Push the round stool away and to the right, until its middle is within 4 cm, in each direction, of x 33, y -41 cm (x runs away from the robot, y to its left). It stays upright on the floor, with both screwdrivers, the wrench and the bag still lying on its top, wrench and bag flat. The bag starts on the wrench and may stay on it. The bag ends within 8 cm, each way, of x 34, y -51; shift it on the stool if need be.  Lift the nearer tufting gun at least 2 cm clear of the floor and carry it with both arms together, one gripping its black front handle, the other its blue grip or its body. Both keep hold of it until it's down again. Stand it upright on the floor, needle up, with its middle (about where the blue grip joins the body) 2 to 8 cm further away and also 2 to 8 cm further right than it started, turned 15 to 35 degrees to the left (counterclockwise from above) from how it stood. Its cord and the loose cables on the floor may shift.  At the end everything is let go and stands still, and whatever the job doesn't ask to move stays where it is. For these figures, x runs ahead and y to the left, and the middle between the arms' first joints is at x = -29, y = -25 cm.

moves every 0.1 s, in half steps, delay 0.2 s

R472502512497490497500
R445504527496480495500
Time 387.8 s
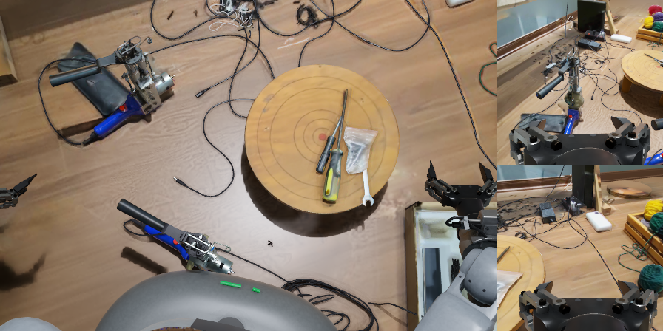C576 R600813329505558582600497495097e544777195 L390780322549560563578501438097e388756192

R448502528497480497500
R449504524496480495500e543492496
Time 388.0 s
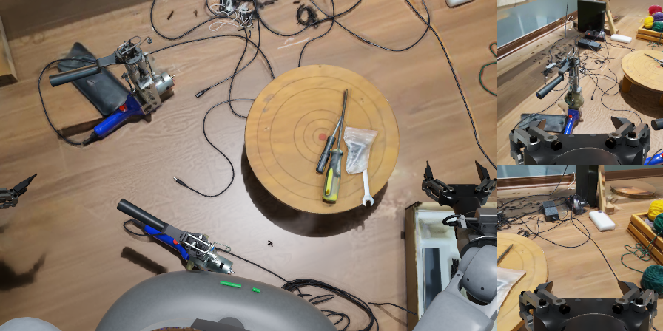C576 R595814331501559581600496502097e545777196 L390780322549560563578501438097e388756192

R440506524494476493500e549490496
R433508522493472492500
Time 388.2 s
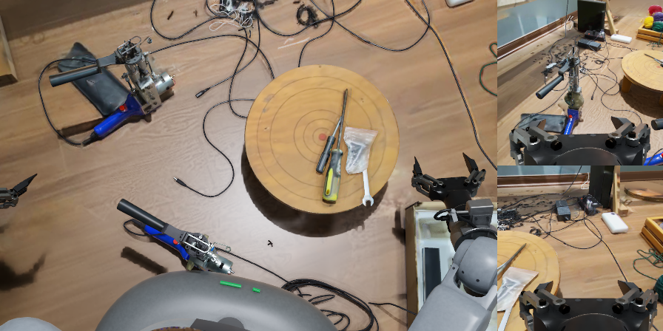C576 R591814334497559581600494508097e548776196 L390780322549560563578501438097e388756192

R434506524494472493494
R430508523494472493494
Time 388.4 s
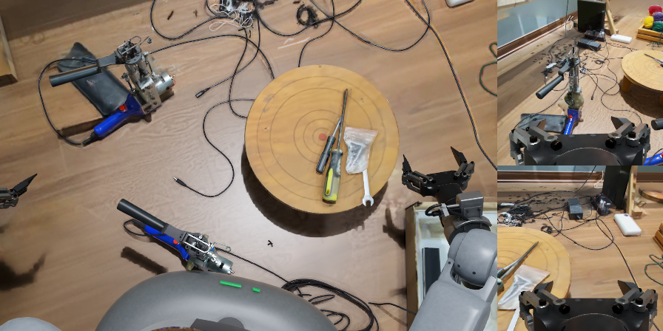C576 R584815336491561578598492518097e552775196 L390780322549560563578501438097e388756192

R439506520496476493500
R438508514496474493500
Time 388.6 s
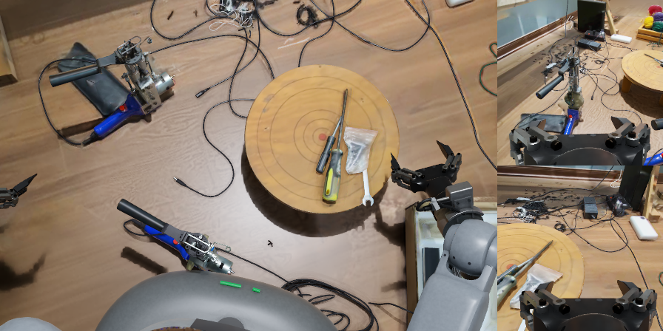C576 R577815339484563576596491527093e555775198 L390780322549560563578501438097e388756192

R431508514493470492500
R443506513494474493500
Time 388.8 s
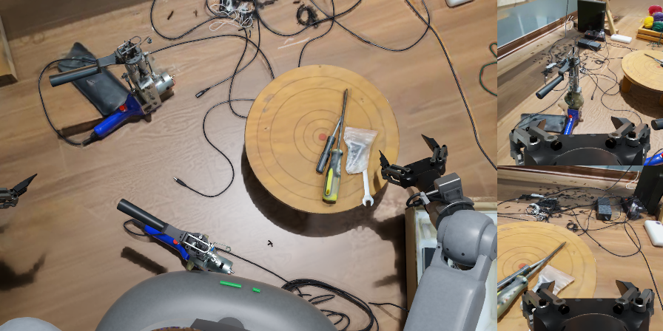C576 R570816340479565573593489536092e558774200 L390780322549560563578501438097e388756192

R443506511496474493500
R436512509493470492500
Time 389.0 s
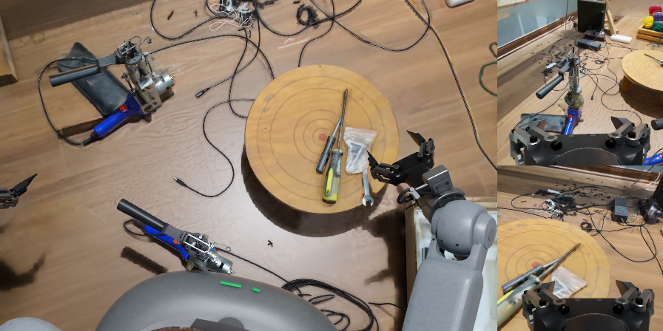C576 R564816342474567570588488545092e560773202 L390780322549560563578501438097e388756192

R444508508494476493500
R447506505494476493495
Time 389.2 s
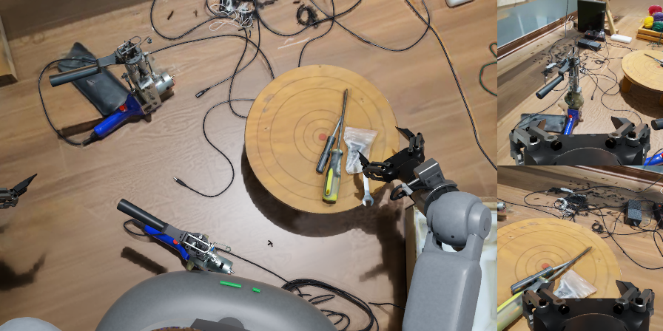C576 R557817342469569565583486554092e563772205 L390780322549560563578501438097e388756192

R436512502493470492495
R451506504496476493500
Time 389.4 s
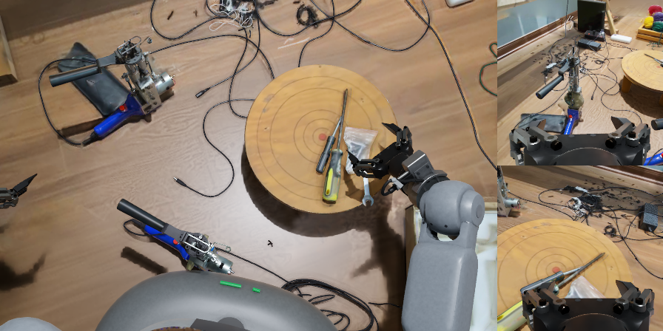C576 R552818343465571561578486561091e565771209 L390780322549560563578501438097e388756192

R448508501494476493500
R439512497493468492500e504492543
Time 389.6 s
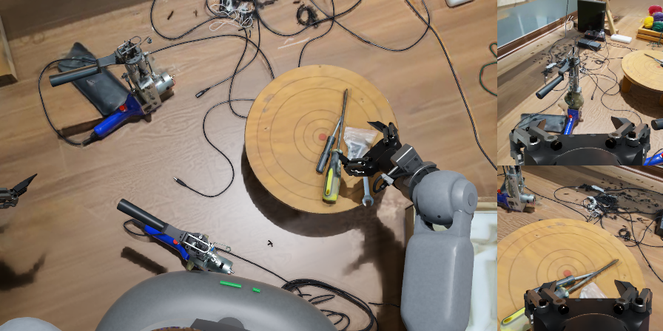C576 R546818344461573557572485568088e567771212 L390780322549560563578501438097e388756192

R451506502496476495500e500496534
R448508499494476495500
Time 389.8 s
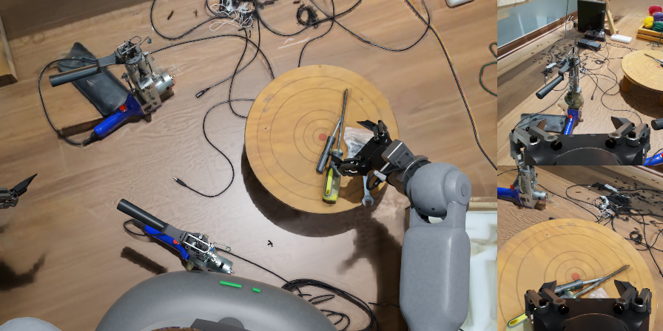C576 R540819343458575551563484576087e567770215 L390780322549560563578501438097e388756192

R435512492493468492500
R452504500496478495500
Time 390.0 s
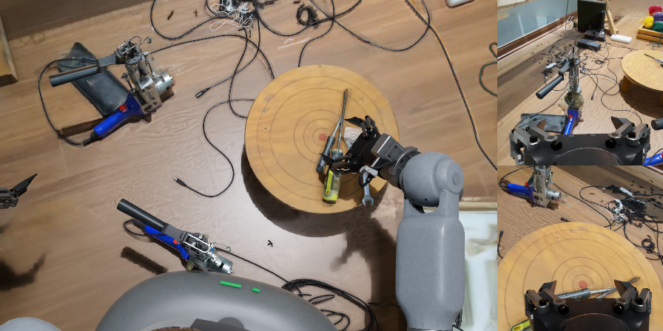C576 R536820343455577546557485581087e568769219 L390780322549560563578501438097e388756192

R450510494494478495495
R438512489491468492495
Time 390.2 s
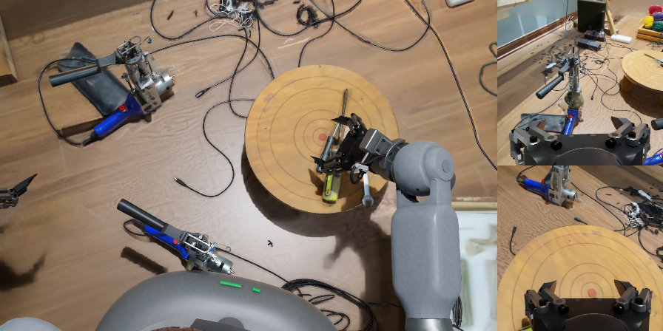C576 R530820343453578541549485586087e568768223 L390780322549560563578501438097e388756192

R451504496496476495500e520478540
R452508493496476495500e520476540
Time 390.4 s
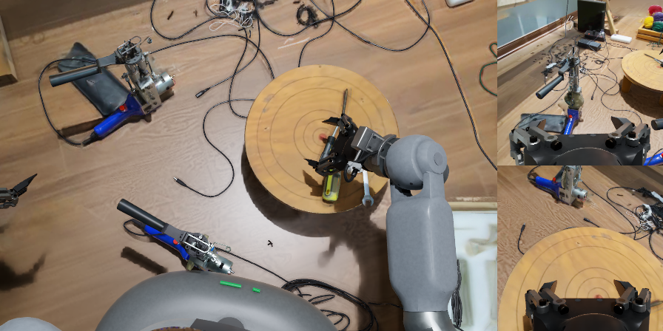C576 R525821341451581533539486591084e569767227 L390780322549560563578501438097e388756192

R451520481490468488500
R458508492494478493500
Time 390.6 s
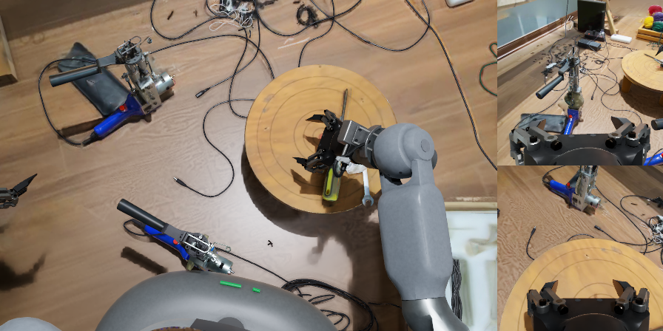C576 R520822341450581529532486594083e570764232 L390780322549560563578501438097e388756192

R452506491496476495500
R442514482493468492500e506470555
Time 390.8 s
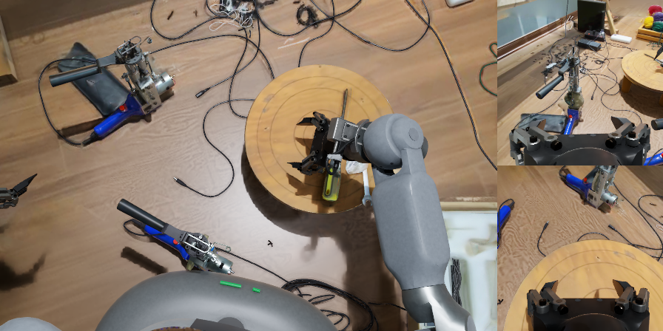C576 R515822340450583523523488597083e570763236 L390780322549560563578501438097e388756192

R452506491496478495500e514468548
R458512485495476491500
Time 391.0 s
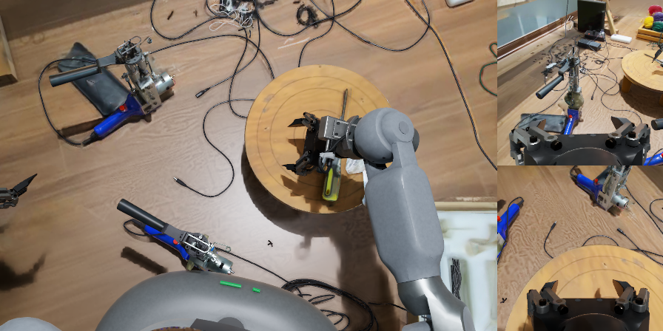C576 R509823339449585515512489599083e570761240 L390780322549560563578501438097e388756192

R453520476491468490500
R453506491494478495500
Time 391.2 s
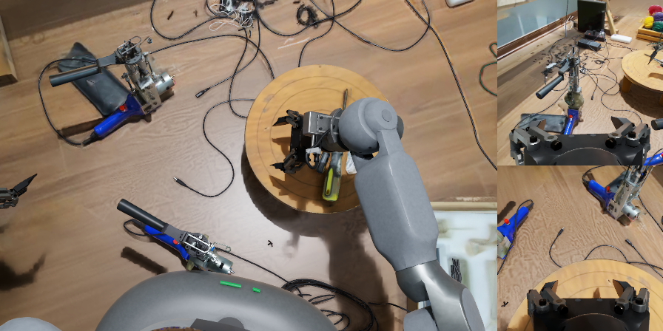C576 R506825337451587510505491599083e570758245 L390780322549560563578501438097e388756192

R457506490496482495495e499468544
R462510484494478493495e502462549
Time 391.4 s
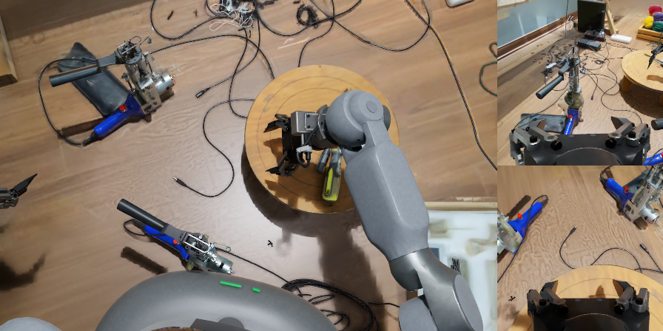C576 R500825336452587504495492600083e568756250 L390780322549560563578501438097e388756192

R467510487495476491500
R474512489496486495500
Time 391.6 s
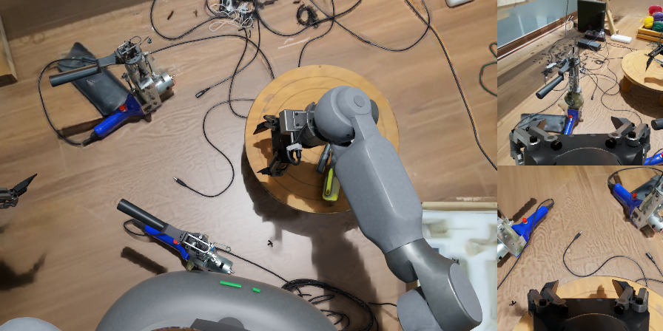C576 R496825335453588499487494599080e567753254 L390780322549560563578501438097e388756192

R474508491497488497500e496476530
R479504494497488497500e503468532
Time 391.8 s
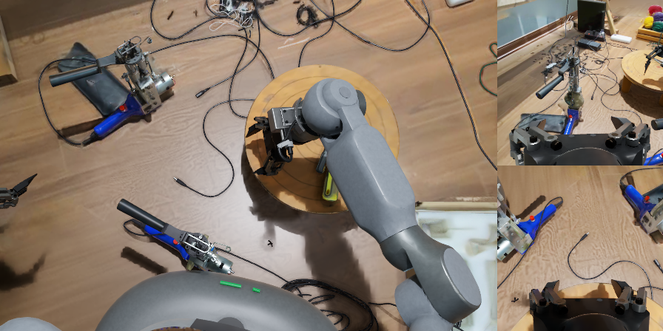C576 R493826334455589495482496598079e566751258 L390780322549560563578501438097e388756192

R488506495498490494500
R488508493499492496500
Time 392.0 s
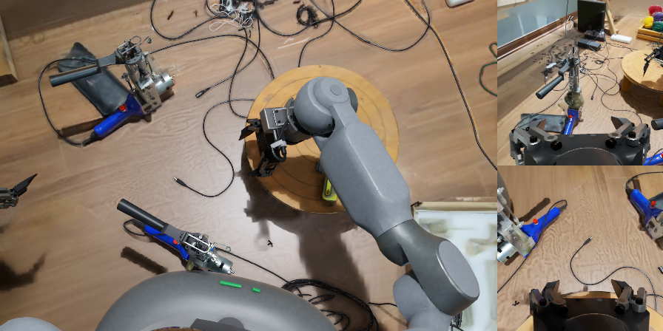C576 R491826333456589493478497597079e566748260 L390780322549560563578501438097e388756192

R486504494499492498500e498478521
R485500498499492498500e502470527
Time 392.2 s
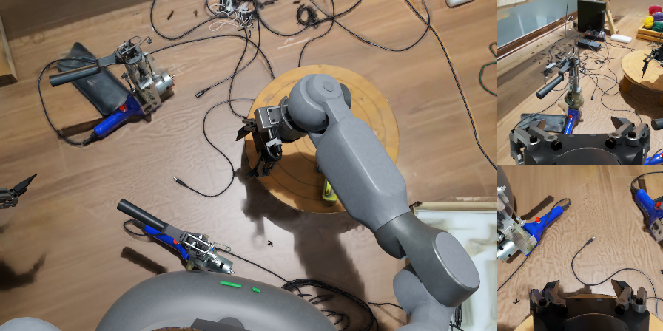C576 R490827332457590491475498597079e565746262 L390780322549560563578501438097e388756192

R493504496499492496500
R492506494497494497500
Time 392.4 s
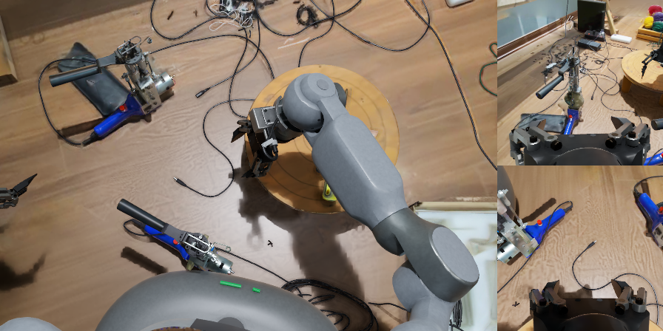C576 R488826332457590490473498596079e565745264 L390780322549560563578501438097e388756192

R493502498
Re503488510
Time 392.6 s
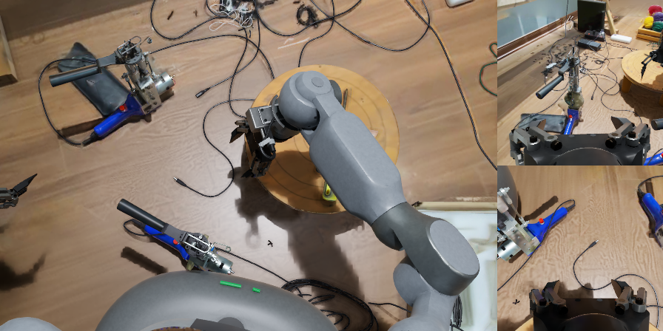C576 R487827331458590488471499596079e564743266 L390780322549560563578501438097e388756192

Re508488506
R506502500
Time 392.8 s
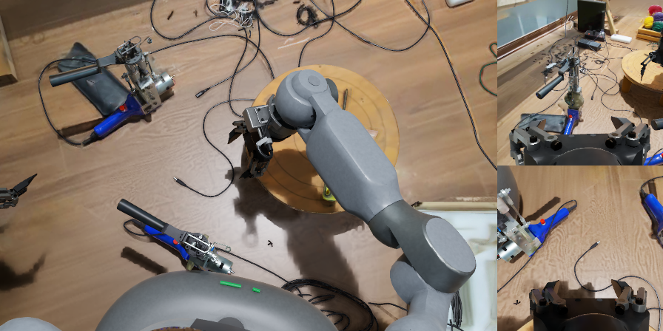C576 R486827332458590488470499595079e564743267 L390780322549560563578501438097e388756192

R506502500
R504500501
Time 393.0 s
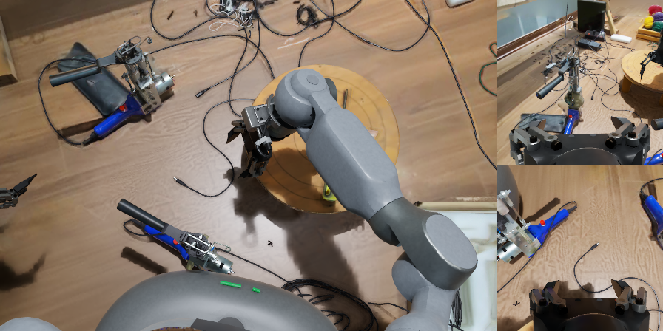C576 R486827332459590488470499595079e564742267 L390780322549560563578501438097e388756192

hold
hold
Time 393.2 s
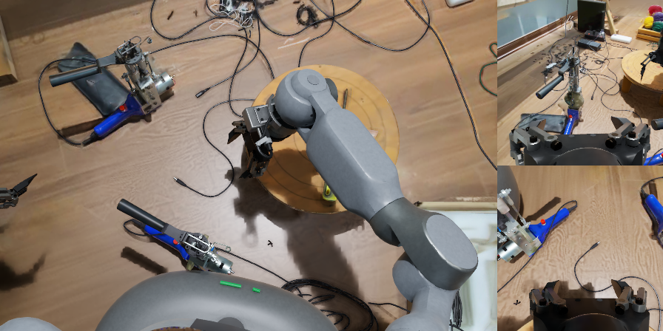C576 R487827332459590488470499595079e564742267 L390780322549560563578501438097e388756192

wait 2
R498526501
R494552500
R492574494
R489578493
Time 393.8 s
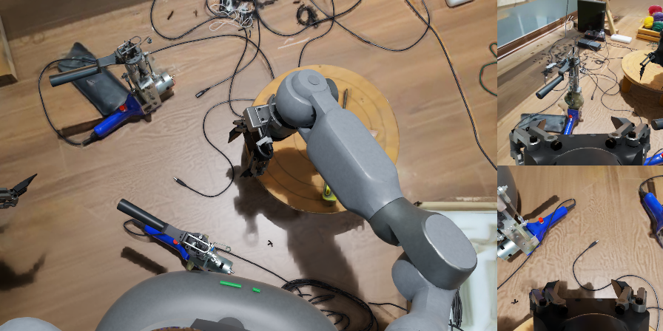C576 R486832332459590489470498595079e562743267 L390780322549560563578501438097e388756192

R494552495e481504506
R513526500499500498500e500492506
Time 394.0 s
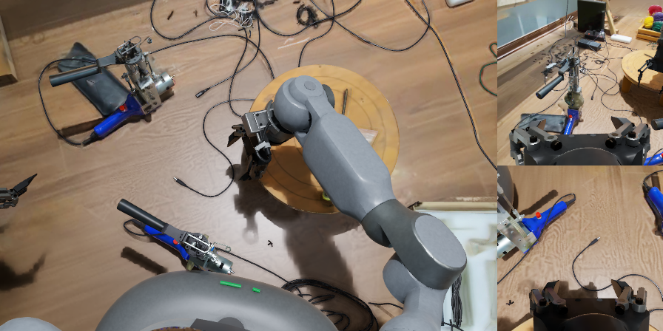C576 R486839332459590488470498595079e559744267 L390780322549560563578501438097e388756192

R535514513503500495500
R542508517
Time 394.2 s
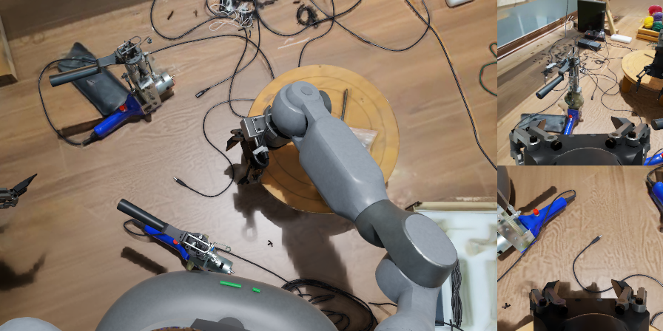C576 R486842332459590488470499595079e558744268 L390780322549560563578501438097e388756192

R544506514501500496500
R544502516
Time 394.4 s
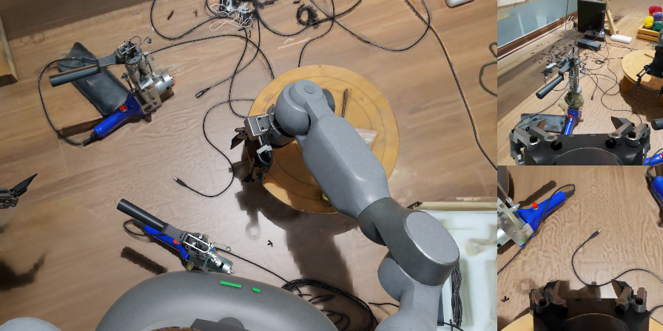C576 R490843333460591489470499595079e559743268 L390780322549560563578501438097e388756192

R551504518502500493500
R555506517502502493500
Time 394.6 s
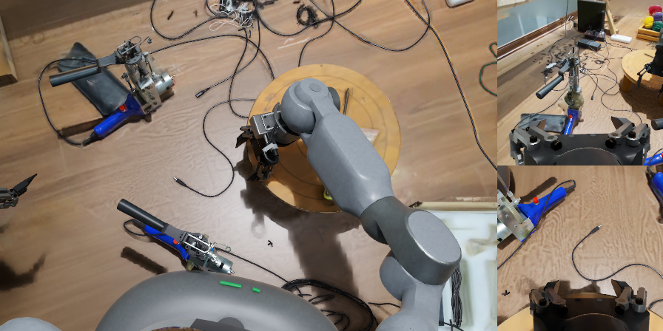C576 R492842335460591489469498595079e560743269 L390780322549560563578501438097e388756192

R555506515502502493500
R555506515500502494500e515480508
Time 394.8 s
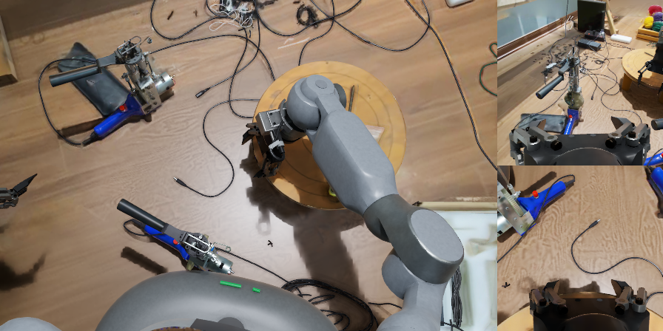C576 R496842336462592490469498595079e560742269 L390780322549560563578501438097e388756192

R555506517e512480511
R557508516502500493500
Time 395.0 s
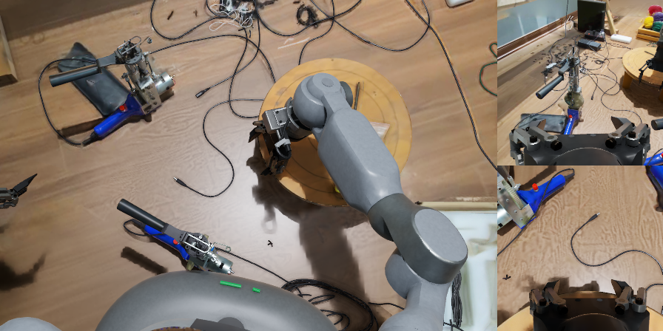C576 R499842337462592490470498595079e561740270 L390780322549560563578501438097e388756192

R556508515502502493500
R554506513500502494500
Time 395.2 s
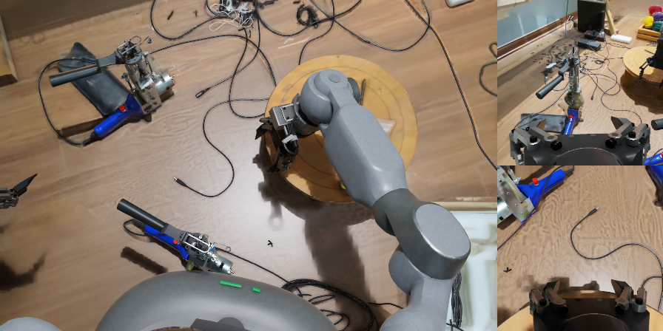C576 R504842339463593490470498595079e562739270 L390780322549560563578501438097e388756192

R555504515500502494500
R553506516500502494500
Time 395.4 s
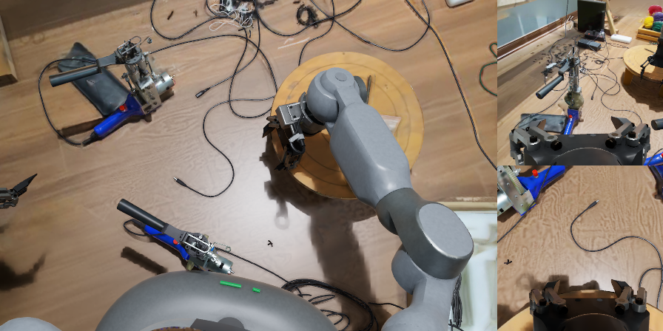C576 R508842340465593491470498595079e563738271 L390780322549560563578501438097e388756192

R550506514500500494500
R523496506
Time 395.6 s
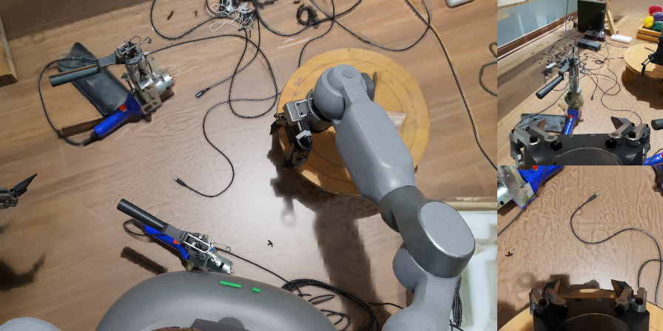C576 R512843342466594491470498595079e563737271 L390780322549560563578501438097e388756192

R492486494
R471456488
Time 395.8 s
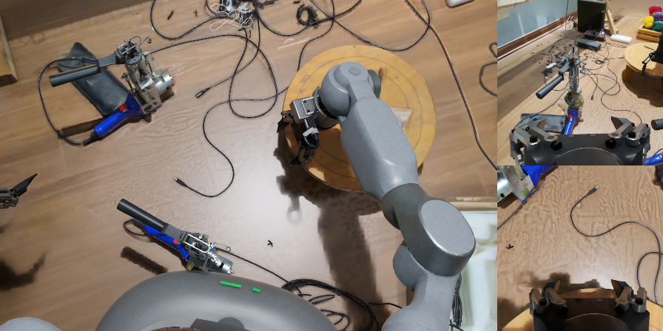C576 R515842343468594491470499595079e563737271 L390780322549560563578501438097e388756192

R465430487
R474424495e542466500
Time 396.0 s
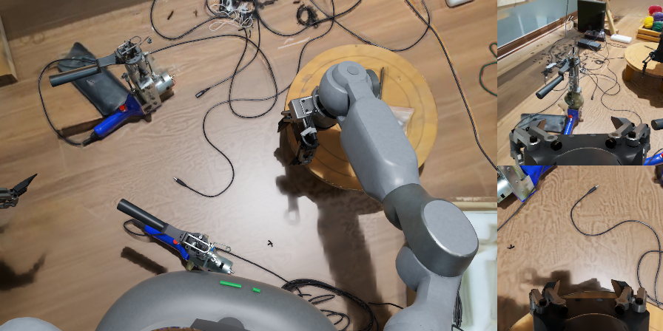C576 R512840341469594490471500596079e565736271 L390780322549560563578501438097e388756192

R478434496e536466502
R494468495
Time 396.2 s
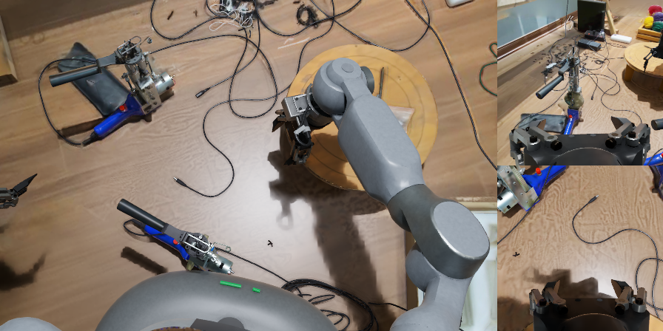C576 R509831341467594491471499596079e569733271 L390780322549560563578501438097e388756192

R498492494
R503502495
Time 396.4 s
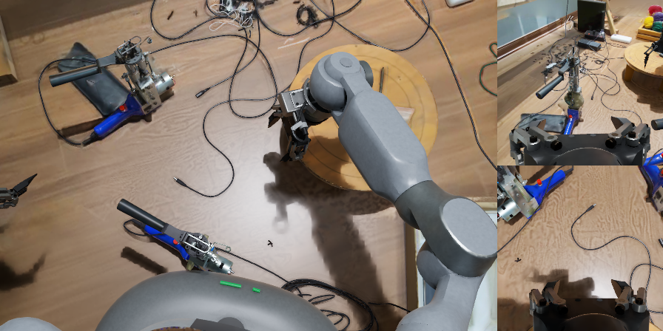C576 R508827341468594491470499595079e571731271 L390780322549560563578501438097e388756192

hold
hold
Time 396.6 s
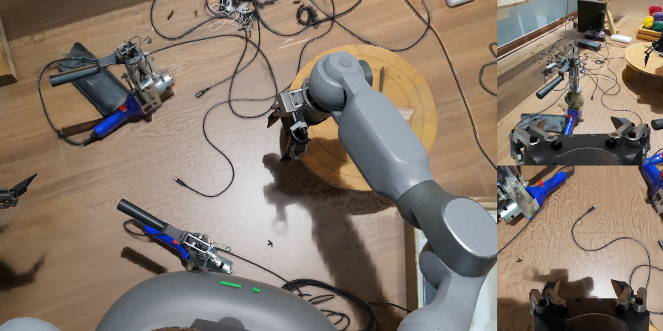C576 R508827341468594491470499595079e571730271 L390780322549560563578501438097e388756192

hold
R494488481501506502500 L519506492499514502500
R491474463501512504500 L538510487499530504500
R487462448502514506500 L541514484497534505500e432452502
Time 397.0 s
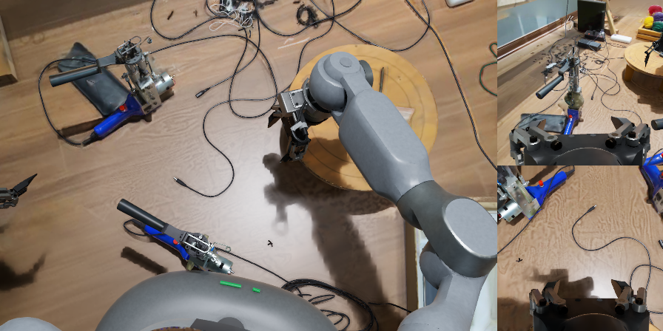C576 R508826340468594492471499596079e572730271 L391780322550560562577501436097e387756192

R487456443502516508500 L537516485497532505500e425440499
R487466458502510506500 L523516487497522505500
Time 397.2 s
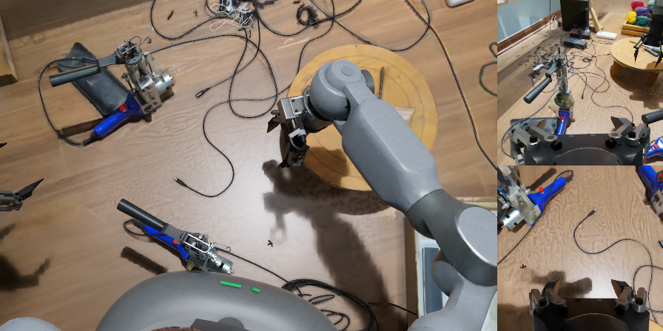C576 R507823335466594494478498597079e579731266 L396780320558561554567502426097e381752193

R492466459500510506500e543488469 L524514489497522505494
R486458452500516506500e547488461 L531512486497528505494e441450518
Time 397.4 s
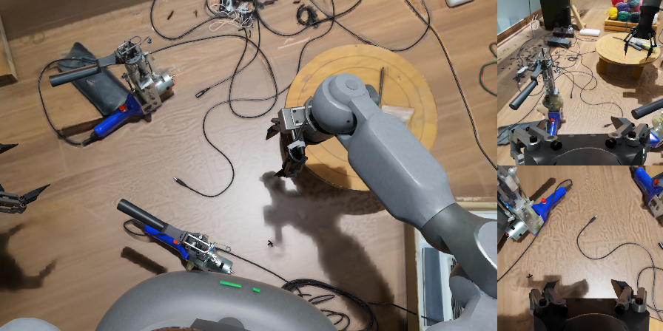C576 R506819329464593496482497598079e584731262 L399782319561563549560503420097e375748194

R494468460501512504500 L524510491497522503500e439442512
R489468457502510506500 L521516485497522505500
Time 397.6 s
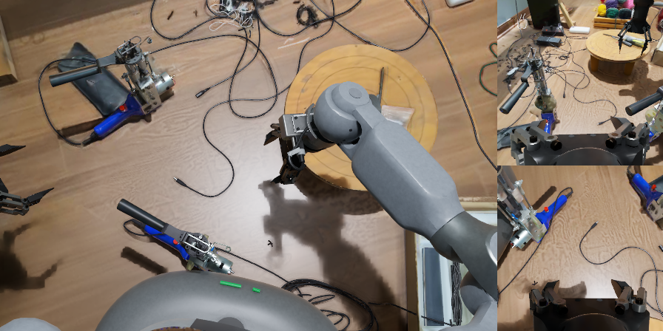C576 R504815325462592498488497599079e588730259 L403782318564564542552504415092e371744195

R487460450502516506500 L529514485497528505500
R489466457502512506500 L524510489497522505500e453450524
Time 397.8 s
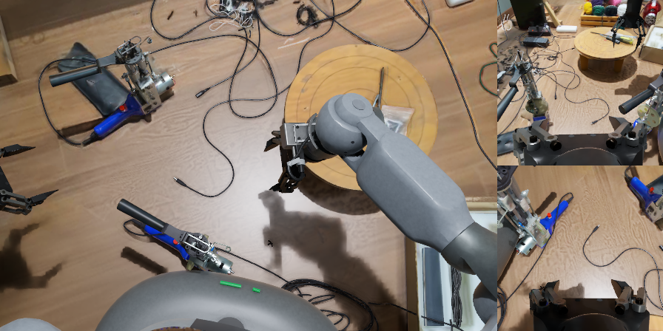C576 R503812321460592500492497600079e592730254 L405784316566565537546504411091e365739197

R489464457502510506500 L524510491499522504500e448440528
R490460453502516506500 L528516483497528505500
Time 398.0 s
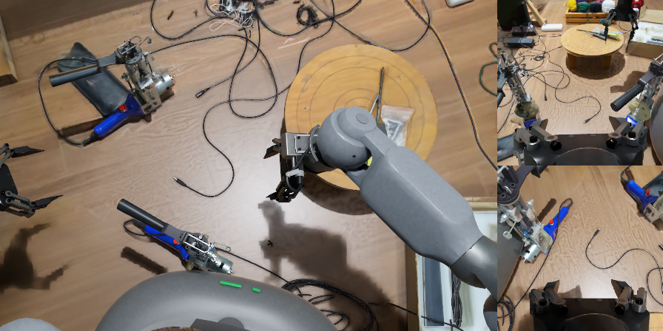C576 R502809316458591502497497600079e595730250 L408784316568566531538505407091e361735200

R488466460502512506500 L524510489497522503500
R489466457502512506500 L524508489497522503495e464456540
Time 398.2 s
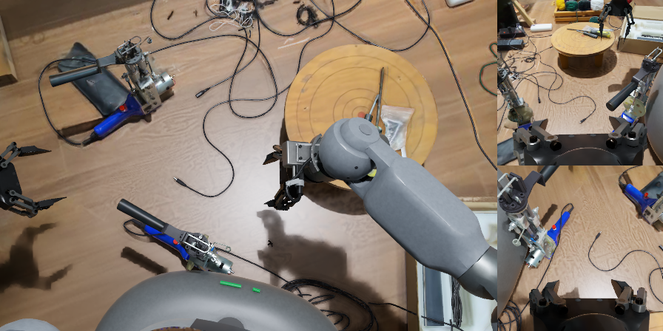C576 R501805312457590505503496600079e597730246 L411786314570568524528505404091e357731203

R488458452502516506500 L530510487497528505495e457442552
R493468456501510502500e545362524 L520512490497522505500
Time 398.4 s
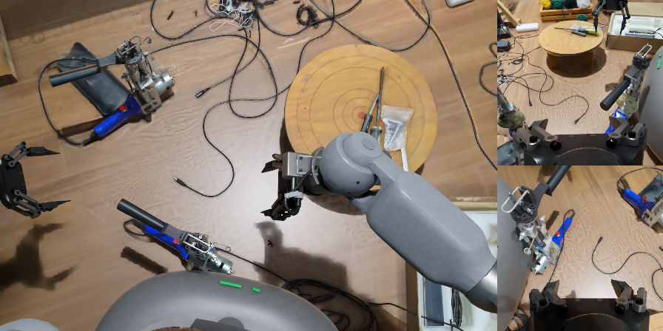C576 R500802308455589507508496600079e601727244 L413786313571568518521504402090e353727208

R508476450499512498500e535364519 L522512489499522504500
R501478433496514501500 L529512485499528504500e471454557
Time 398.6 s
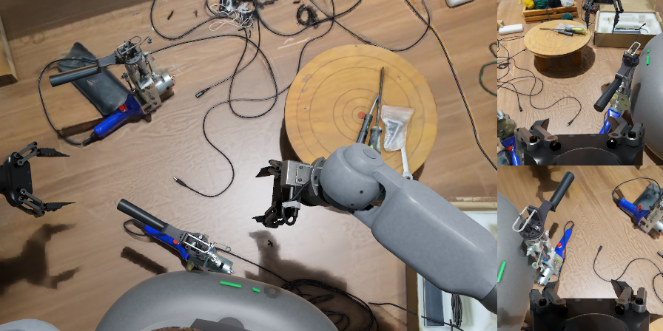C576 R497796306453588511513495599079e605716245 L416787312570570511512504401087e350723213

R497480447498508501500 L524508489499522504500e472450552
R489478449501512502500e511442495 L521512487497522505500
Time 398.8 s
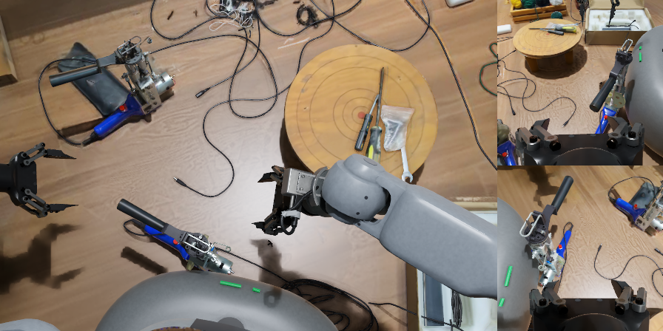C576 R497793300453587512519496598079e607706246 L419788310570571504502504400087e348719218

R480470447502518506500 L529514485497528505500
R483476449499510504500 L522508491497522505500
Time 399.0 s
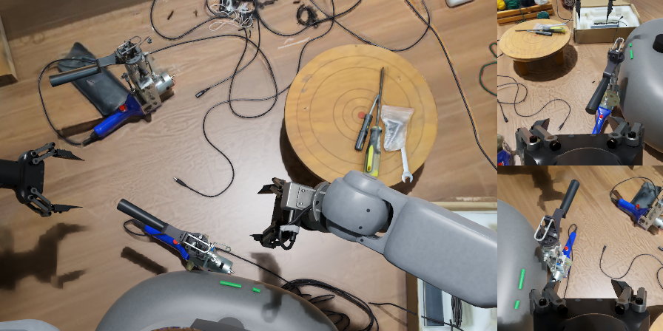C576 R496791296453587515524496597079e609700245 L421789309569572499495503400087e345715224

R475484451499512504500e502476499 L524510489497522505494e488452564
R464482456502518506500e496486507 L530512487497526505494e488438581
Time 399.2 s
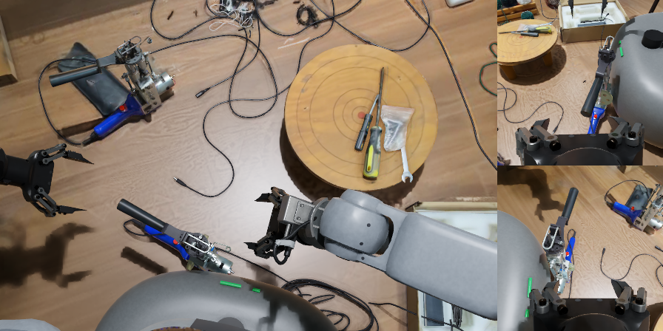C576 R494789290452586516528498596079e610696244 L424790308568573492486503401087e344711230

R465488452499510504500 L522510489499522504495
R464494465499508504500 L517510489499518502500
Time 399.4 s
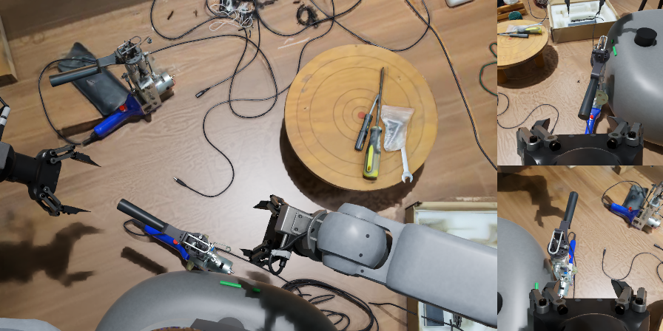C576 R492787287452585521536497593079e610695244 L427791306565574485476502403082e343706237

R463500475501512504500 L518508490499518502500
R461500474500508506500e481494535 L517508493499518504500
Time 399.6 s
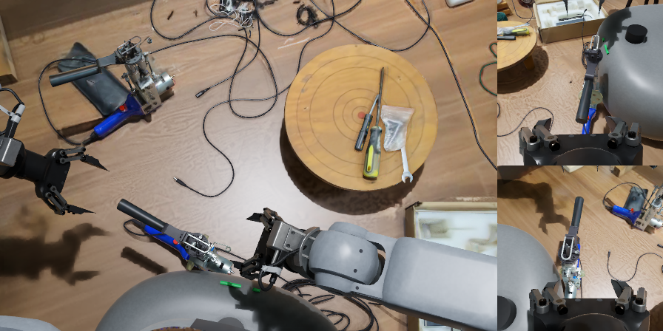C576 R489787284452585523539497592079e609696245 L429792305564575481470502405081e343701243

R467498479500506506500e478476540 L512508492499514504500
R484502488 L507506494499510502500
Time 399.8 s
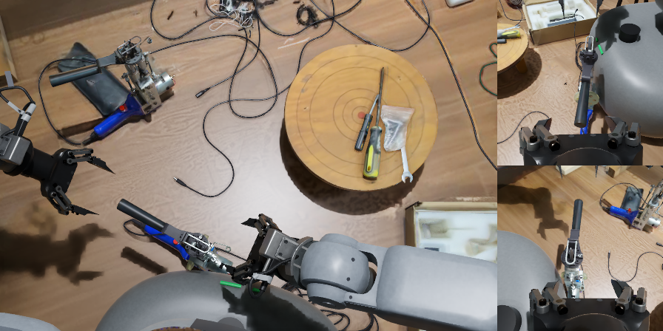C576 R485786281450583525543499590079e608697247 L431792304562575477464501407081e343696250

R485504484500502500500 L511504495498510501500e514456548
R484502494e482482530 L511506495499510502500
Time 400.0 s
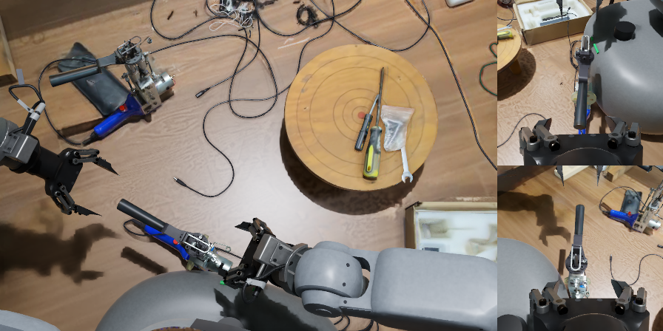C576 R483787280451583526545499590079e606696250 L432792304560576474460501408081e344691255

R481500491499502502500e477470536 L509506495499510502500
R488502495 L509504495499508502500
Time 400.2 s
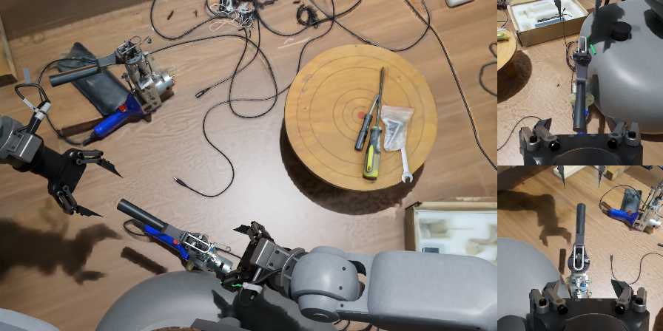C576 R482787279451583527546499589079e605694252 L433793303558576472457500410081e346687260

R489504493500502500500 L507504496499508502500
R488502495e481476527 L509504495501508502500
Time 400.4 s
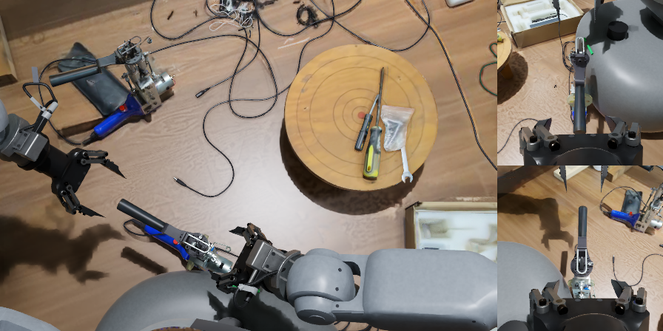C576 R481787279451583527547499588079e603693255 L434793303557576470454499411081e347684264

R488500493501502502500e476466530 L508504498501506502500
R493502496 L507502496500506500500e514480527
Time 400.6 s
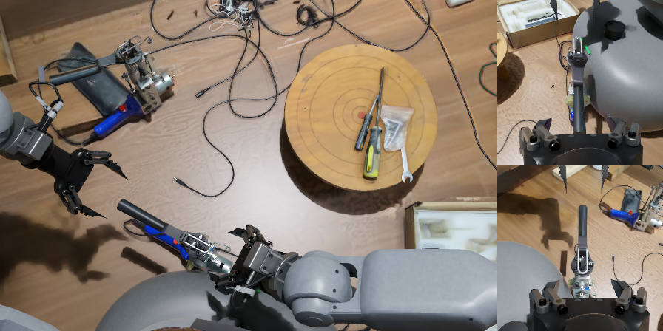C576 R480787278451583527548500588079e602691257 L435794302556577468452499413081e349683266

R496502493 L506500498e510484520
R496500499
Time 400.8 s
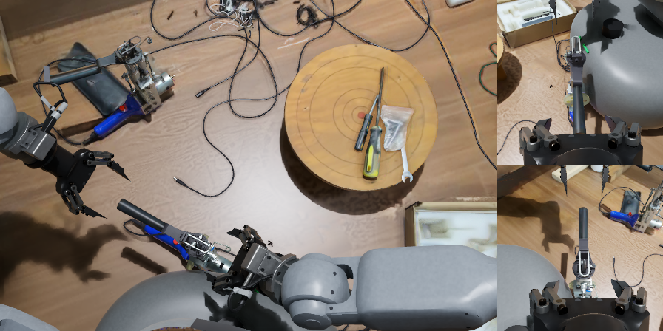C576 R479787278451583528548499587079e600689259 L436794302555577467450499414081e350681269

hold
hold
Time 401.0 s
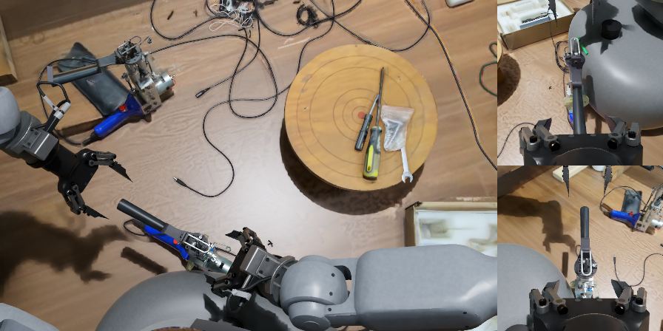C576 R479787278451583528548499588079e600689260 L436794302555577467449499414081e351680270

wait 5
R489516505 L507514496500500500491
R479534513 L514528492500500500491
R470546517501500502494 L519536486498500501487
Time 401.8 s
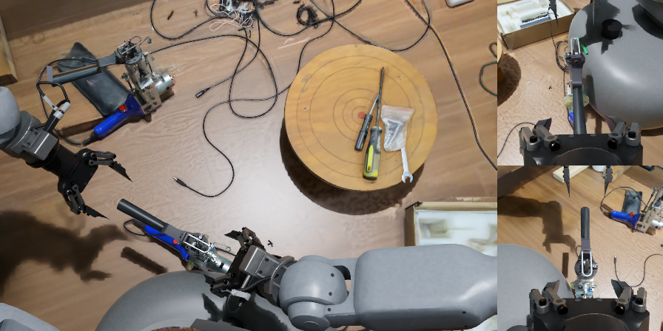C576 R478788278451583528548499587079e598690261 L437795302555577467450499414079e351679271

R468550518500500500494e455524545 L521538487498500501492
R482534510500500500495e465504536 L512524492500502500495
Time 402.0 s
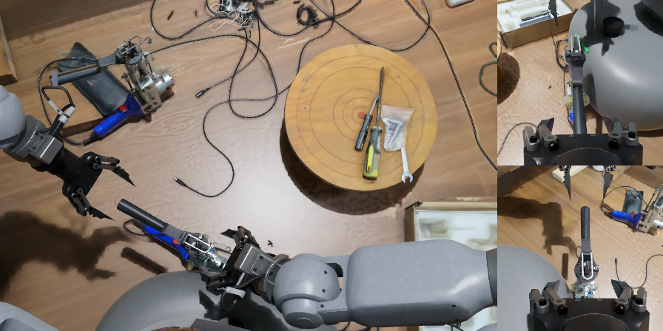C576 R475793280450582528549499587077e595693264 L438799300555577467450499414071e353679275

R484528509 L511520495500502500492
R484530509 L513522496501500502493
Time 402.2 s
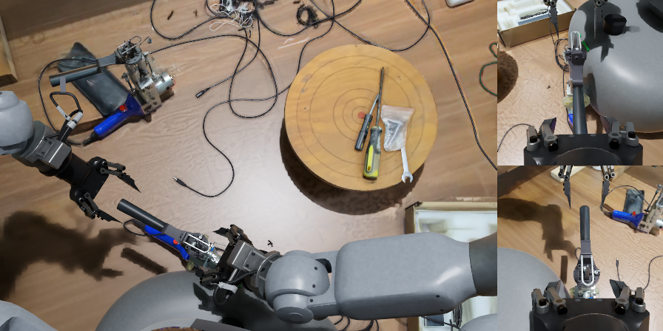C576 R472797281450582528549500587073e592695268 L440802299555576466449498414066e355678278

R482530510 L512522492501500502495
R488522508 L510516493
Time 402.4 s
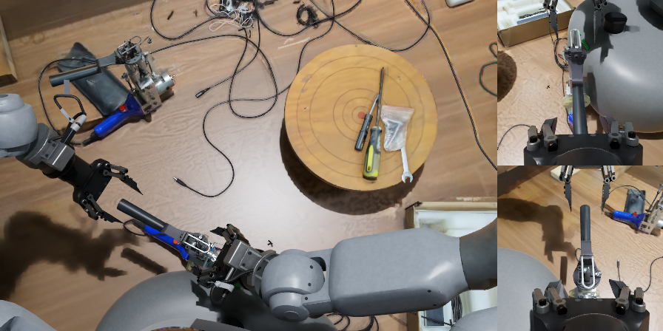C576 R471800282450582528549499587073e589696270 L441804299554577466449498414061e357679280

R490516507500500500495 L509512495500500500494
R491514505500500500495 L510510497500500500494
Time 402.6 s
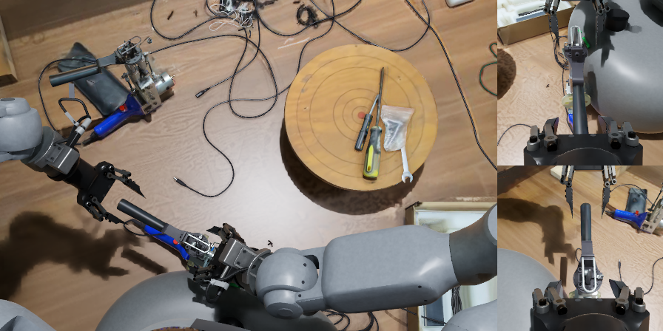C576 R469802283450582528549499587073e588698271 L442806298554577467450498414060e358679282

R491512505 L508508498
R493510506 L504506499
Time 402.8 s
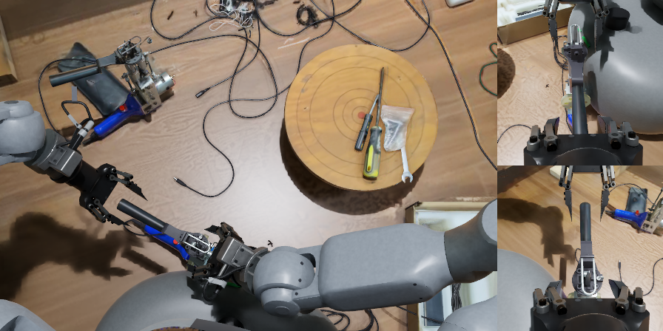C576 R469803283450582528549500587069e587699272 L443807298554577466450498414055e359679283

R493510504 L504506501
R493508504 L504506501
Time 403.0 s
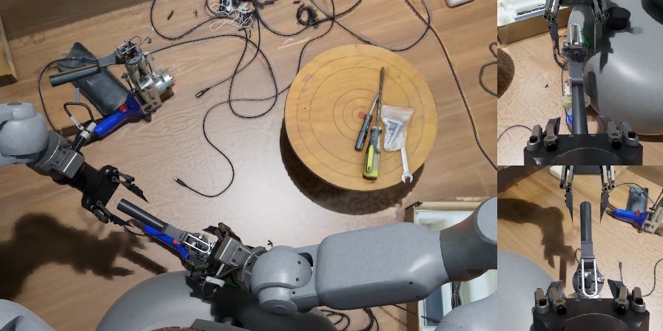C576 R468804284450582528549499587069e586700272 L443808297554577466450498414054e359679284

R495508504e488500510 L504504501
R495508504 L504504501
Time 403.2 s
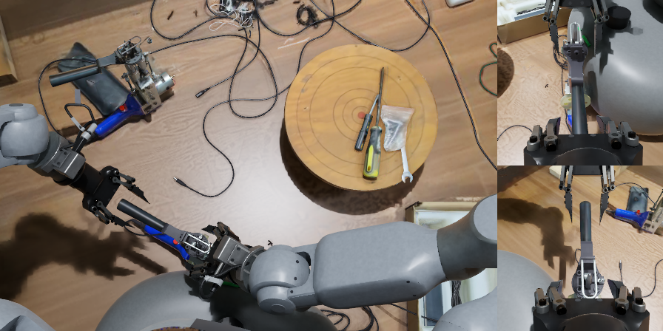C576 R467805284450582528549499587069e585701273 L444809297554577466450498414054e360679284

R498506501 L504504501
R499502502499500498460 L502502501502502499460
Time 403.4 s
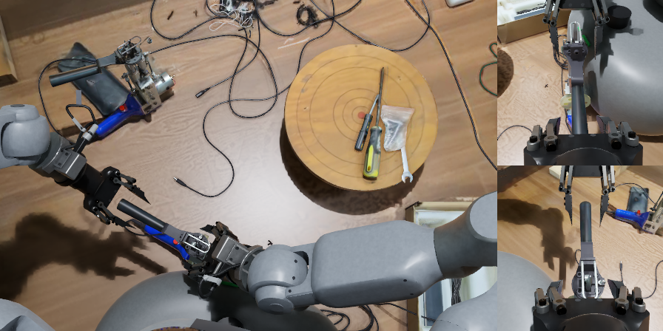C576 R467806284450582528549499587069e584701274 L444809297554577466450498414054e360680285

R500500500500500500460 L501500502502502499460
R499498502500500500460 L501498502500500500460
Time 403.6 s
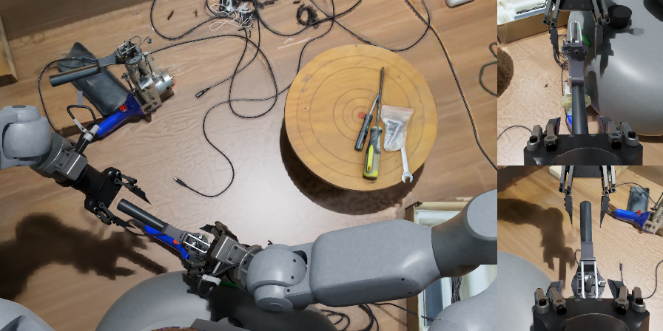C576 R467807284451582528549500587059e583701274 L444810297554577466449498414044e360680285

R500498500500500500461 L501498502500500500475
R499498498500500500461 L501498502500500500480
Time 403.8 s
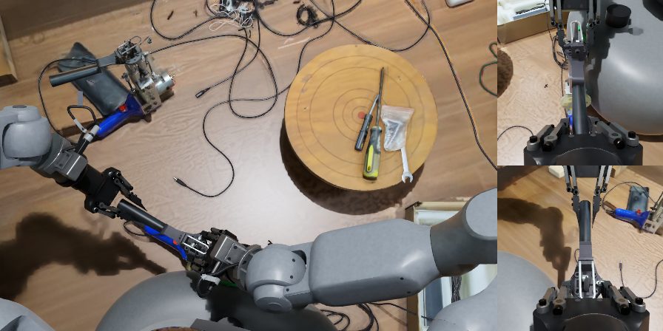C576 R467807285451582528549499587040e583701274 L444810297554577466449498414021e360680285

R499498498500498500461 L501498502500500500480
L501498502500500500480
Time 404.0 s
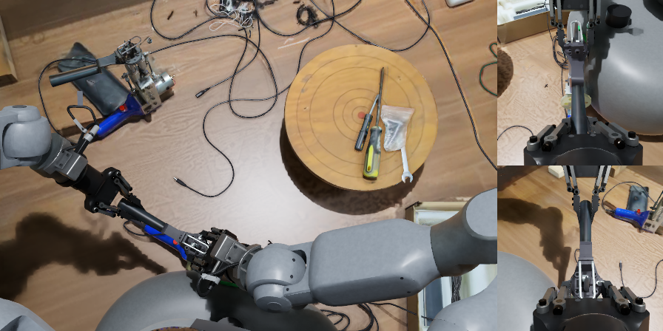C576 R467807285451582528549499587040e583701274 L444810297554577466449498414021e360680285

hold
hold
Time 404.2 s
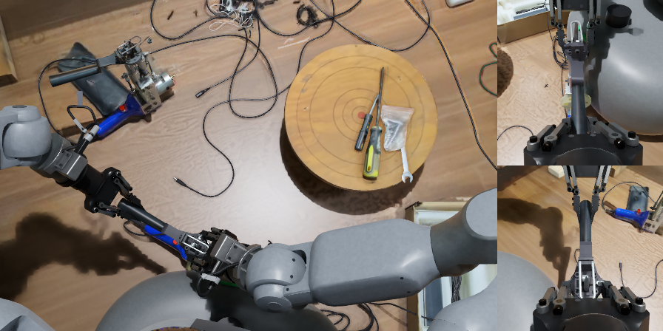C576 R467807285451582528549499587040e583701274 L444810297554577466449498414021e360680285

hold
hold
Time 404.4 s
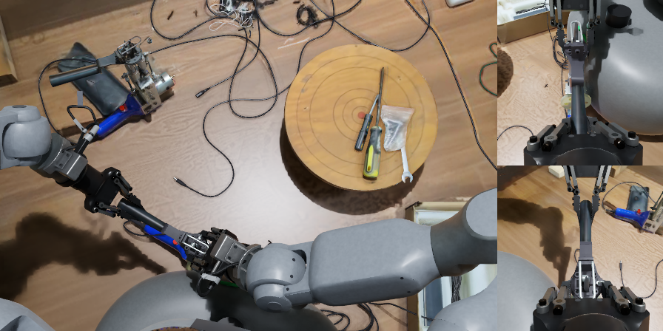C576 R467807285451582528549499587040e583701274 L444810297554577466449498414021e360680285

L503498503
L503498503
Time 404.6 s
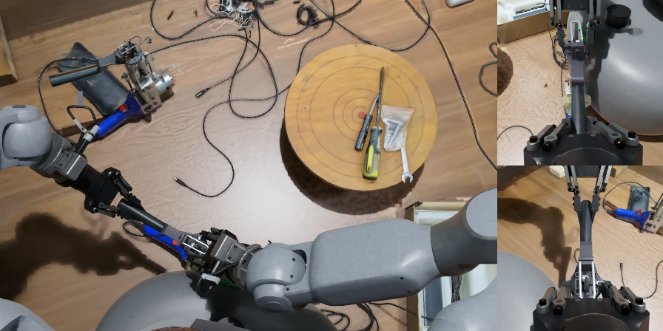C576 R467807285450582528549500587040e583700274 L444810297554577466449498414021e360680285

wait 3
R501478504 L502482508
R503458510 L503464512
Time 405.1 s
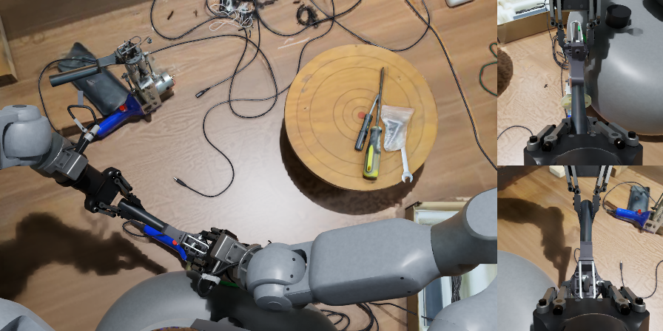C576 R467806285451582528548499587040e583700274 L444810297554577466449498414021e360679285

R505446515 L505454517
R505444515 L505452515502496499490
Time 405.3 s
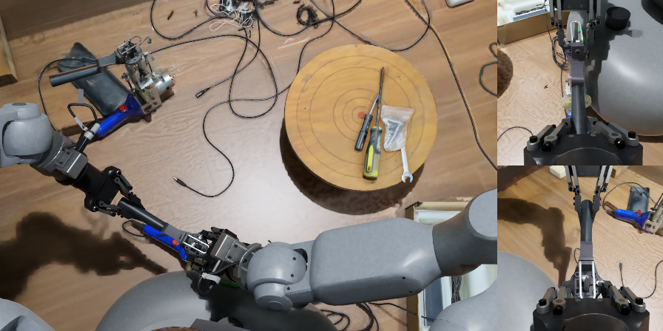C576 R467803286451582528548499588040e584697274 L445806298554577466449498414021e359679284

R524452518501488502490 L519460507502486499490
R541462519501476502490 L534468500500476500490
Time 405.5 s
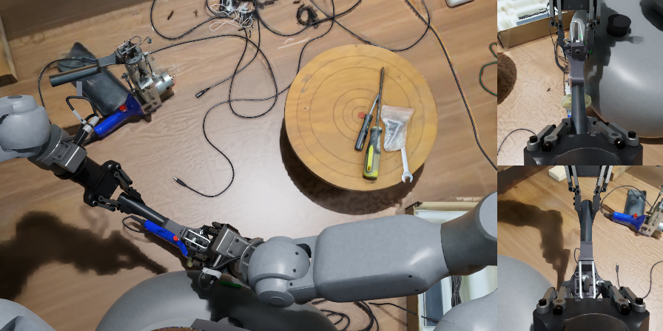C576 R468798287451583528548499588040e586693272 L445801299554577466450498414021e357678280

R558478520501472502490 L548484494500468500490
R565490522500468500490e532434461 L553496490502464499490
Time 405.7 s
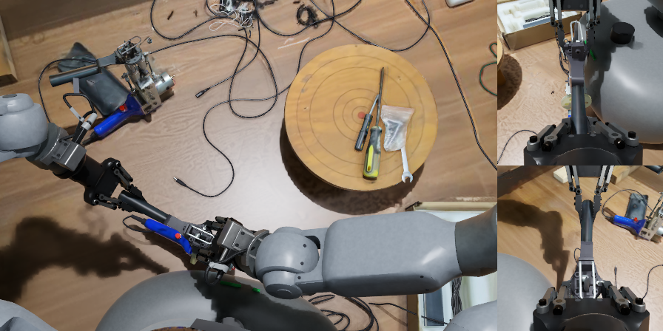C576 R472794288448582523540499592040e590687269 L449797299557577470456497410021e354678276

R560510518500470500490e519458473 L550514485502466499490e485524477
R548522515501476502490 L542526487502472499490
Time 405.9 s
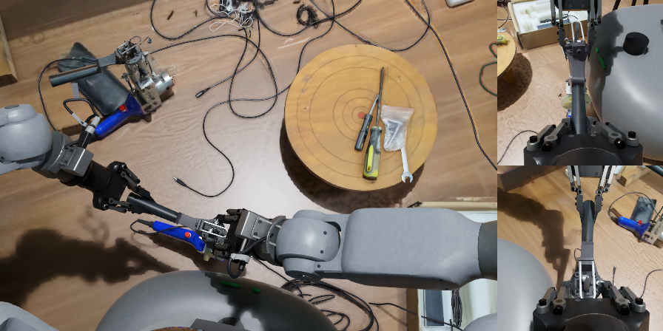C576 R479793290446583517528499596040e593681266 L454797298560577478468498405021e352680273

R526518509499488502490 L524520491500484500490
R511520507 L510524497
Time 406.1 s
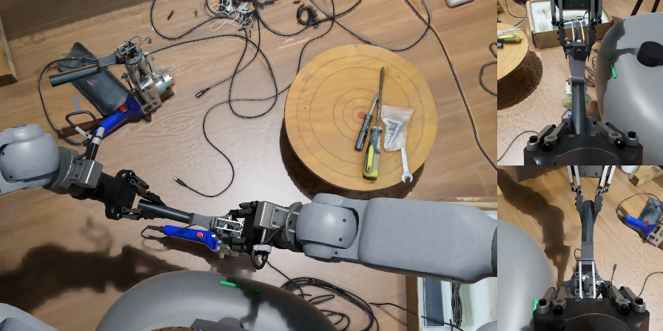C576 R484796291445583512518498598040e595678264 L459799297562577485478498402021e352681272

R502528506 L503530503
R497530505501498502490 L499532502
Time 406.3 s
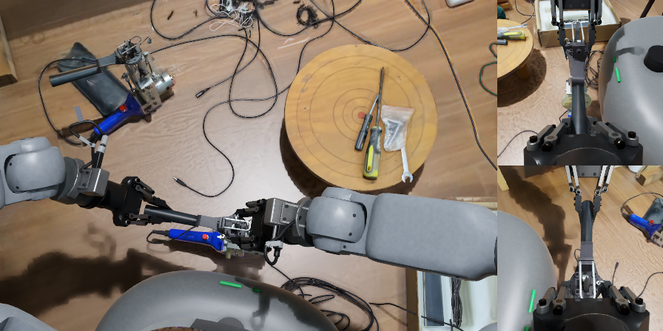C576 R486798292445583510517499599040e595679264 L460801296563577486481498402021e353681274

R497516503 L498520501
R497512505 L499516502
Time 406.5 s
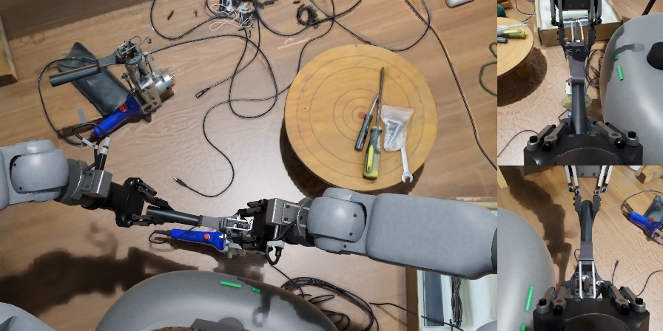C576 R486801292445583510516499599040e594680264 L460804296562577486480498402021e354681277

R497514505 L499518502
R497514505 L497518503
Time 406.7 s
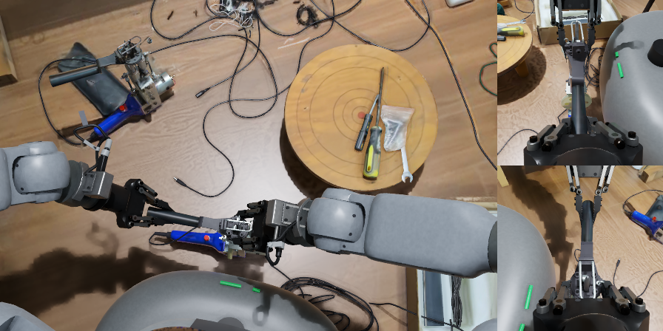C576 R486802292445583510516499599040e594681265 L461806296562577486480498402021e356681279

R497510505 L497514503
R495510506 L497510503
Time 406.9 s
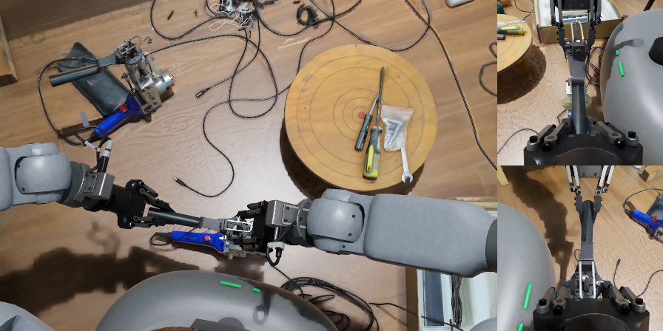C576 R486804291445583510516499599040e594682265 L461807296562577486480498402021e356682280

R495506506 L499508502
R497506505e503514497 L499506502
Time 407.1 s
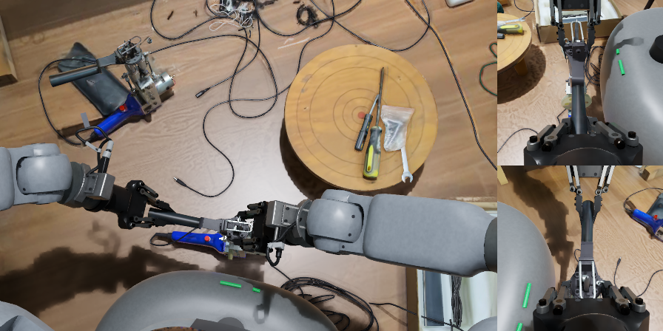C576 R486805292444583510516499599040e593683266 L460808296562577486480498402021e357682281

R497506505e503514497 L499506504
R497506505 L501506504
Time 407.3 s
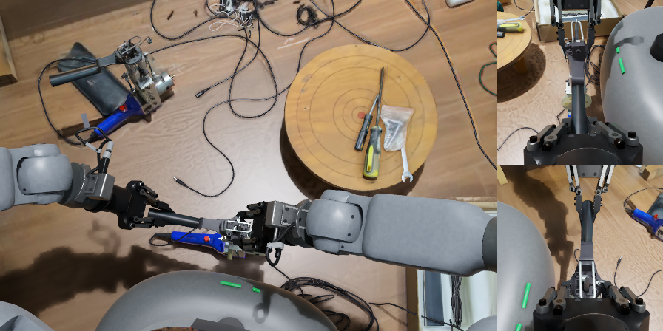C576 R486805292444583510516499599040e594684266 L460809296562577486480498402021e357682281

R500506506 L501504504
R499504504 L501502504
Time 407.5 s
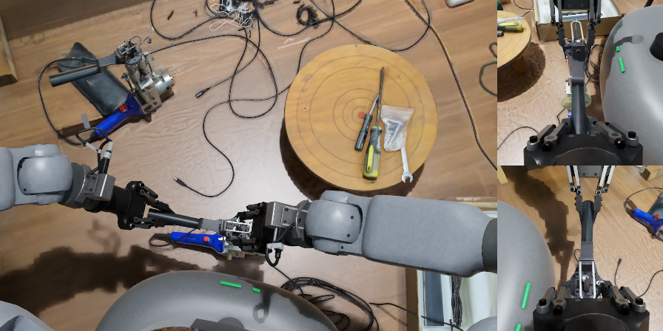C576 R486806292444582510516499599040e594685266 L460810296562577486480498402021e358682282

R499502504
R499502504
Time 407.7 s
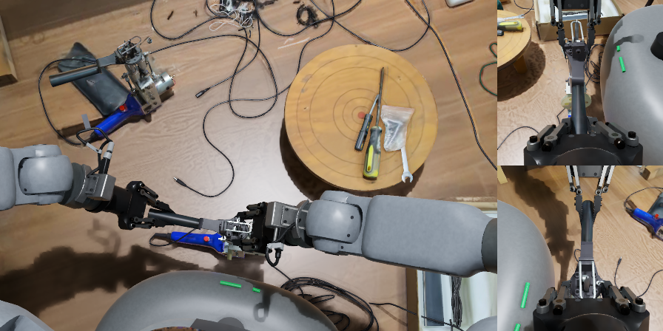C576 R486806292444582510516499599040e594685266 L460810296562577486480498402021e358682282

R499502504
R499502504
R499502504
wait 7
R499502502500502500529 L501500502502498499534
R499502502500502500529 L501500502502498499534
R499502502500500500526 L499500496500500500528
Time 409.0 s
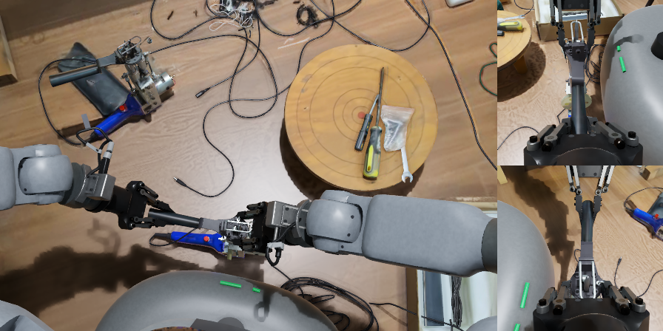C576 R486806292444582510516499599041e594685266 L460810297563577487481499402025e358682282

R500502500500500500509 L498502492498502501510
L498502492
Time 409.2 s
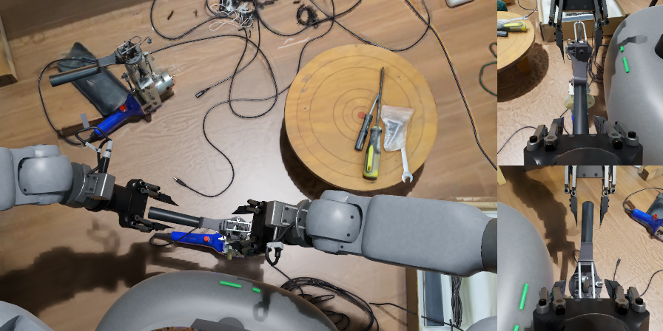C576 R485806292444582510516499599066e594685266 L461809297563577488482499402052e358682282

L498502492
L498502492
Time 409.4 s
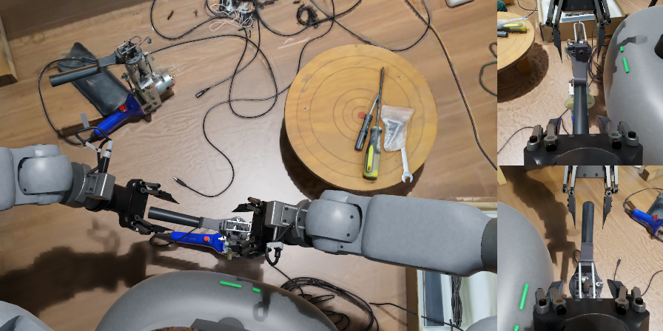C576 R485806292444582510516499599067e594685266 L461809297563577488481499402053e358682282

L498502492
R516480499500500500505 L486484496498500501508
R530460497500500500505 L475464499500500500508
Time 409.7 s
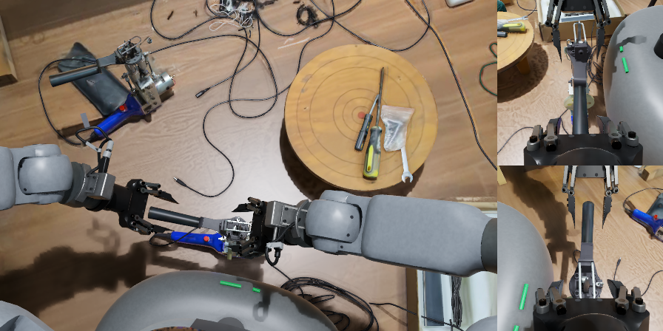C576 R485806292444582510516499599067e594685265 L461809297563577487481499402053e357682281

R545440497500502500510 L466444506500498500516
R550432493500502500507 L464434504500500500512
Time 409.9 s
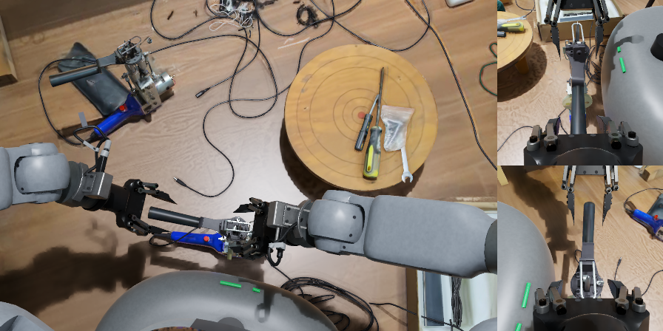C576 R488802292444582510516499599071e596682263 L458806297562577487481499402059e354682276

R555430494499500498511 L465430508501500498518
R555430494499500498508e547468419 L467430510501498498512
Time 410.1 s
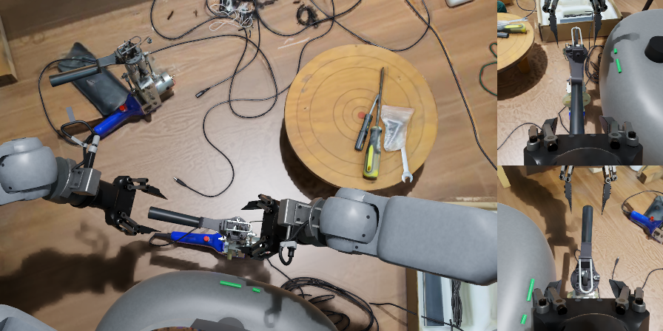C576 R492796291443582510516499599076e600677257 L453800297561578486480498402069e348686263

R545444497500502500508e543482427 L476440511501496498513
R532452501501504502505 L485450513503498497508
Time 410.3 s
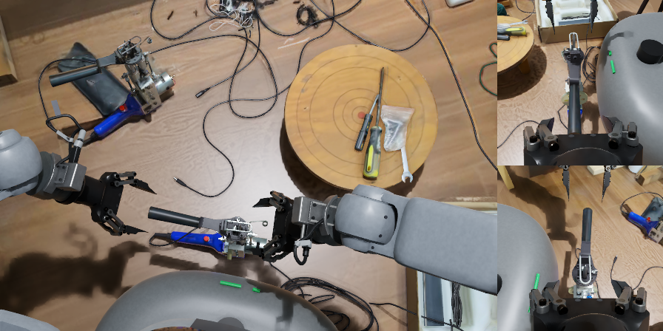C576 R498789290444583509515499599082e604673250 L449793297561578485480497402079e344695250

R519474501 L492476507502500499505
R508492500 L499494502
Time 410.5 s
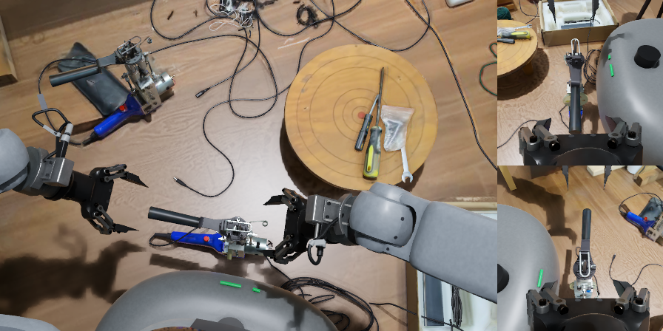C576 R501784290444582510516499599086e607671245 L447788298562577487481498402085e343701242

R503502497
hold
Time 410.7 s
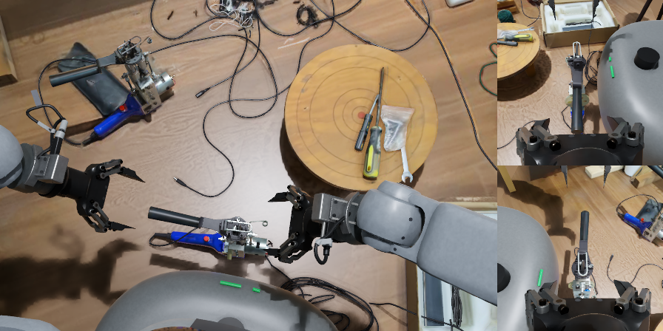C576 R502783290444582510516499599087e608671243 L447787299562577487482498402086e343702241

hold
hold
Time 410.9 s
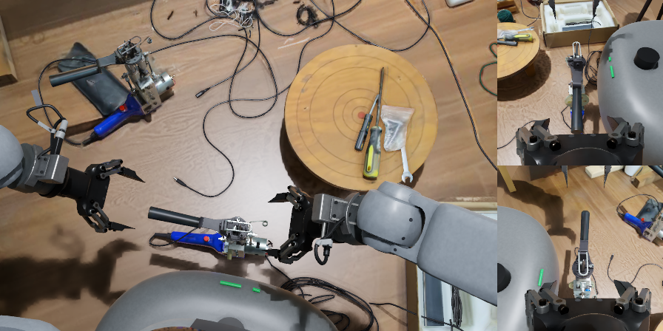C576 R502783290444582510516499599087e608671243 L447787299562577487481498402086e343702241

hold
hold
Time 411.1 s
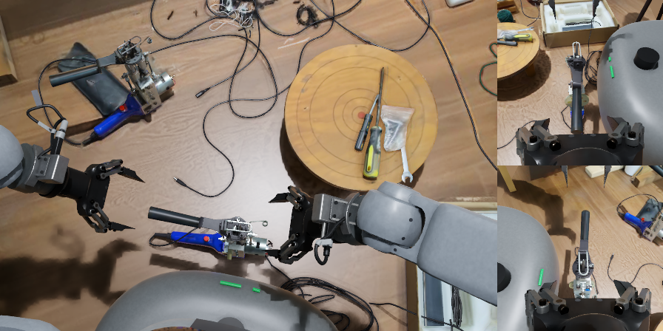C576 R502783290444582510516499599087e608671243 L447787299562577487481498402086e343702241

hold
hold
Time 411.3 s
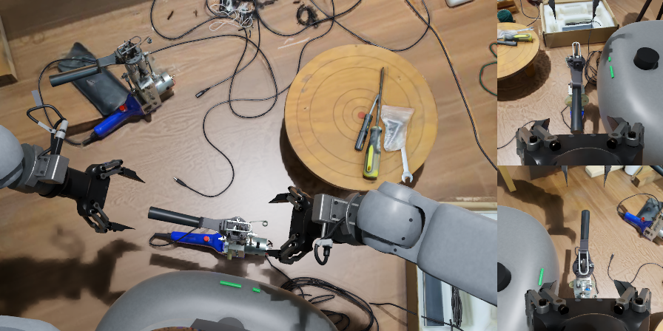C576 R502783290444582510516499599087e608671243 L447787299562577487481498402086e343702241

hold
hold
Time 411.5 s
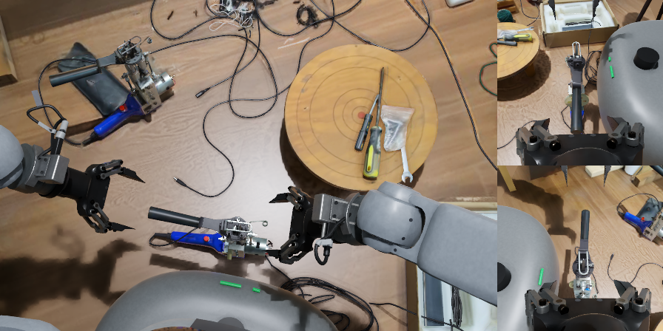C576 R502783290444582510516499599087e608671243 L447787299562577487481498402086e343702241

hold
hold
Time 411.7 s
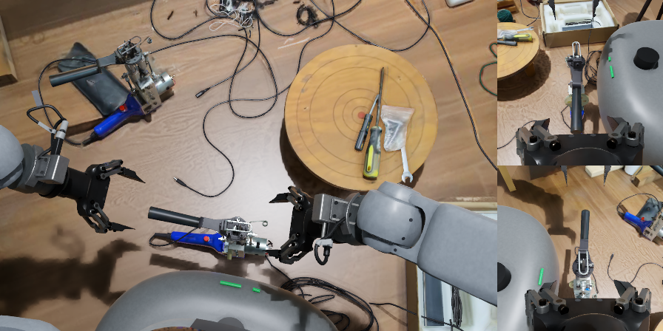C576 R502783290444582510516499599087e608671243 L447787299562577487481498402086e343702241

hold
hold
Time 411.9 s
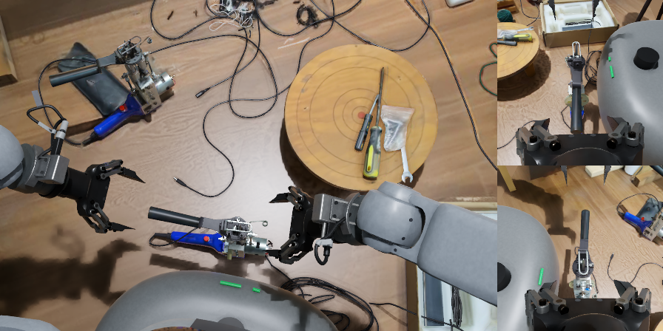C576 R502783290444582510516499599087e608671243 L447787299562577487481498402086e343702241

done
